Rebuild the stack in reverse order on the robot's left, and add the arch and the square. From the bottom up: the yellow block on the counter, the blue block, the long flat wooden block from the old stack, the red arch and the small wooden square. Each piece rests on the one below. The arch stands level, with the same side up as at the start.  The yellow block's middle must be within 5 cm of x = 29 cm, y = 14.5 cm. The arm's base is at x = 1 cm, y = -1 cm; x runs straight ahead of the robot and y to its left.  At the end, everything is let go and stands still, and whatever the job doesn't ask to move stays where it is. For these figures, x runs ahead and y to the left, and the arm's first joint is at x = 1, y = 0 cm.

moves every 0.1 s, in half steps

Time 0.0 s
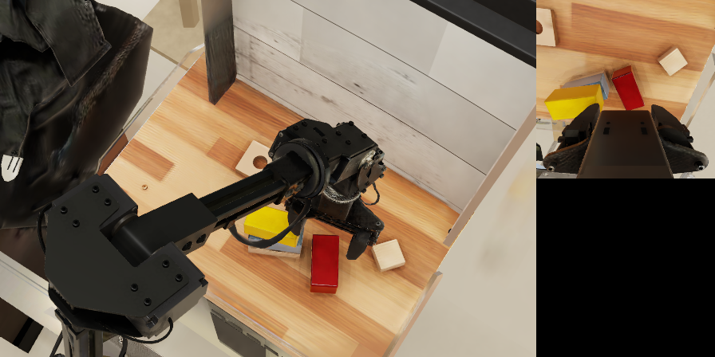C567 R516704318493599484409500541056

R496500502502484500494
R492500499502468502494
R486498505506444502500
R477498508506424504500
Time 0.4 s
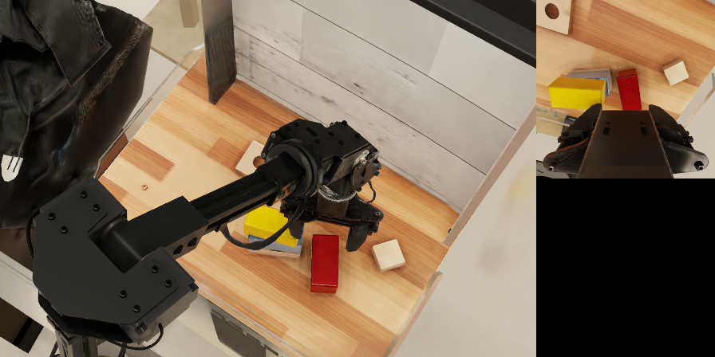C567 R515703318496599487402499522051

R471498512508414505500
R471498510508414505500
R471498508508414505500
R473500510508414503500
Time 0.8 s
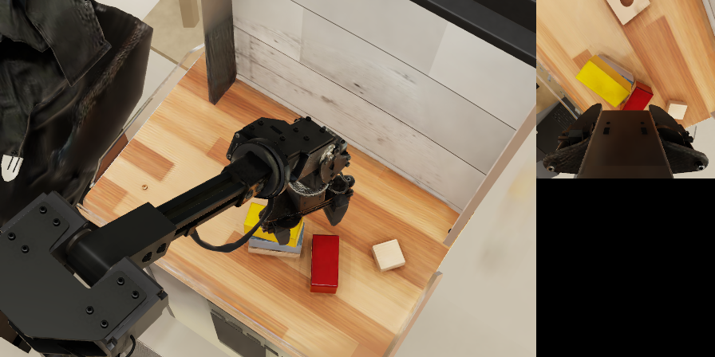C567 R510702321501600492412497452051

R471500512510416505500
R469500512508416507500
R471502510508424505500
R475504508508436503500
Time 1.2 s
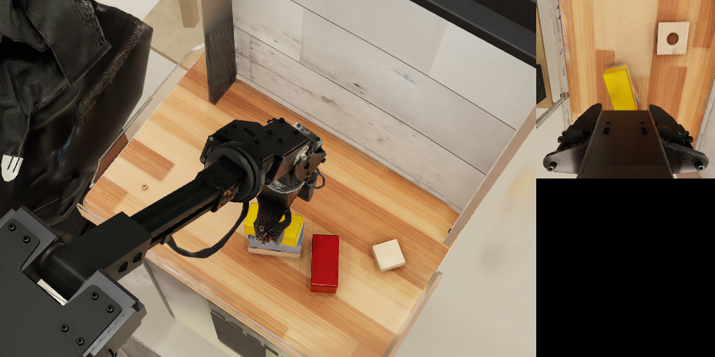C567 R505701323502600499453500412051

R482510505504456502500
R488516501502474502500
R494512500500486502500
R494508498498494502500
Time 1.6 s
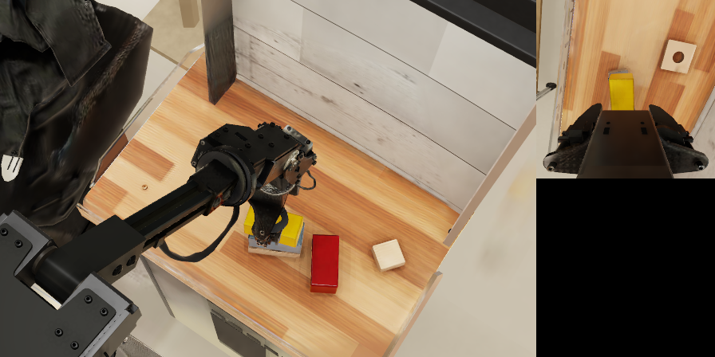C567 R504702324502600501468502405051

R496506498
R496506500
R496506498
R496506498
R498504498
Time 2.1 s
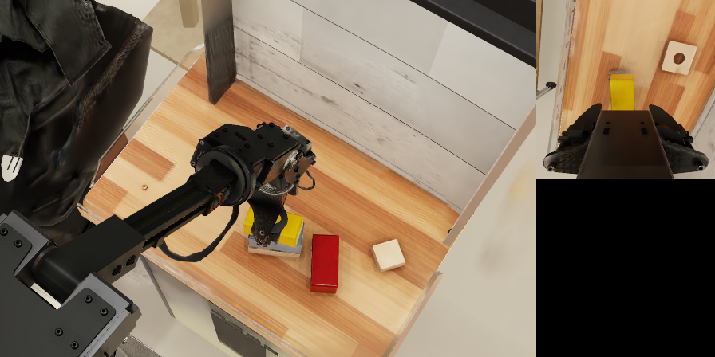C567 R504702324502600501469502405051

hold
hold
hold
R500516500
R500526500
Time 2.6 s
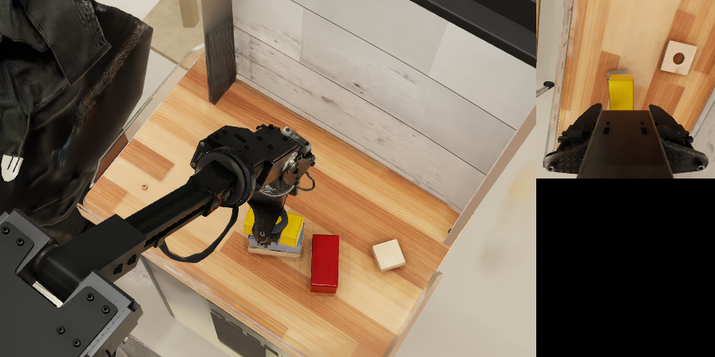C567 R504704324502600502469502405051

R498528498
R498524500
R498518500
R498516498
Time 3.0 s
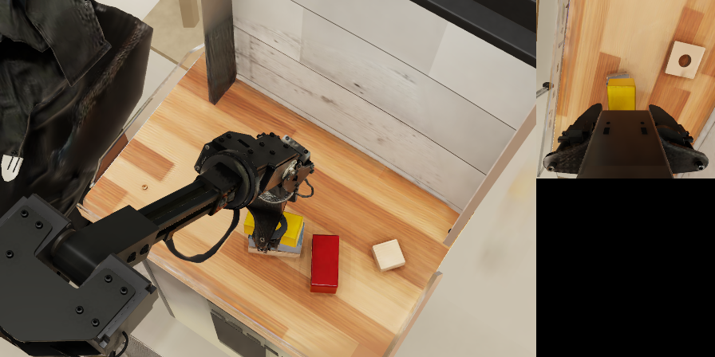C567 R504708324502600501469502405051

R498516500
R498518500
R498516498
R498510498
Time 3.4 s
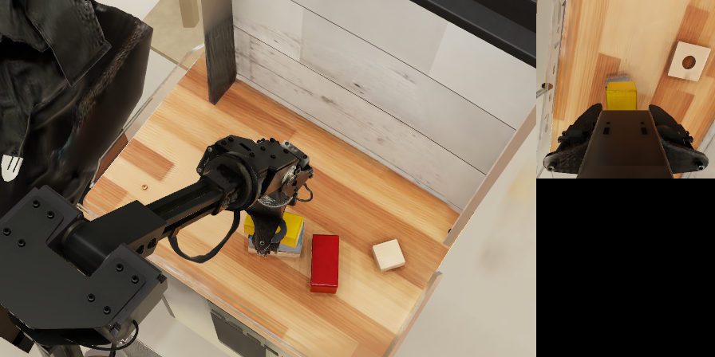C567 R503711324502600501469502405051

R498504500
hold
hold
R500502500500502502469
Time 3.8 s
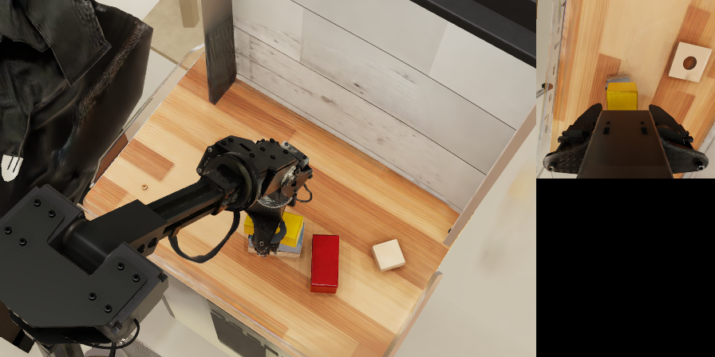C567 R503711324502600501469502405045

R500502500500502502469
R500500500500500500482
R500500498500500500492
R502500500500500500492
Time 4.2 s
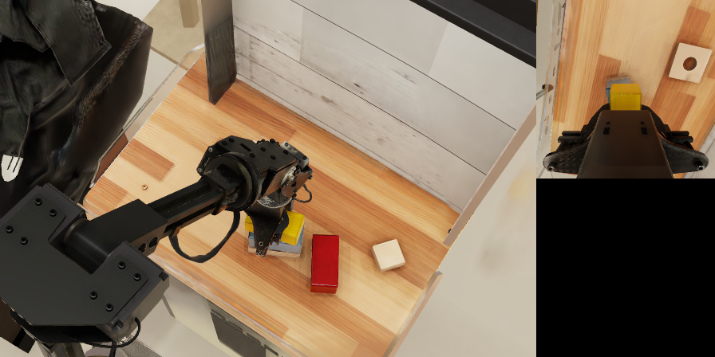C567 R503711324501600501469501405029

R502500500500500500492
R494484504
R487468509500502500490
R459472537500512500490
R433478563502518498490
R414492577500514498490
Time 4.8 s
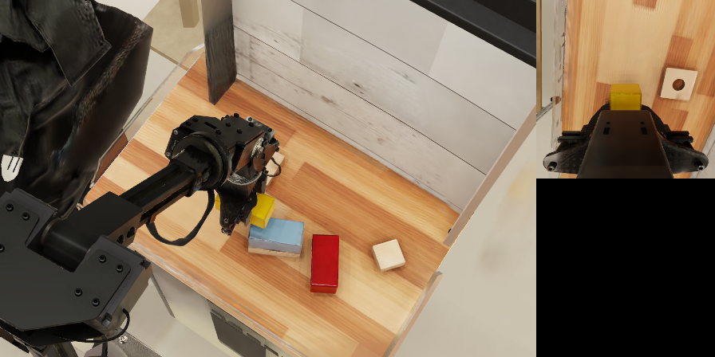C567 R493708331500600500459500409029

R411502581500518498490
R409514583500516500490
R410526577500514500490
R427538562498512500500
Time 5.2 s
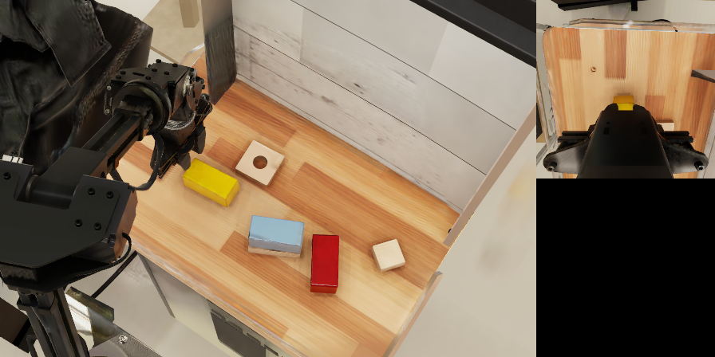C567 R476712346499600501447500415018

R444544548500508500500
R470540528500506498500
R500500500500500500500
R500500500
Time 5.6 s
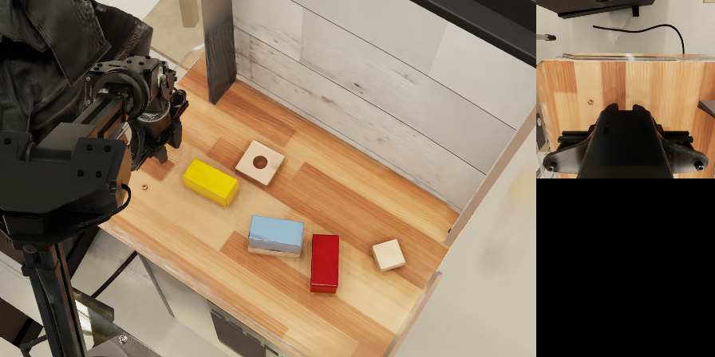C567 R470717350499600499445499416018

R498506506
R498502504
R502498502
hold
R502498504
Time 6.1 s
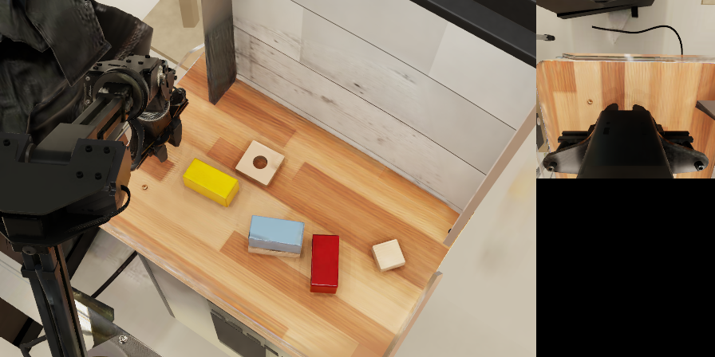C567 R470717350499600500446500416018

R512478497500502500533
R521458490500500500533
R547468464502496498520
R577482444504492498500
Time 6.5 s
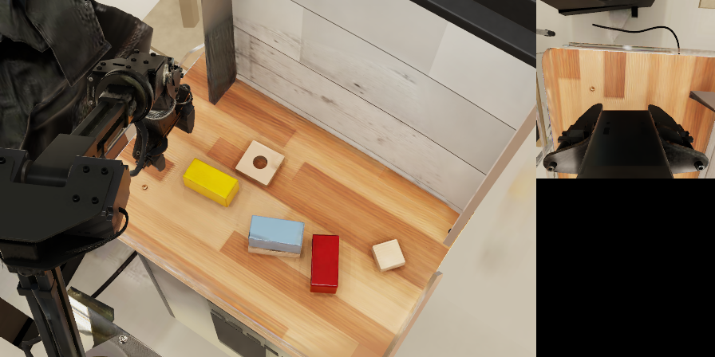C567 R475713347500600501450501413050

R570502447
R549512468500500498500
R521510484
R507502492
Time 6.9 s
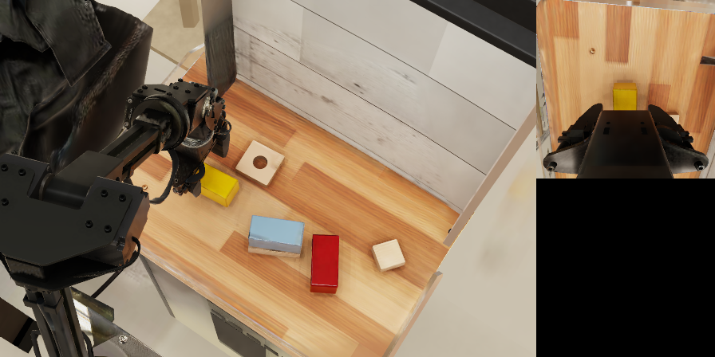C567 R483714342500600501451501413050

R504500496
R504500496
R504500496
R504500496
R502500496
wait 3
R500514500
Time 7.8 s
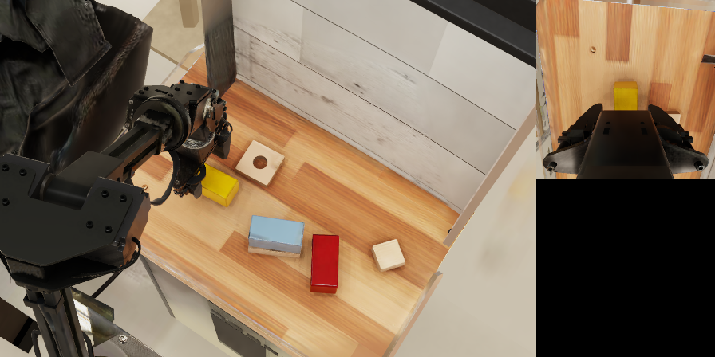C567 R483714341500600502451502413050

R500524500
R500524500
R498526496
R500520498
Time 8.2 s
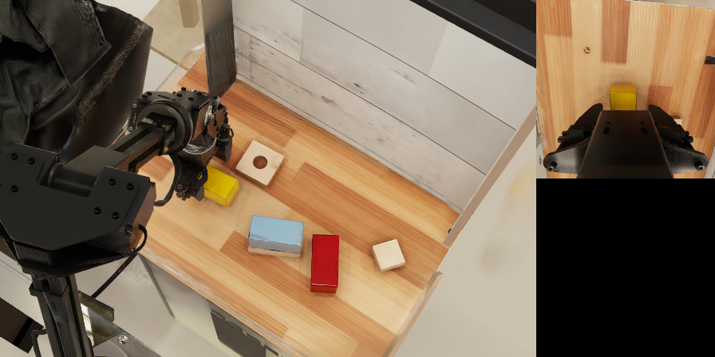C567 R483718342501600503451503413050

R500518498
R498518500
R498518498498498502500
R498516498
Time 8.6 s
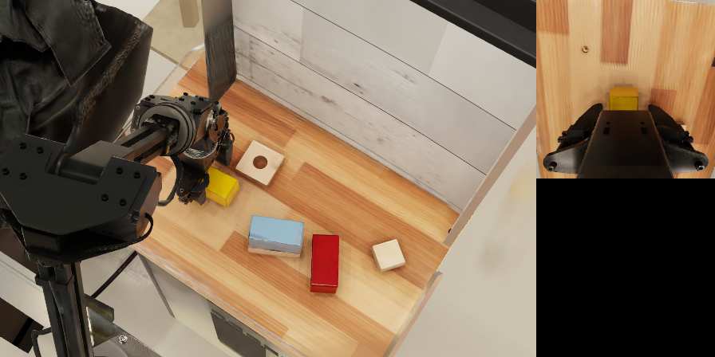C567 R483721342501600502452502412050

R498510498
R498504498
hold
hold
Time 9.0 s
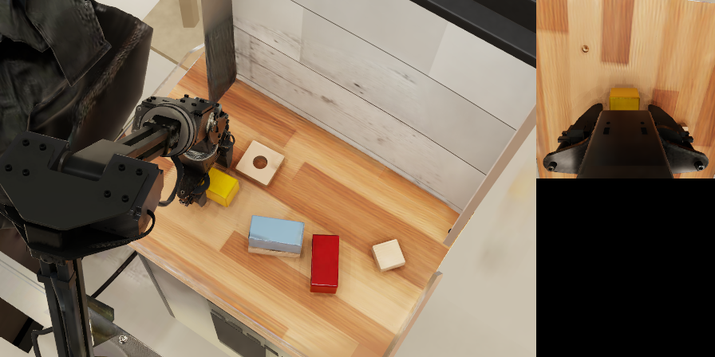C567 R483722342501600502453502412050

R500502500500502502470
R500502500500502502470
R498502500500502500482
R498502502500500500492
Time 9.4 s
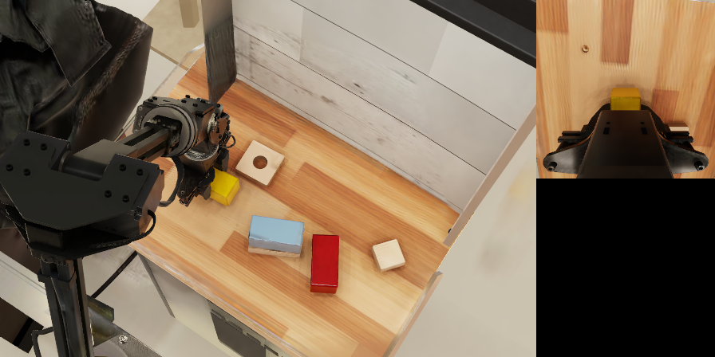C567 R483722341500600502452502412029

R500502500500500500492
R500502500500500500492
R496482504
R494464506
R466458529500506500490
R439456555502512498490
R429476565502506498490
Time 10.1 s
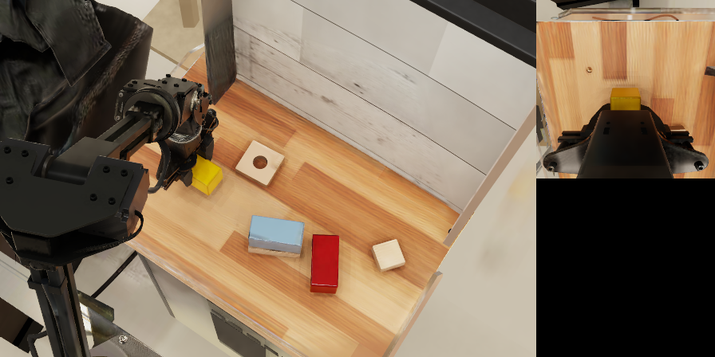C567 R477717346499600500444500417029

R429496559502502498490
R457514535
R479524514
R491512507
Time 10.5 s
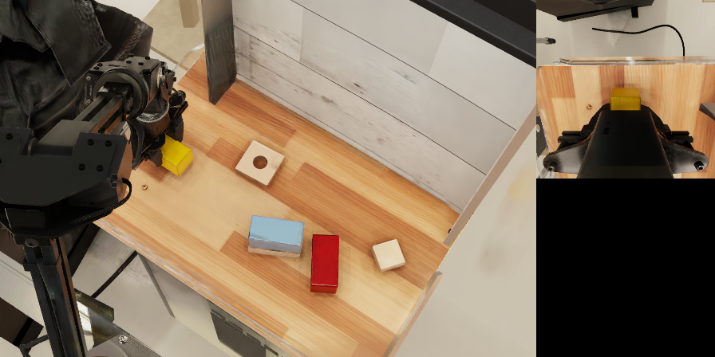C567 R470719351499600499443499418029

R495500510
R497494510
R497494508
R495494508
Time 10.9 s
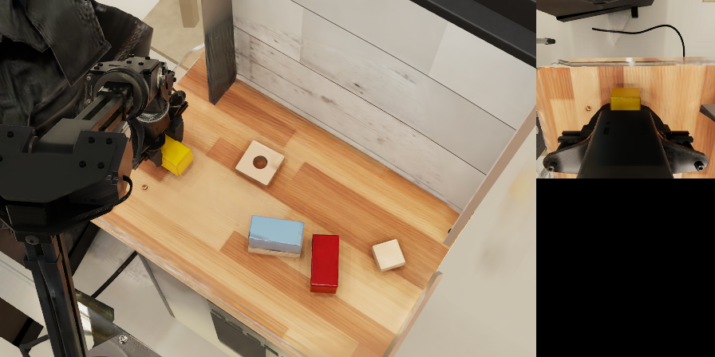C567 R469720351499600499443499418029

R495496508
R498496506
R500496504
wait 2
R502506502
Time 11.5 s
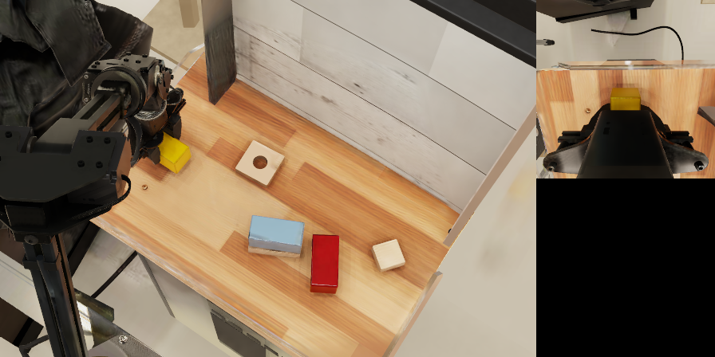C567 R469719352499600500443499418029

R500512500
R500514500
R500516498
R500514498
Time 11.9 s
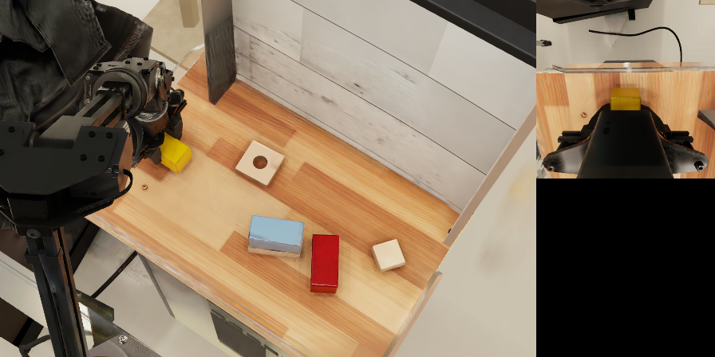C567 R469721352499600501443500418029

R500510498
R500504498
R500504496
R500504498
R500504498
R500504498
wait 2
R500502498500500500523
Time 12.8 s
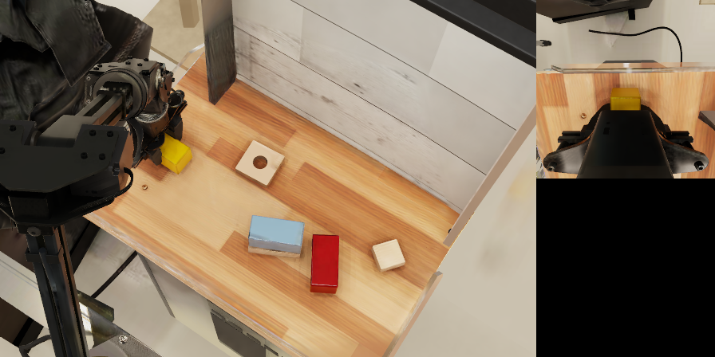C567 R469722352499600501443500418032

R500502498500502502523
R500500496498500502515
hold
hold
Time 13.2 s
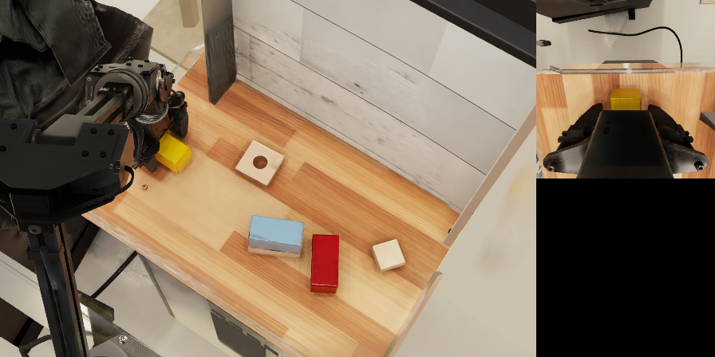C567 R469722352499600501443500418050

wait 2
R502476500
R502454498
R528436476502490500500
R551424458502480500500
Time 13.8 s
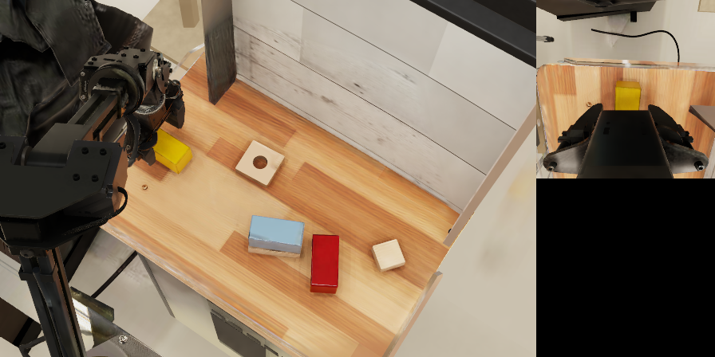C567 R470713351499600502450501413050

R577444436502476500500
R595472419502474500500
R599490414500474500500
R599498416500474498500
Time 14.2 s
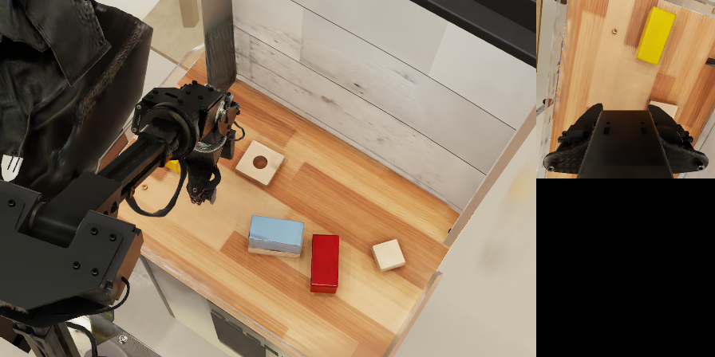C567 R488708336499600501473500404050

R586508425500478498500
R573512434500484500500
R552514452500488500500
R535516469500494500500
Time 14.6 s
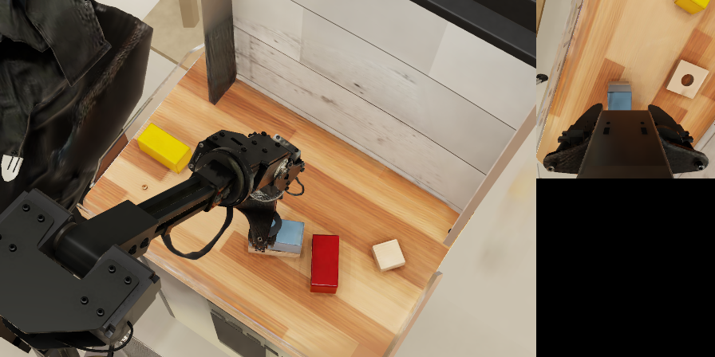C567 R502710325501600502486502401050

R515512483
R507504492
R500502494
R500502496
R500502496
R500502496
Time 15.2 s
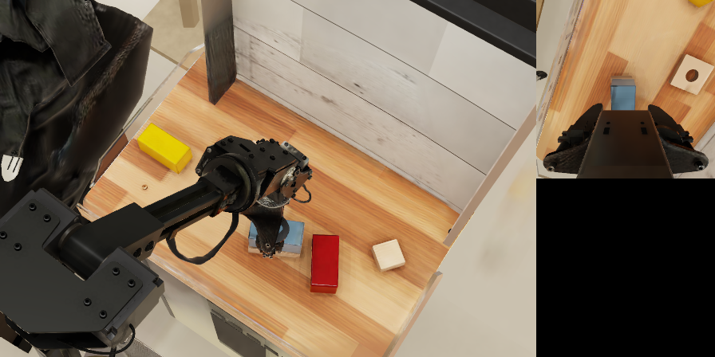C567 R503710324501600502486502401050

R500502496
hold
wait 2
R502514500
R500524498
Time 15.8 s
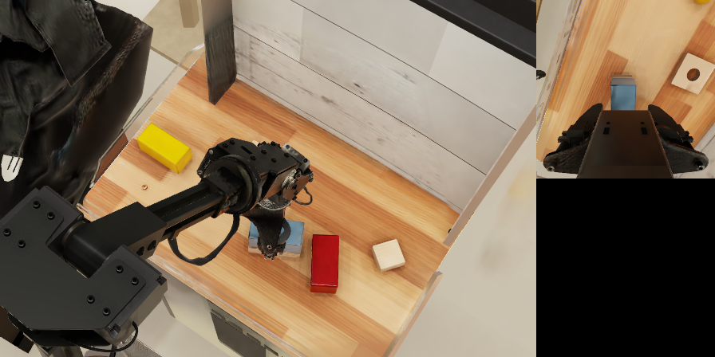C567 R503712324501600502486502401050

R498526498
R498520500
R500516500
R500516500
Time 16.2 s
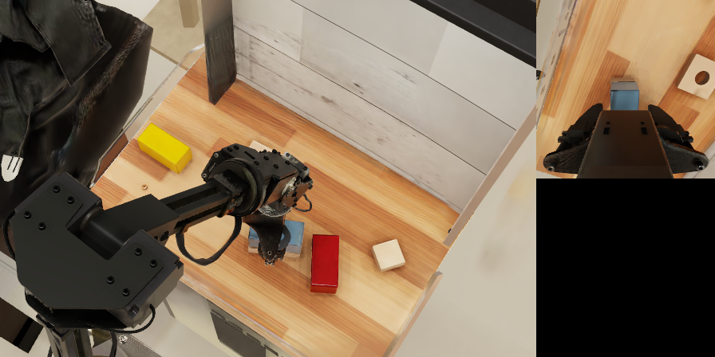C567 R504716324501600501487502401050

R498516500
R498516498
R498510498
R498504500
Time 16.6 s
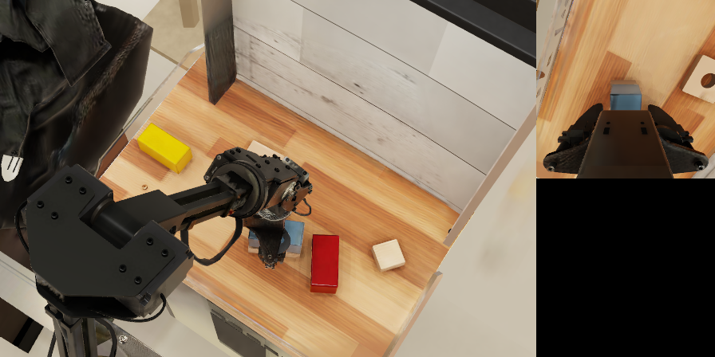C567 R503718323501600501487501401050

hold
hold
hold
R500500502502502500470
R500500500502502500470
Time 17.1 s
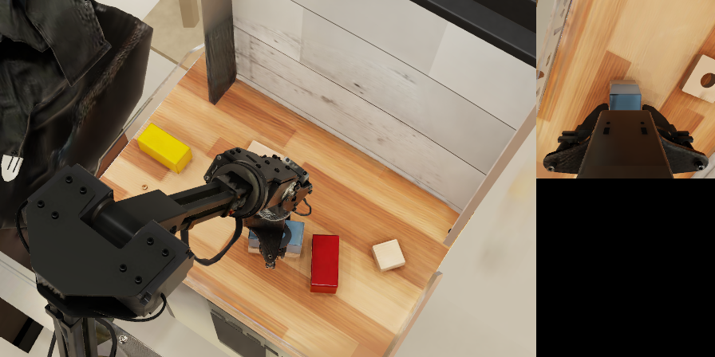C567 R504718324501600501487502401034

R500500500500500500482
R500500500500502500492
R500500500500500500492
R500500500500500500492
R494484506500504500490
R487466511
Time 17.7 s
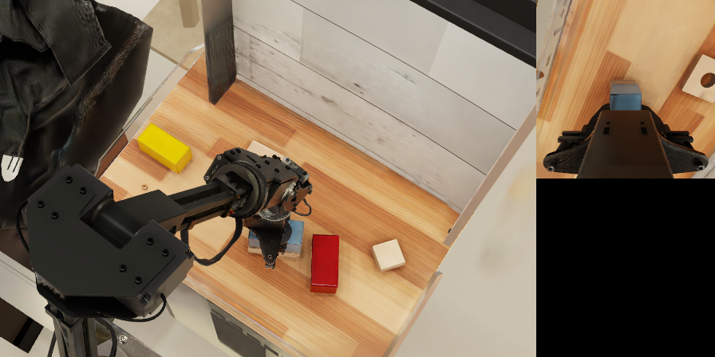C567 R503718323501600501486501401029

R459460535500516502490
R437458561502526498490
R415468580500524498490
R413472587502524498490
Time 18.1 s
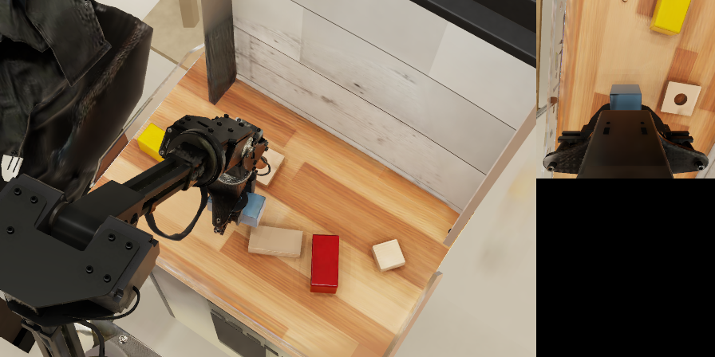C567 R492713330499600499465499406029

R411480587502524498490
R409486583502526498490
R420498572500520498490
R431504559500516500490
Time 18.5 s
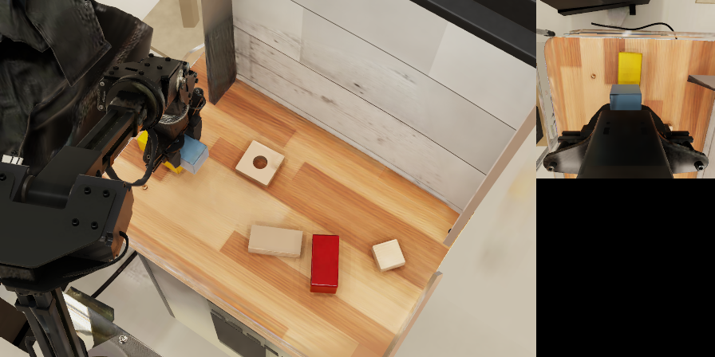C567 R475710348499600502444501417029

R455514537498510500490
R474520522498502498490
R489512511
R493500509
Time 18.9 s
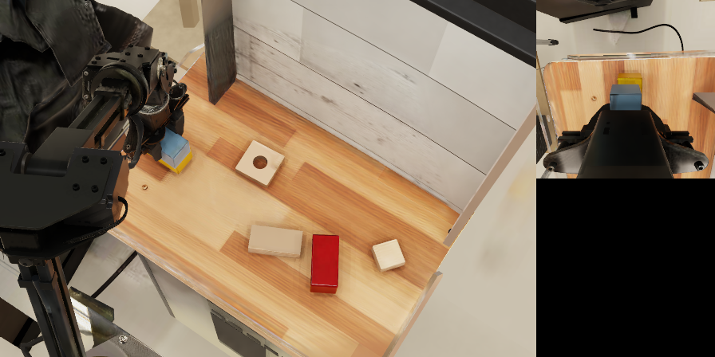C567 R470713350498600499441498419029

R495496510
R497496508
R497494508
R497494508
R498496506
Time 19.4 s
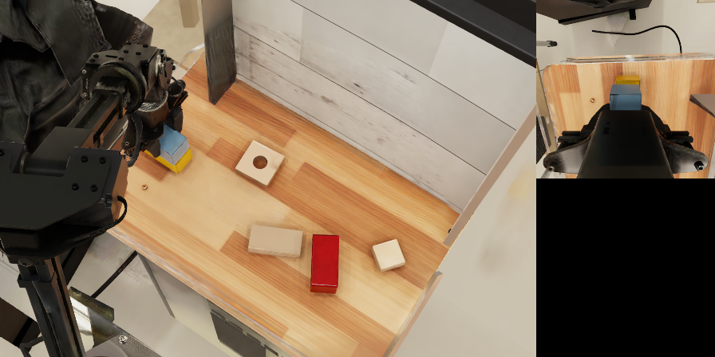C567 R470713351498600500441499419029

hold
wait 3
R500506500
R500512500
R500516502
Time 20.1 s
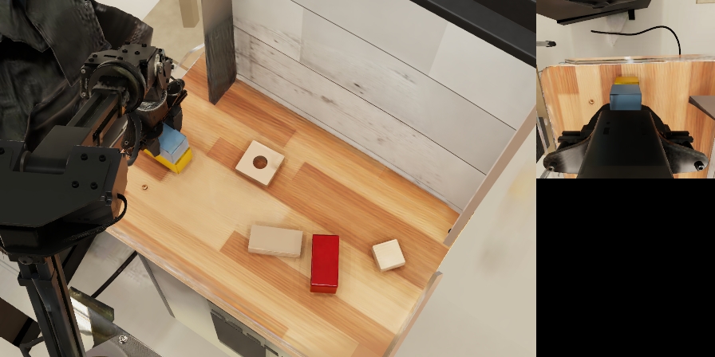C567 R470714351499600500442500419029

R500518500
R500514498
R500506498
R498506498
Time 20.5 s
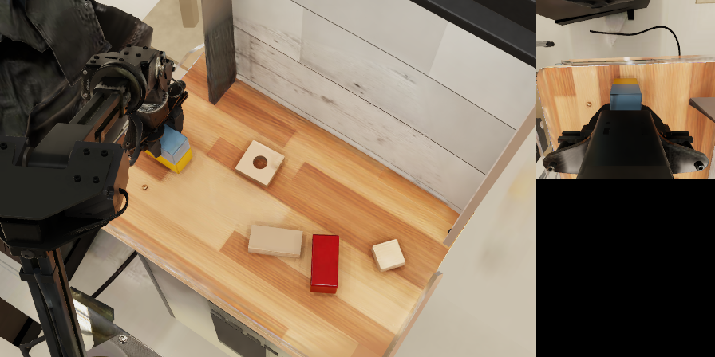C567 R470715352499600501442500419029

R498506498
R500504498
R500504498
R498504498
R498504498
hold
R500502500500500500523
R500502500500500500523
R500502498500500500515
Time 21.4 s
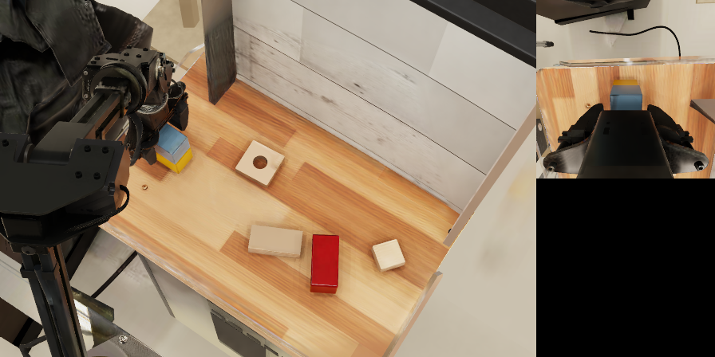C567 R470716352499600501442500419049

hold
hold
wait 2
R500478500
R500458500
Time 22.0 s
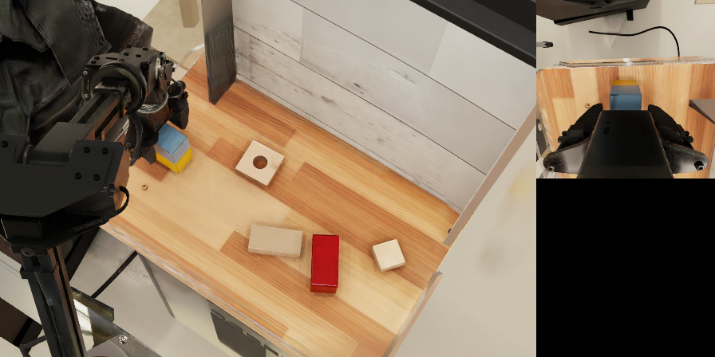C567 R470715352499600501442500419050

R513436489500496500500
R526418478500490500500
R554446456502480500500
R577480438502472500500
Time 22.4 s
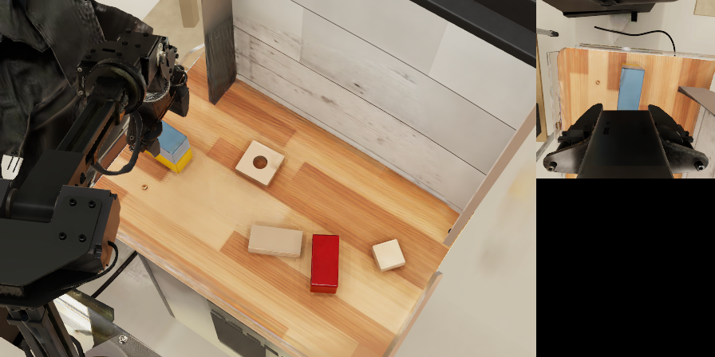C567 R474703347499600502454501411050

R592514423498474500500
R590532423500474500500
R584542424500476500500
R582548424498478500500
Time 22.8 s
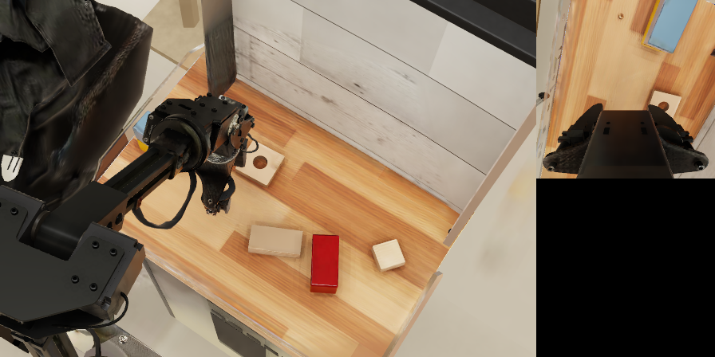C567 R492709333501600503476503403050

R569548435498482502500
R557544444498486502500
R538538457498492502500
R522530472498498502500
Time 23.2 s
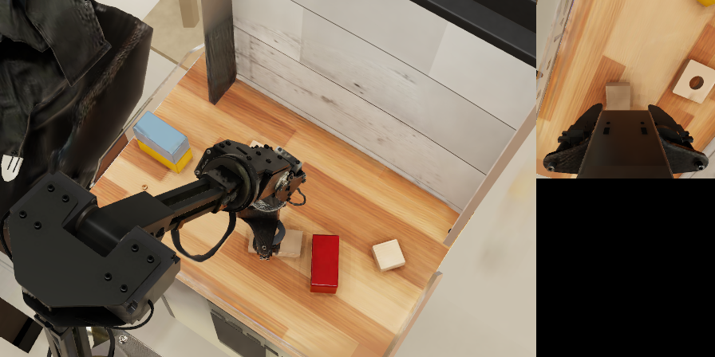C567 R502716325502600502487502401050

R509518485
R503508490
R501504492
R500502494
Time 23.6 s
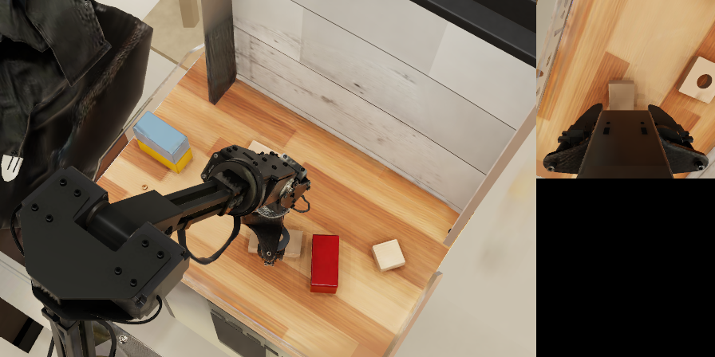C567 R503717324502600502488502401050

R498502494
R500502496
hold
hold
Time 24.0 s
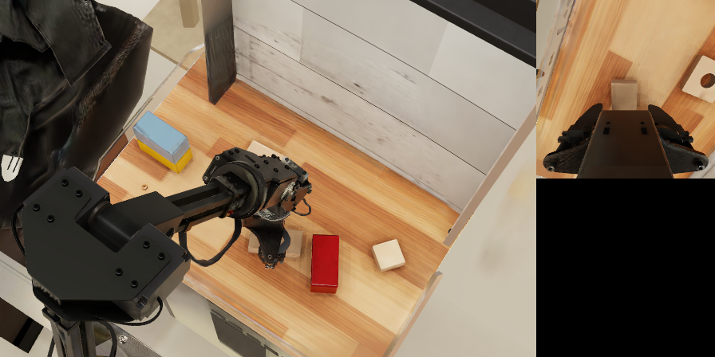C567 R503718323501600501488501401050

hold
hold
R500510500
R500518500
R498520498
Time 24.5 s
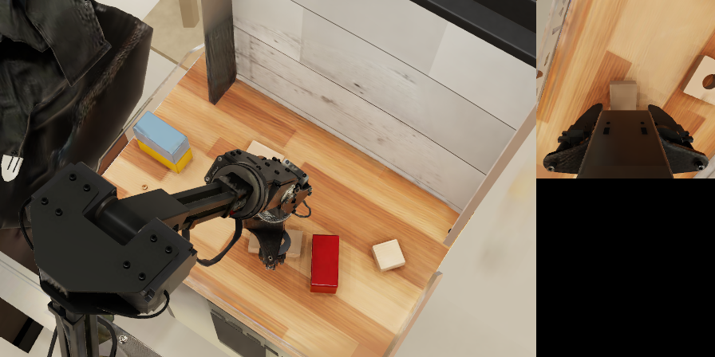C567 R504719323502600502488502401050

R498516498
R500514500
R498516498
R498516498
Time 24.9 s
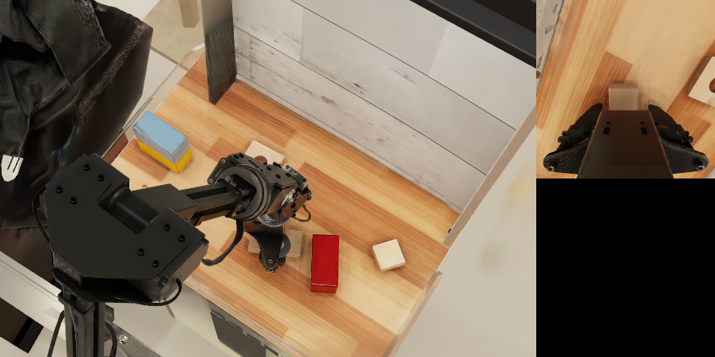C567 R504723323502600502487502401050

R498508500
hold
hold
hold
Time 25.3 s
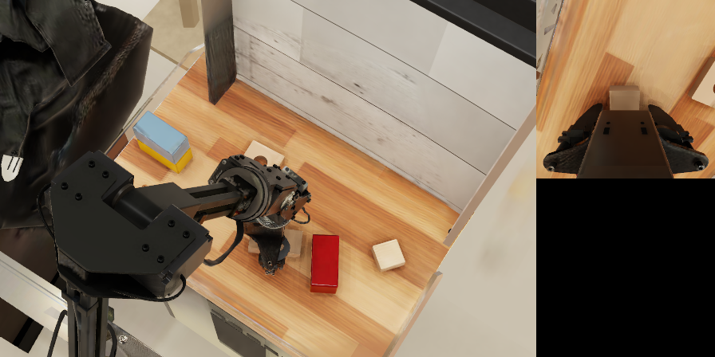C567 R503724323501600501487501401050

R500500500500500500470
R500500500500500500470
R500500500500500500483
R500500500500500500492
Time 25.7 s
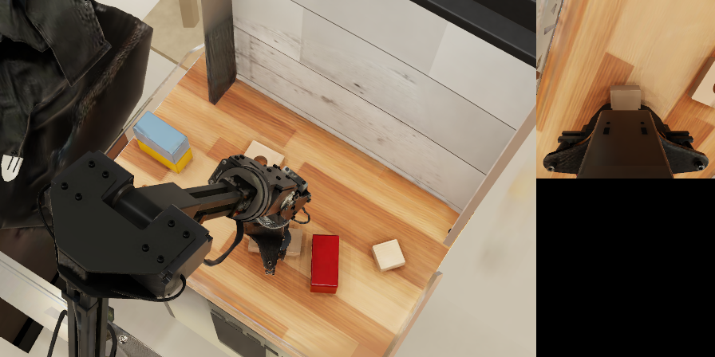C567 R503724323501600501487502401029

R500500500500500500492
R500500500500500500492
R498478502
R498454504
R472432526500512500490
R450418550502522498490
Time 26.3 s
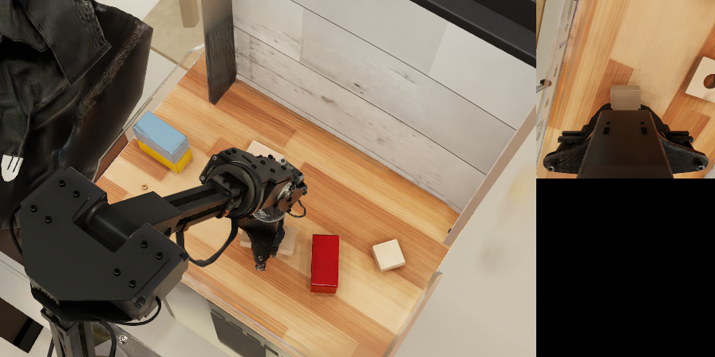C567 R500716323498600499478499403029

R426432570502524498490
R417444586502526496490
R407462587500526498490
R405472587502528498490
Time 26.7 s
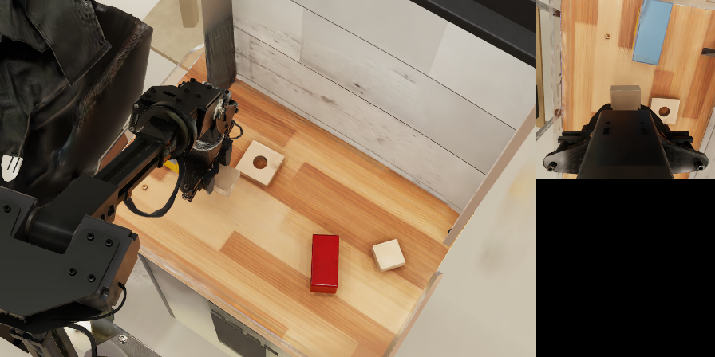C567 R483706340498600502453500412029

R416484578502522498490
R425496564498518498490
R451510542498512498490
R470520526498504498490
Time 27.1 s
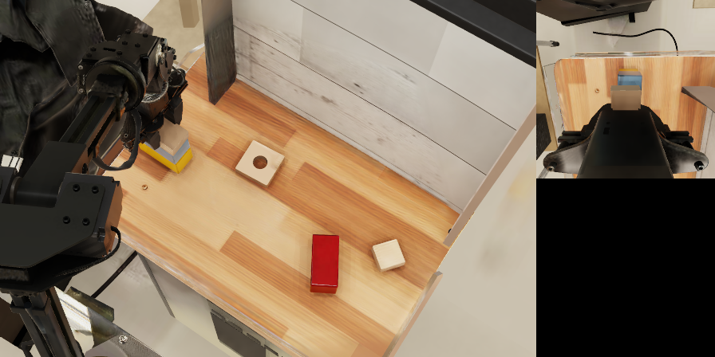C567 R470706350497600501442499418029

R489514509
R497504508
R501496508
R500496506
R500498506
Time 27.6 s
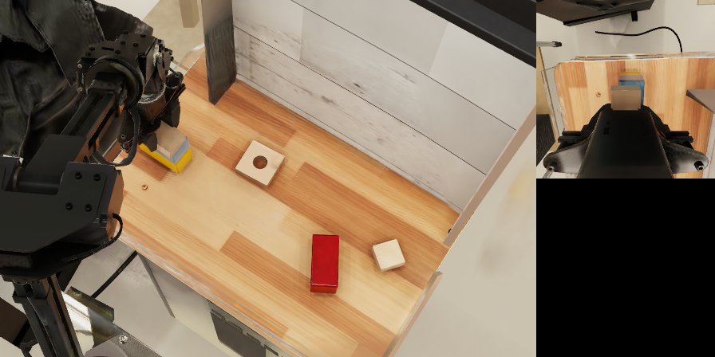C567 R470708350497600499441498419029

R502496506
R500498504
hold
hold
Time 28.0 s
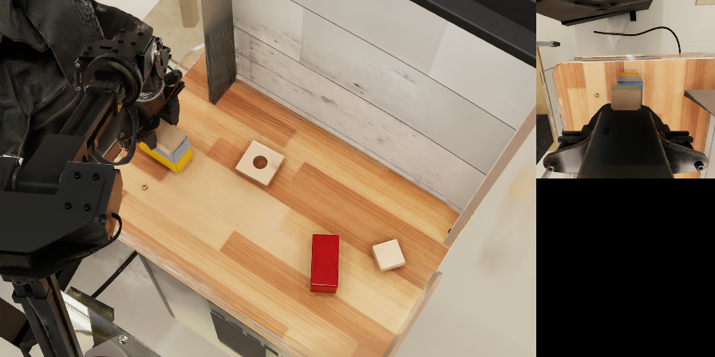C567 R469707351498600500442499419029

hold
hold
R502506500
R502512502
R500516500
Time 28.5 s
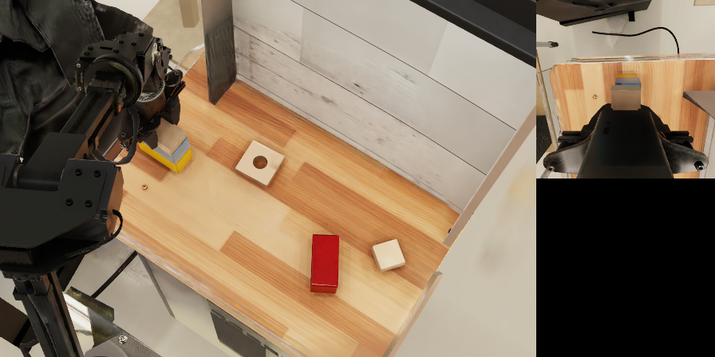C567 R470708351498600501442500419029

R500516498
R500510498
R500506498
R500506496
R498506496
R500506496
R500506496
R500504498
hold
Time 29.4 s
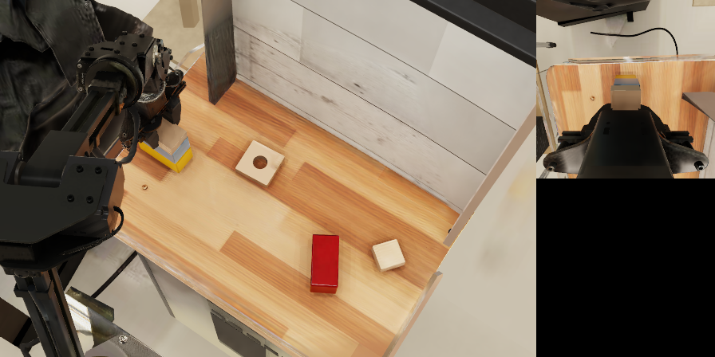C567 R470709352499600502442500419029

R500502498500500500523
R500502498500500500523
R500500498500500500515
R500494502
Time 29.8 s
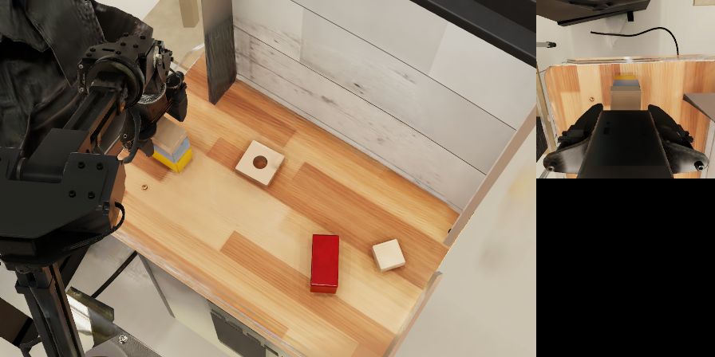C567 R470710352499600501442500419049

R498496502
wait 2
R506480494500504500500
R515462487500510500500
R547468464500530500500
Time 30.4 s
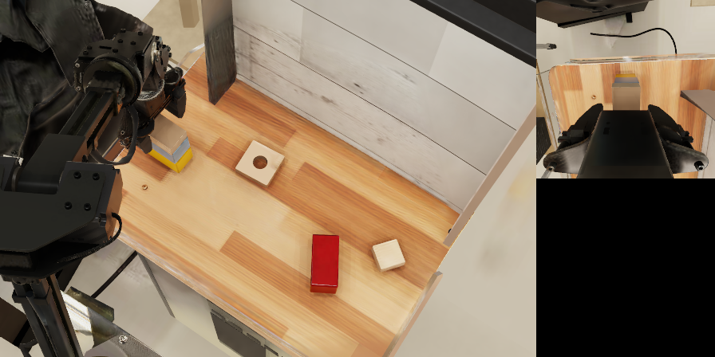C567 R470707352499600502441501419049

R577482442500546500500
R594500425498556500500
R598508423498560500500
R596514423500558500500
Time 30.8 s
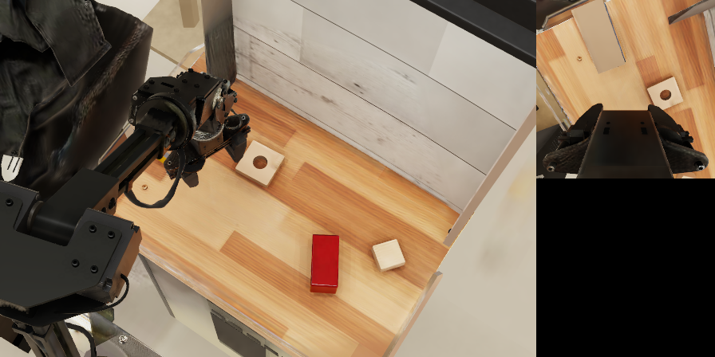C567 R485706340499600501417500444049

R596518423500558500500
R594522423500560502500
R592524423500560502500
R582526428498554502500
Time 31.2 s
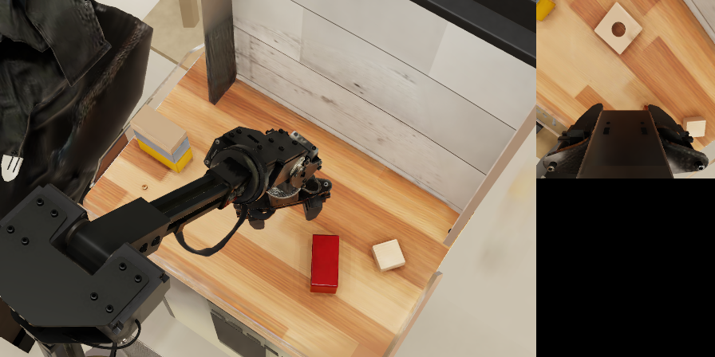C567 R507710325502600503401502483049

R571528433498548502500
R550526452498534502500
R535520469500524502500
R515512485500512502500
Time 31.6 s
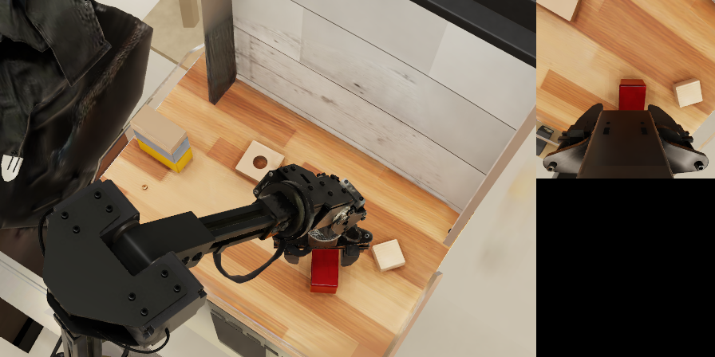C567 R515714316501600501400501502049

R507506491500506500500
R502502496
hold
hold
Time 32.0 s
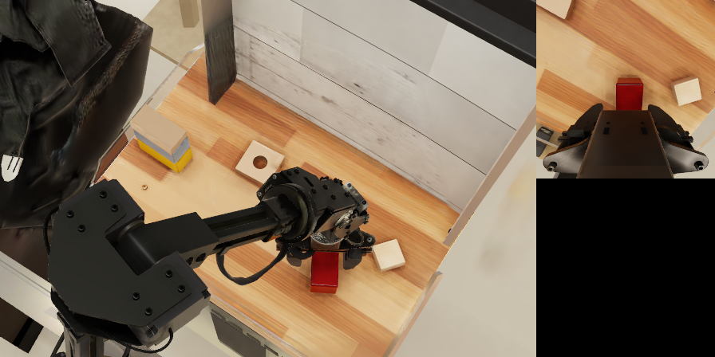C567 R515715316501600501400501503049

hold
hold
hold
hold
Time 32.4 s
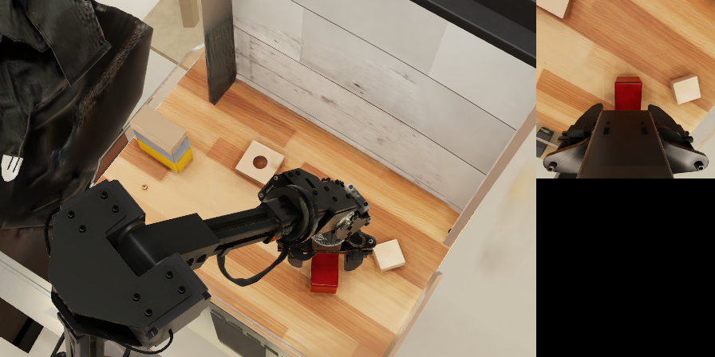C567 R516715315501600501400501504049

hold
R500510500
R500516502
R498518500
R498516500
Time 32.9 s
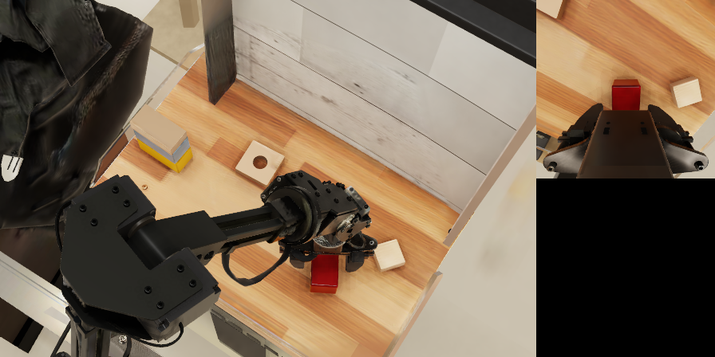C567 R516717316502600501400502504049

R498518500
R498516500
R496516500
R496510500
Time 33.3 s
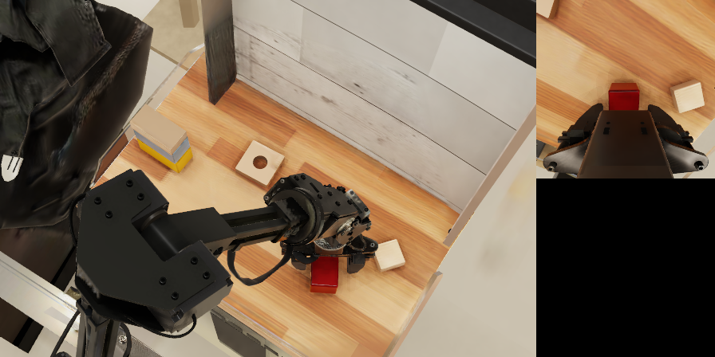C567 R517720316503600502400503504049

R496506500
R496502500
hold
hold
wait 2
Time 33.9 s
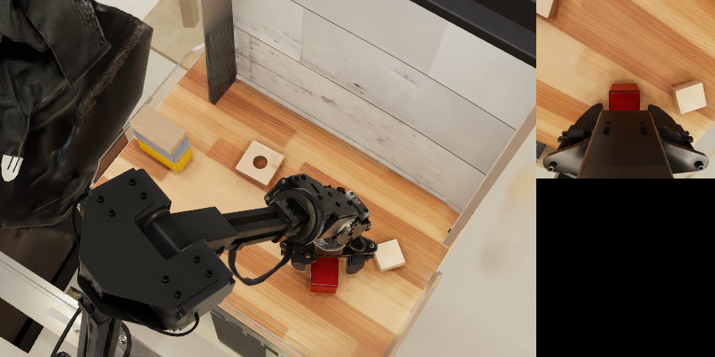C567 R517720316502600502400502505049

R498500500500500502471
R498500500500500502471
R498502500500500502483
R498502498498500502492
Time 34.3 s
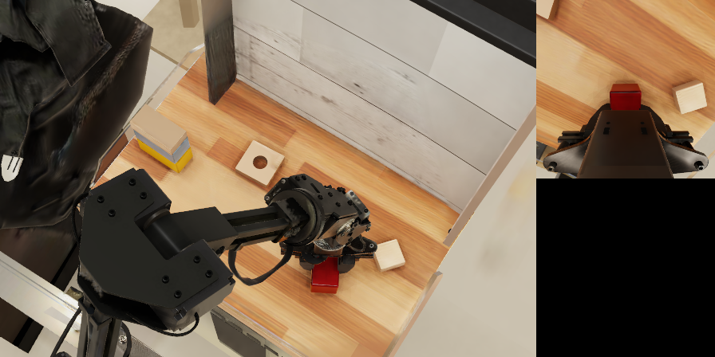C567 R517720316502600502400502505030

R498500500500500500492
R500500500500500500492
R498480502
R496458504500498500490
R474436522500482500490
R454422545502468496490
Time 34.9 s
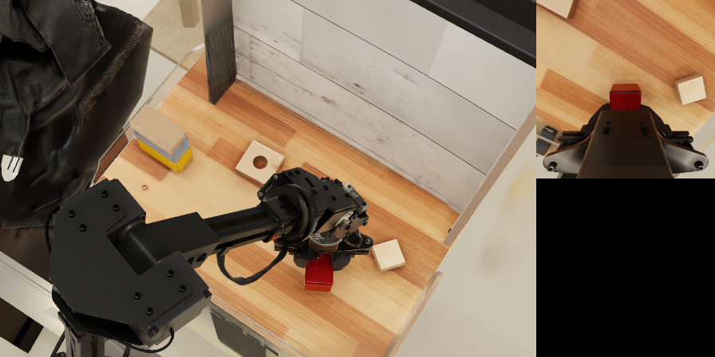C567 R513713317499600501400499502030

R435432559502456496490
R424446568502448496490
R420456570502444496490
R418462572502444496490
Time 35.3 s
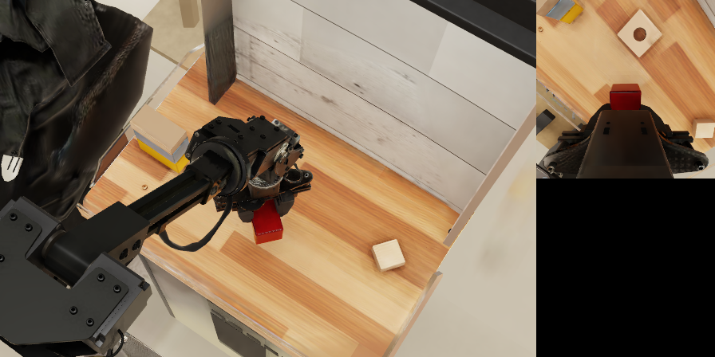C567 R497704328498600500405498470030

R418466574502444496490
R418468574502442496490
R418474572502444496490
R416478570502444496490
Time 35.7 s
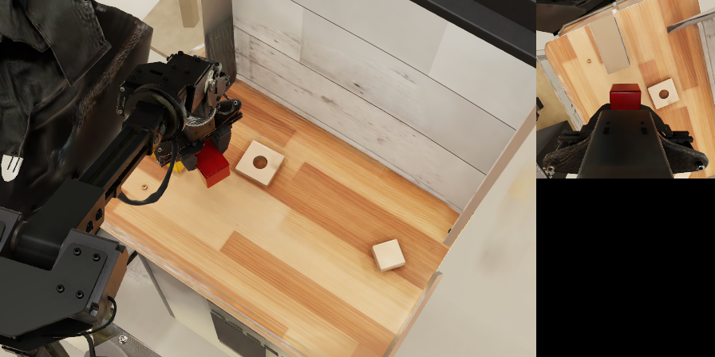C567 R481699342498600502421499439030

R427488560500450498490
R438496553500456498490
R459506537500470496490
R474514522500482496490
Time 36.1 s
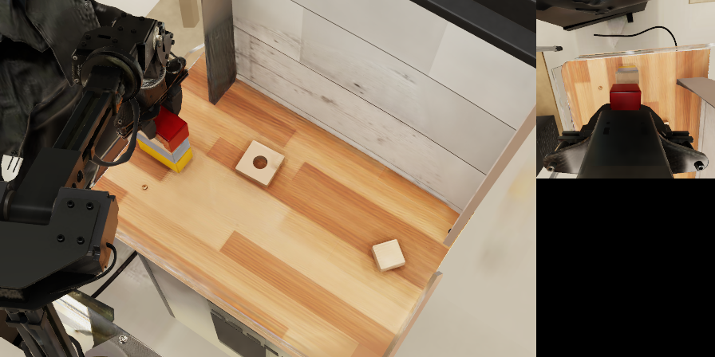C567 R470699350497600500438498422030

R489508511502490496490
R497500508502492496490
R501496508504494496490
R501494508502496496490
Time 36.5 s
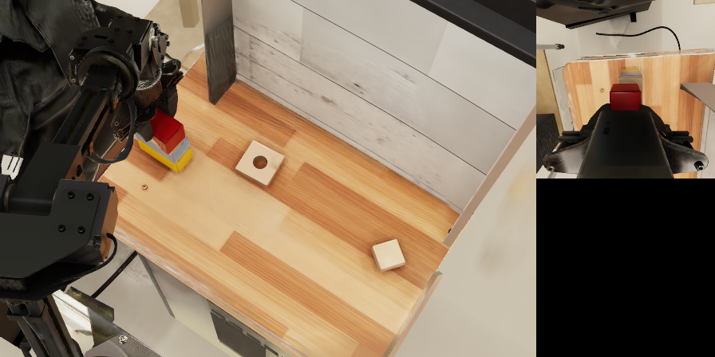C567 R469701350497600499439498421030

R499494508502496496490
R502494506504496496490
R500496504
R500496504
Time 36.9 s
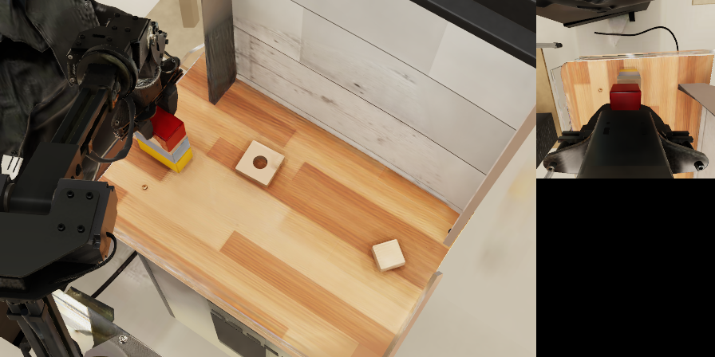C567 R470700351498600500440499420030

hold
hold
R500506502
R500512500
R500514500
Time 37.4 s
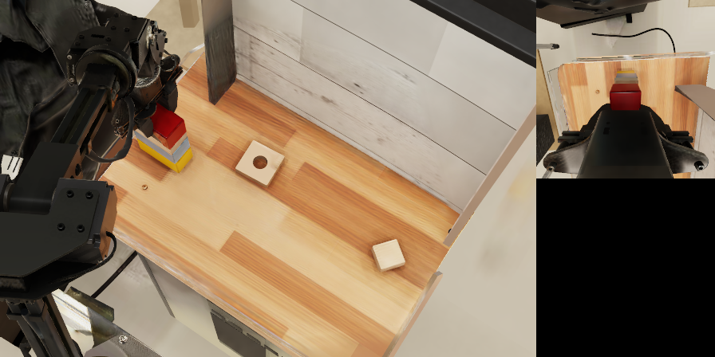C567 R470701352499600502440501420030

R500518498
R500514496
R500506496
R500502496
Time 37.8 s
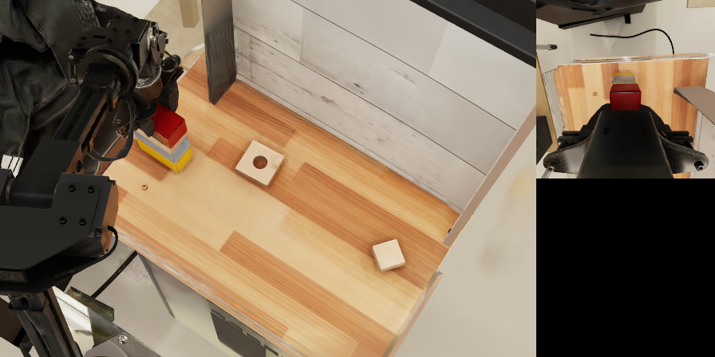C567 R470702352499600503440502420030

R500504496
R500504496
R500502496
hold
R500502498498500500521
R500502500498498500521
R500502500500500500515
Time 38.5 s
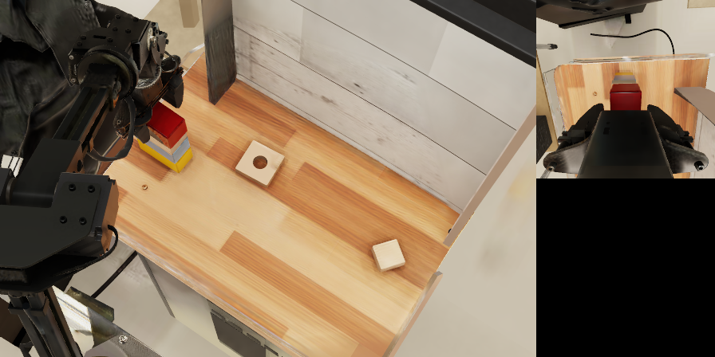C567 R470702352499600502441501419049

hold
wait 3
R502478498
R504458496
R536448481498510500500
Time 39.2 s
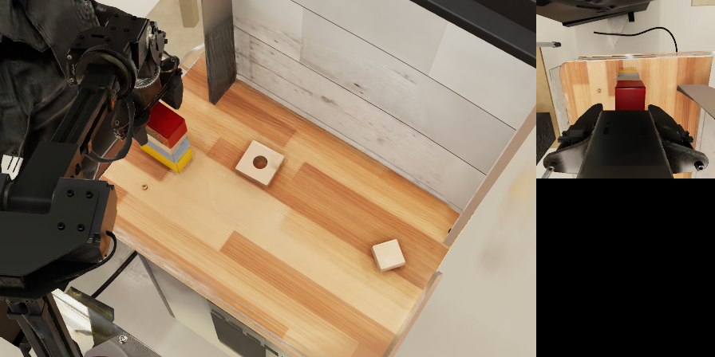C567 R470699351499600500441499419050

R567444467500520500500
R594464455502528500500
R613486445502534500500
R615504441500536500500
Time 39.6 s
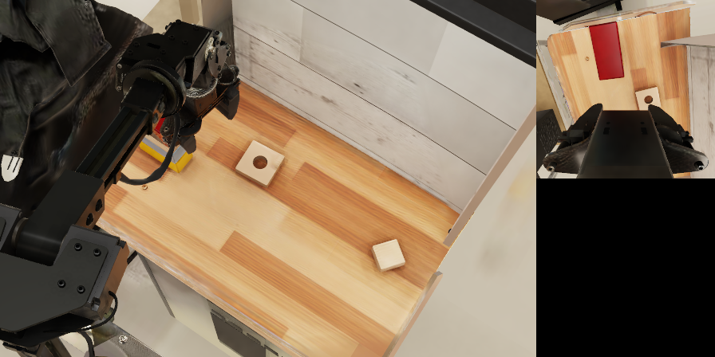C567 R487693343499600502428501430050

R615516437498536502500
R611524439500534502500
R609530438500534500500
R607538438500536502500
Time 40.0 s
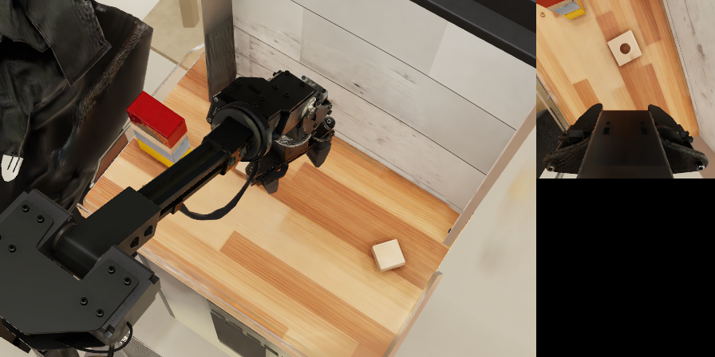C567 R509697332501600502415502447050

R605544438500534504500
R603552440500534502500
R601556446500534500500
R578562458500526502500
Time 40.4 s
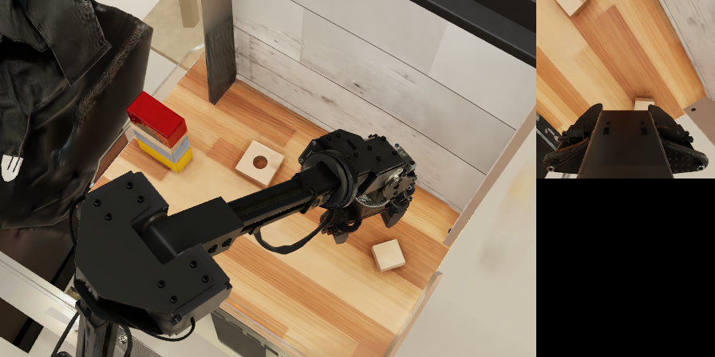C567 R528708321501600500406501466050

R559570467500518502500
R532558480500510502500
R513542493
R506522498
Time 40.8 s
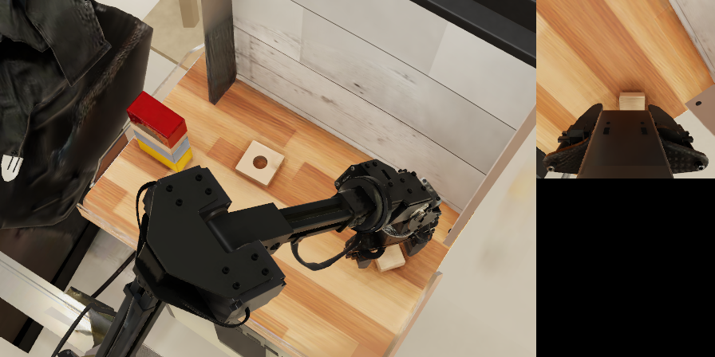C567 R533718318500600499404500471050

R504506500
R504500500
R506498500
R506498500
R504500500
hold
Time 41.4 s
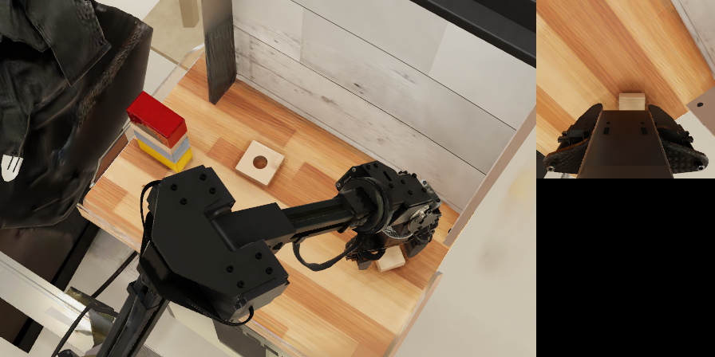C567 R533719318500600499404500471050

hold
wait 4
R502508502
R502514500
R502516500
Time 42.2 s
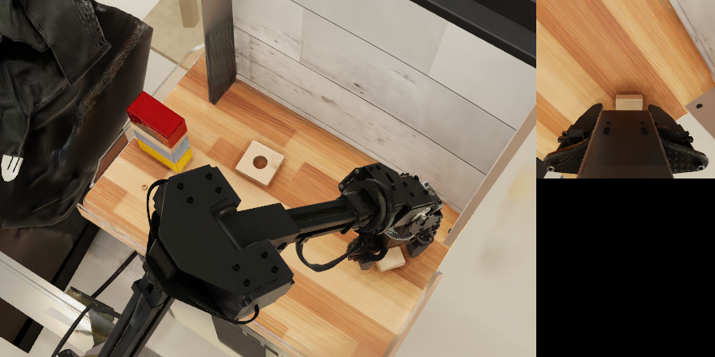C567 R534720318500600500404500471050

R502514502
R500516502
R502516502
R500512500
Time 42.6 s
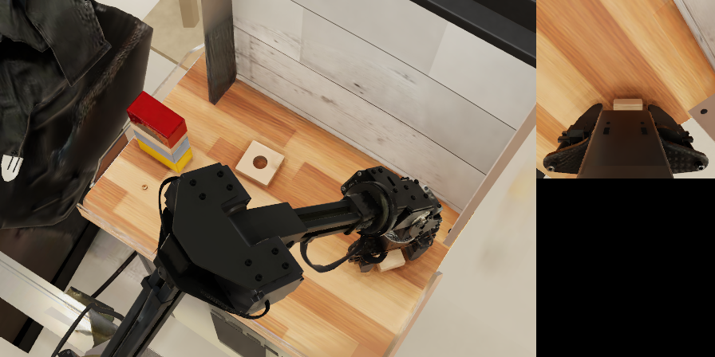C567 R534723318500600500404500471050

R500506500
hold
hold
hold
R500500502500500500470
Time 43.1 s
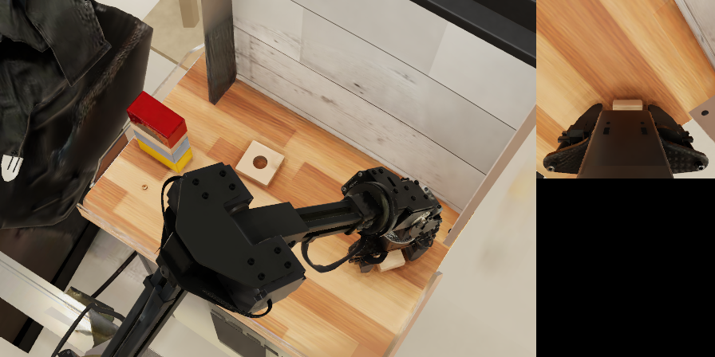C567 R534724318500600500404500471044

R500500500500500500470
R498500500500500500482
R498500500500500500492
R500502500500500500492
R500500500500500500492
R494478502
R492454503500498500490
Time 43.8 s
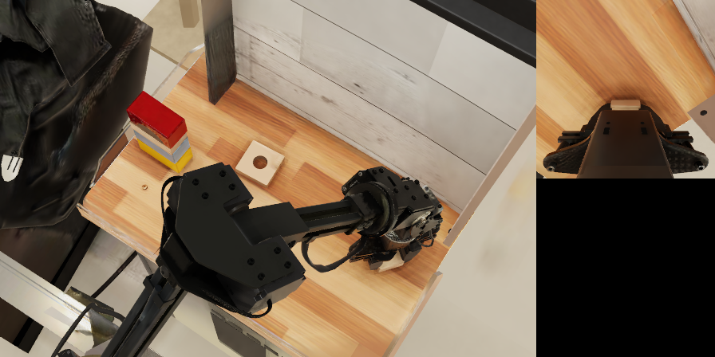C567 R535722319500600500404500471030

R458432521500488500490
R425418538500478500490
R400424550500470500490
R385440561500464500490
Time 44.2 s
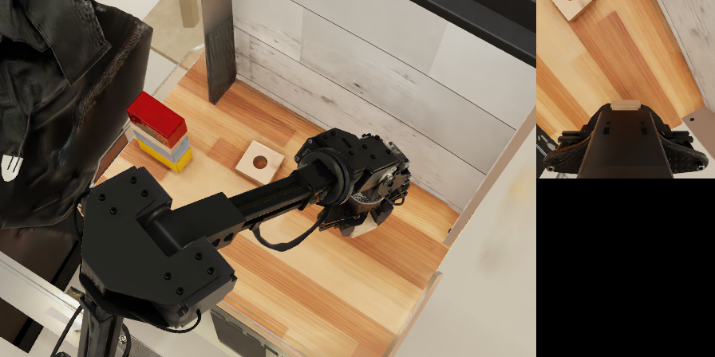C567 R523708326502600502409503458030

R381450559498466502490
R379456559498466502490
R377460559498464500490
R377466555498464500490
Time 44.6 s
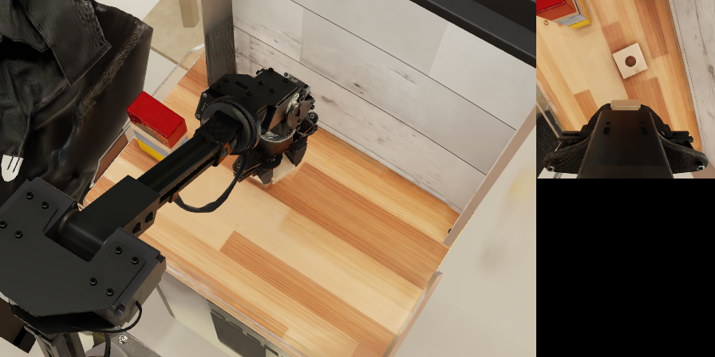C567 R503700337500600503419502441030

R377470557498464500490
R377472555496464500490
R388480549496468500490
R402484546500472498490
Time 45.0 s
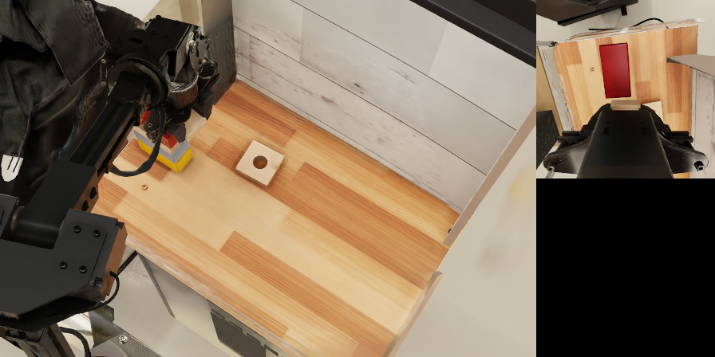C567 R477695349498600503436501423030

R434502529498480498490
R459516515498488498490
R484514505
R494504502
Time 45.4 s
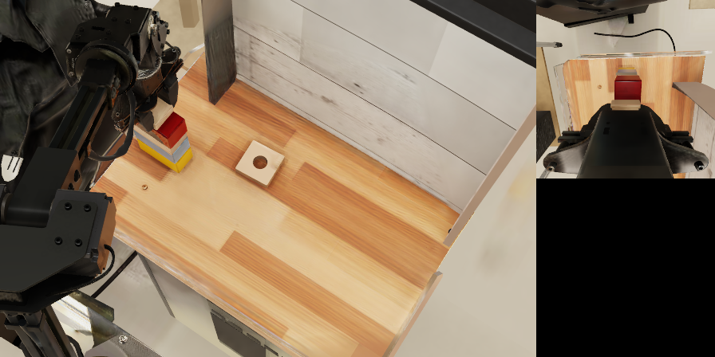C567 R470696351498600501442500419030

hold
hold
R498506500
R498512500
R498514500
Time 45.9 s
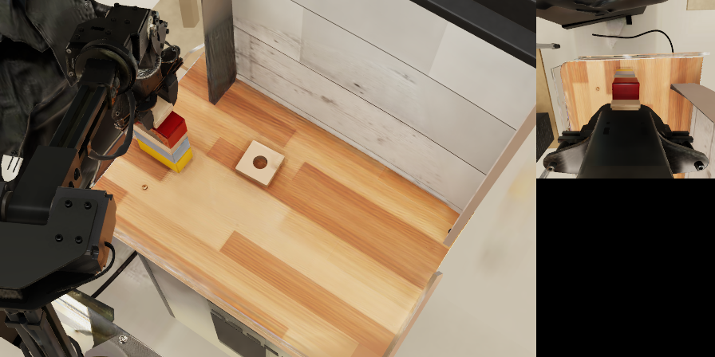C567 R470697352498600503441501419030

R500516498
R498512498
R498508498
R498504498
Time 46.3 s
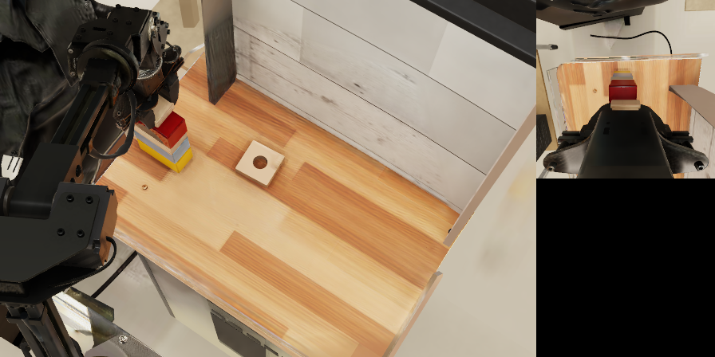C567 R470698353498600503441502419030

R498502498
R498504496
R498504496
hold
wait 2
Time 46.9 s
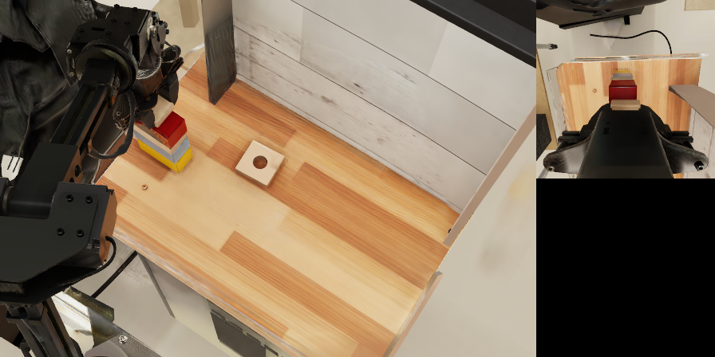C567 R470698353499600503441502419030

R500502500498500500528
R500502498498500500528
R500500498500500500519
hold
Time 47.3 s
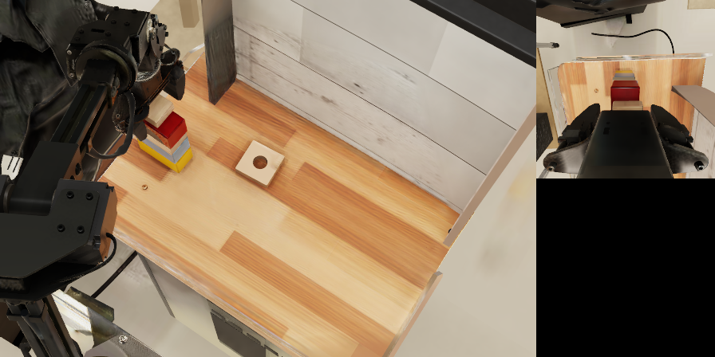C567 R470699352499600502442501419055

hold
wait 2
R500478500
R500458498
R496442480
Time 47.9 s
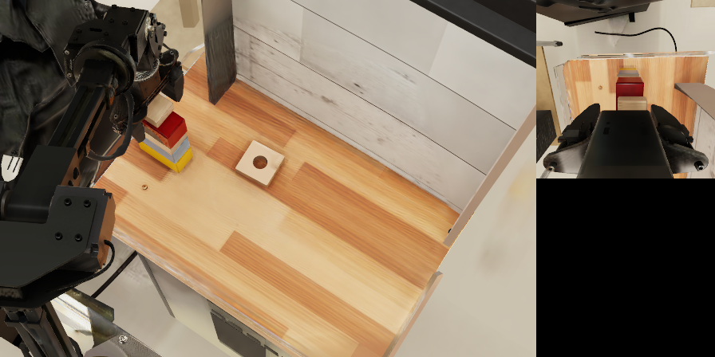C567 R470696351499600500442499419056

R491430465
R489444465
R488464471
R494486479
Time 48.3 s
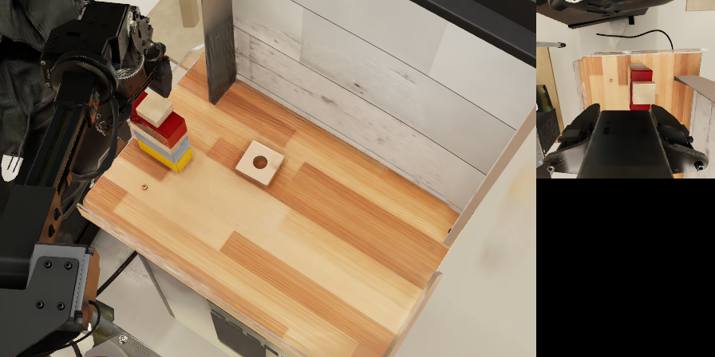C567 R468686346499600504442502419056

R499494492
R500500494
R500500494
R500500496
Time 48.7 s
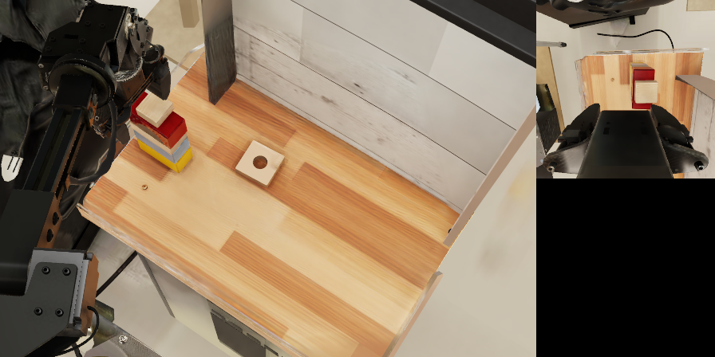C567 R468686346499600503442502419056

hold
R500498496
hold
hold
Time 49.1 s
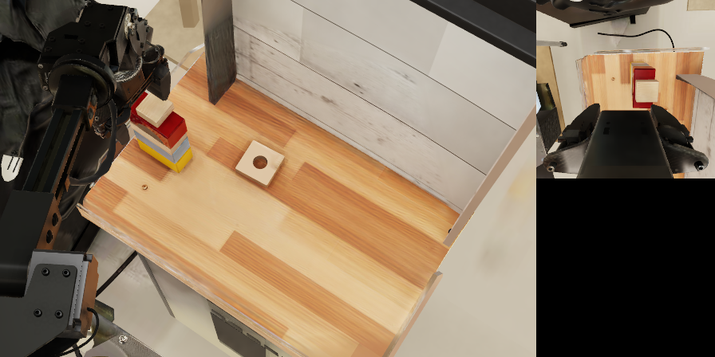C567 R468686345499600503442502419056

hold
hold
hold
hold
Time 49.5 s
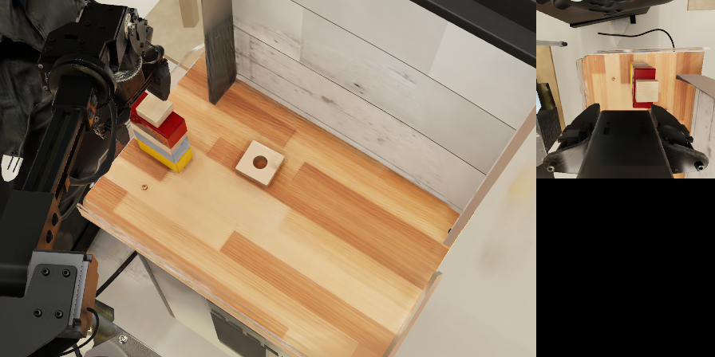C567 R468686345499600503442502419056

hold
hold
hold
hold
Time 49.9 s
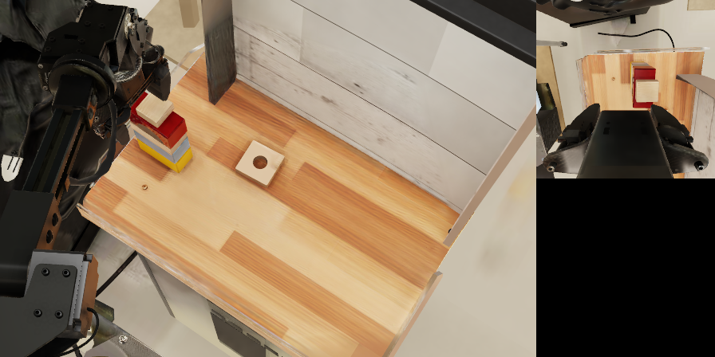C567 R468685345499600503442502419056

hold
hold
hold
hold
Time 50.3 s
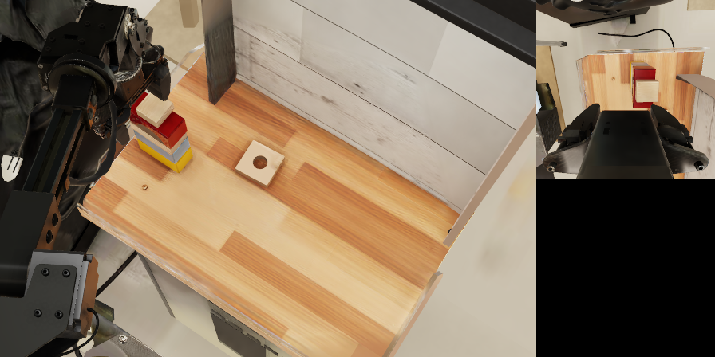C567 R468685345499600503442502419056

done
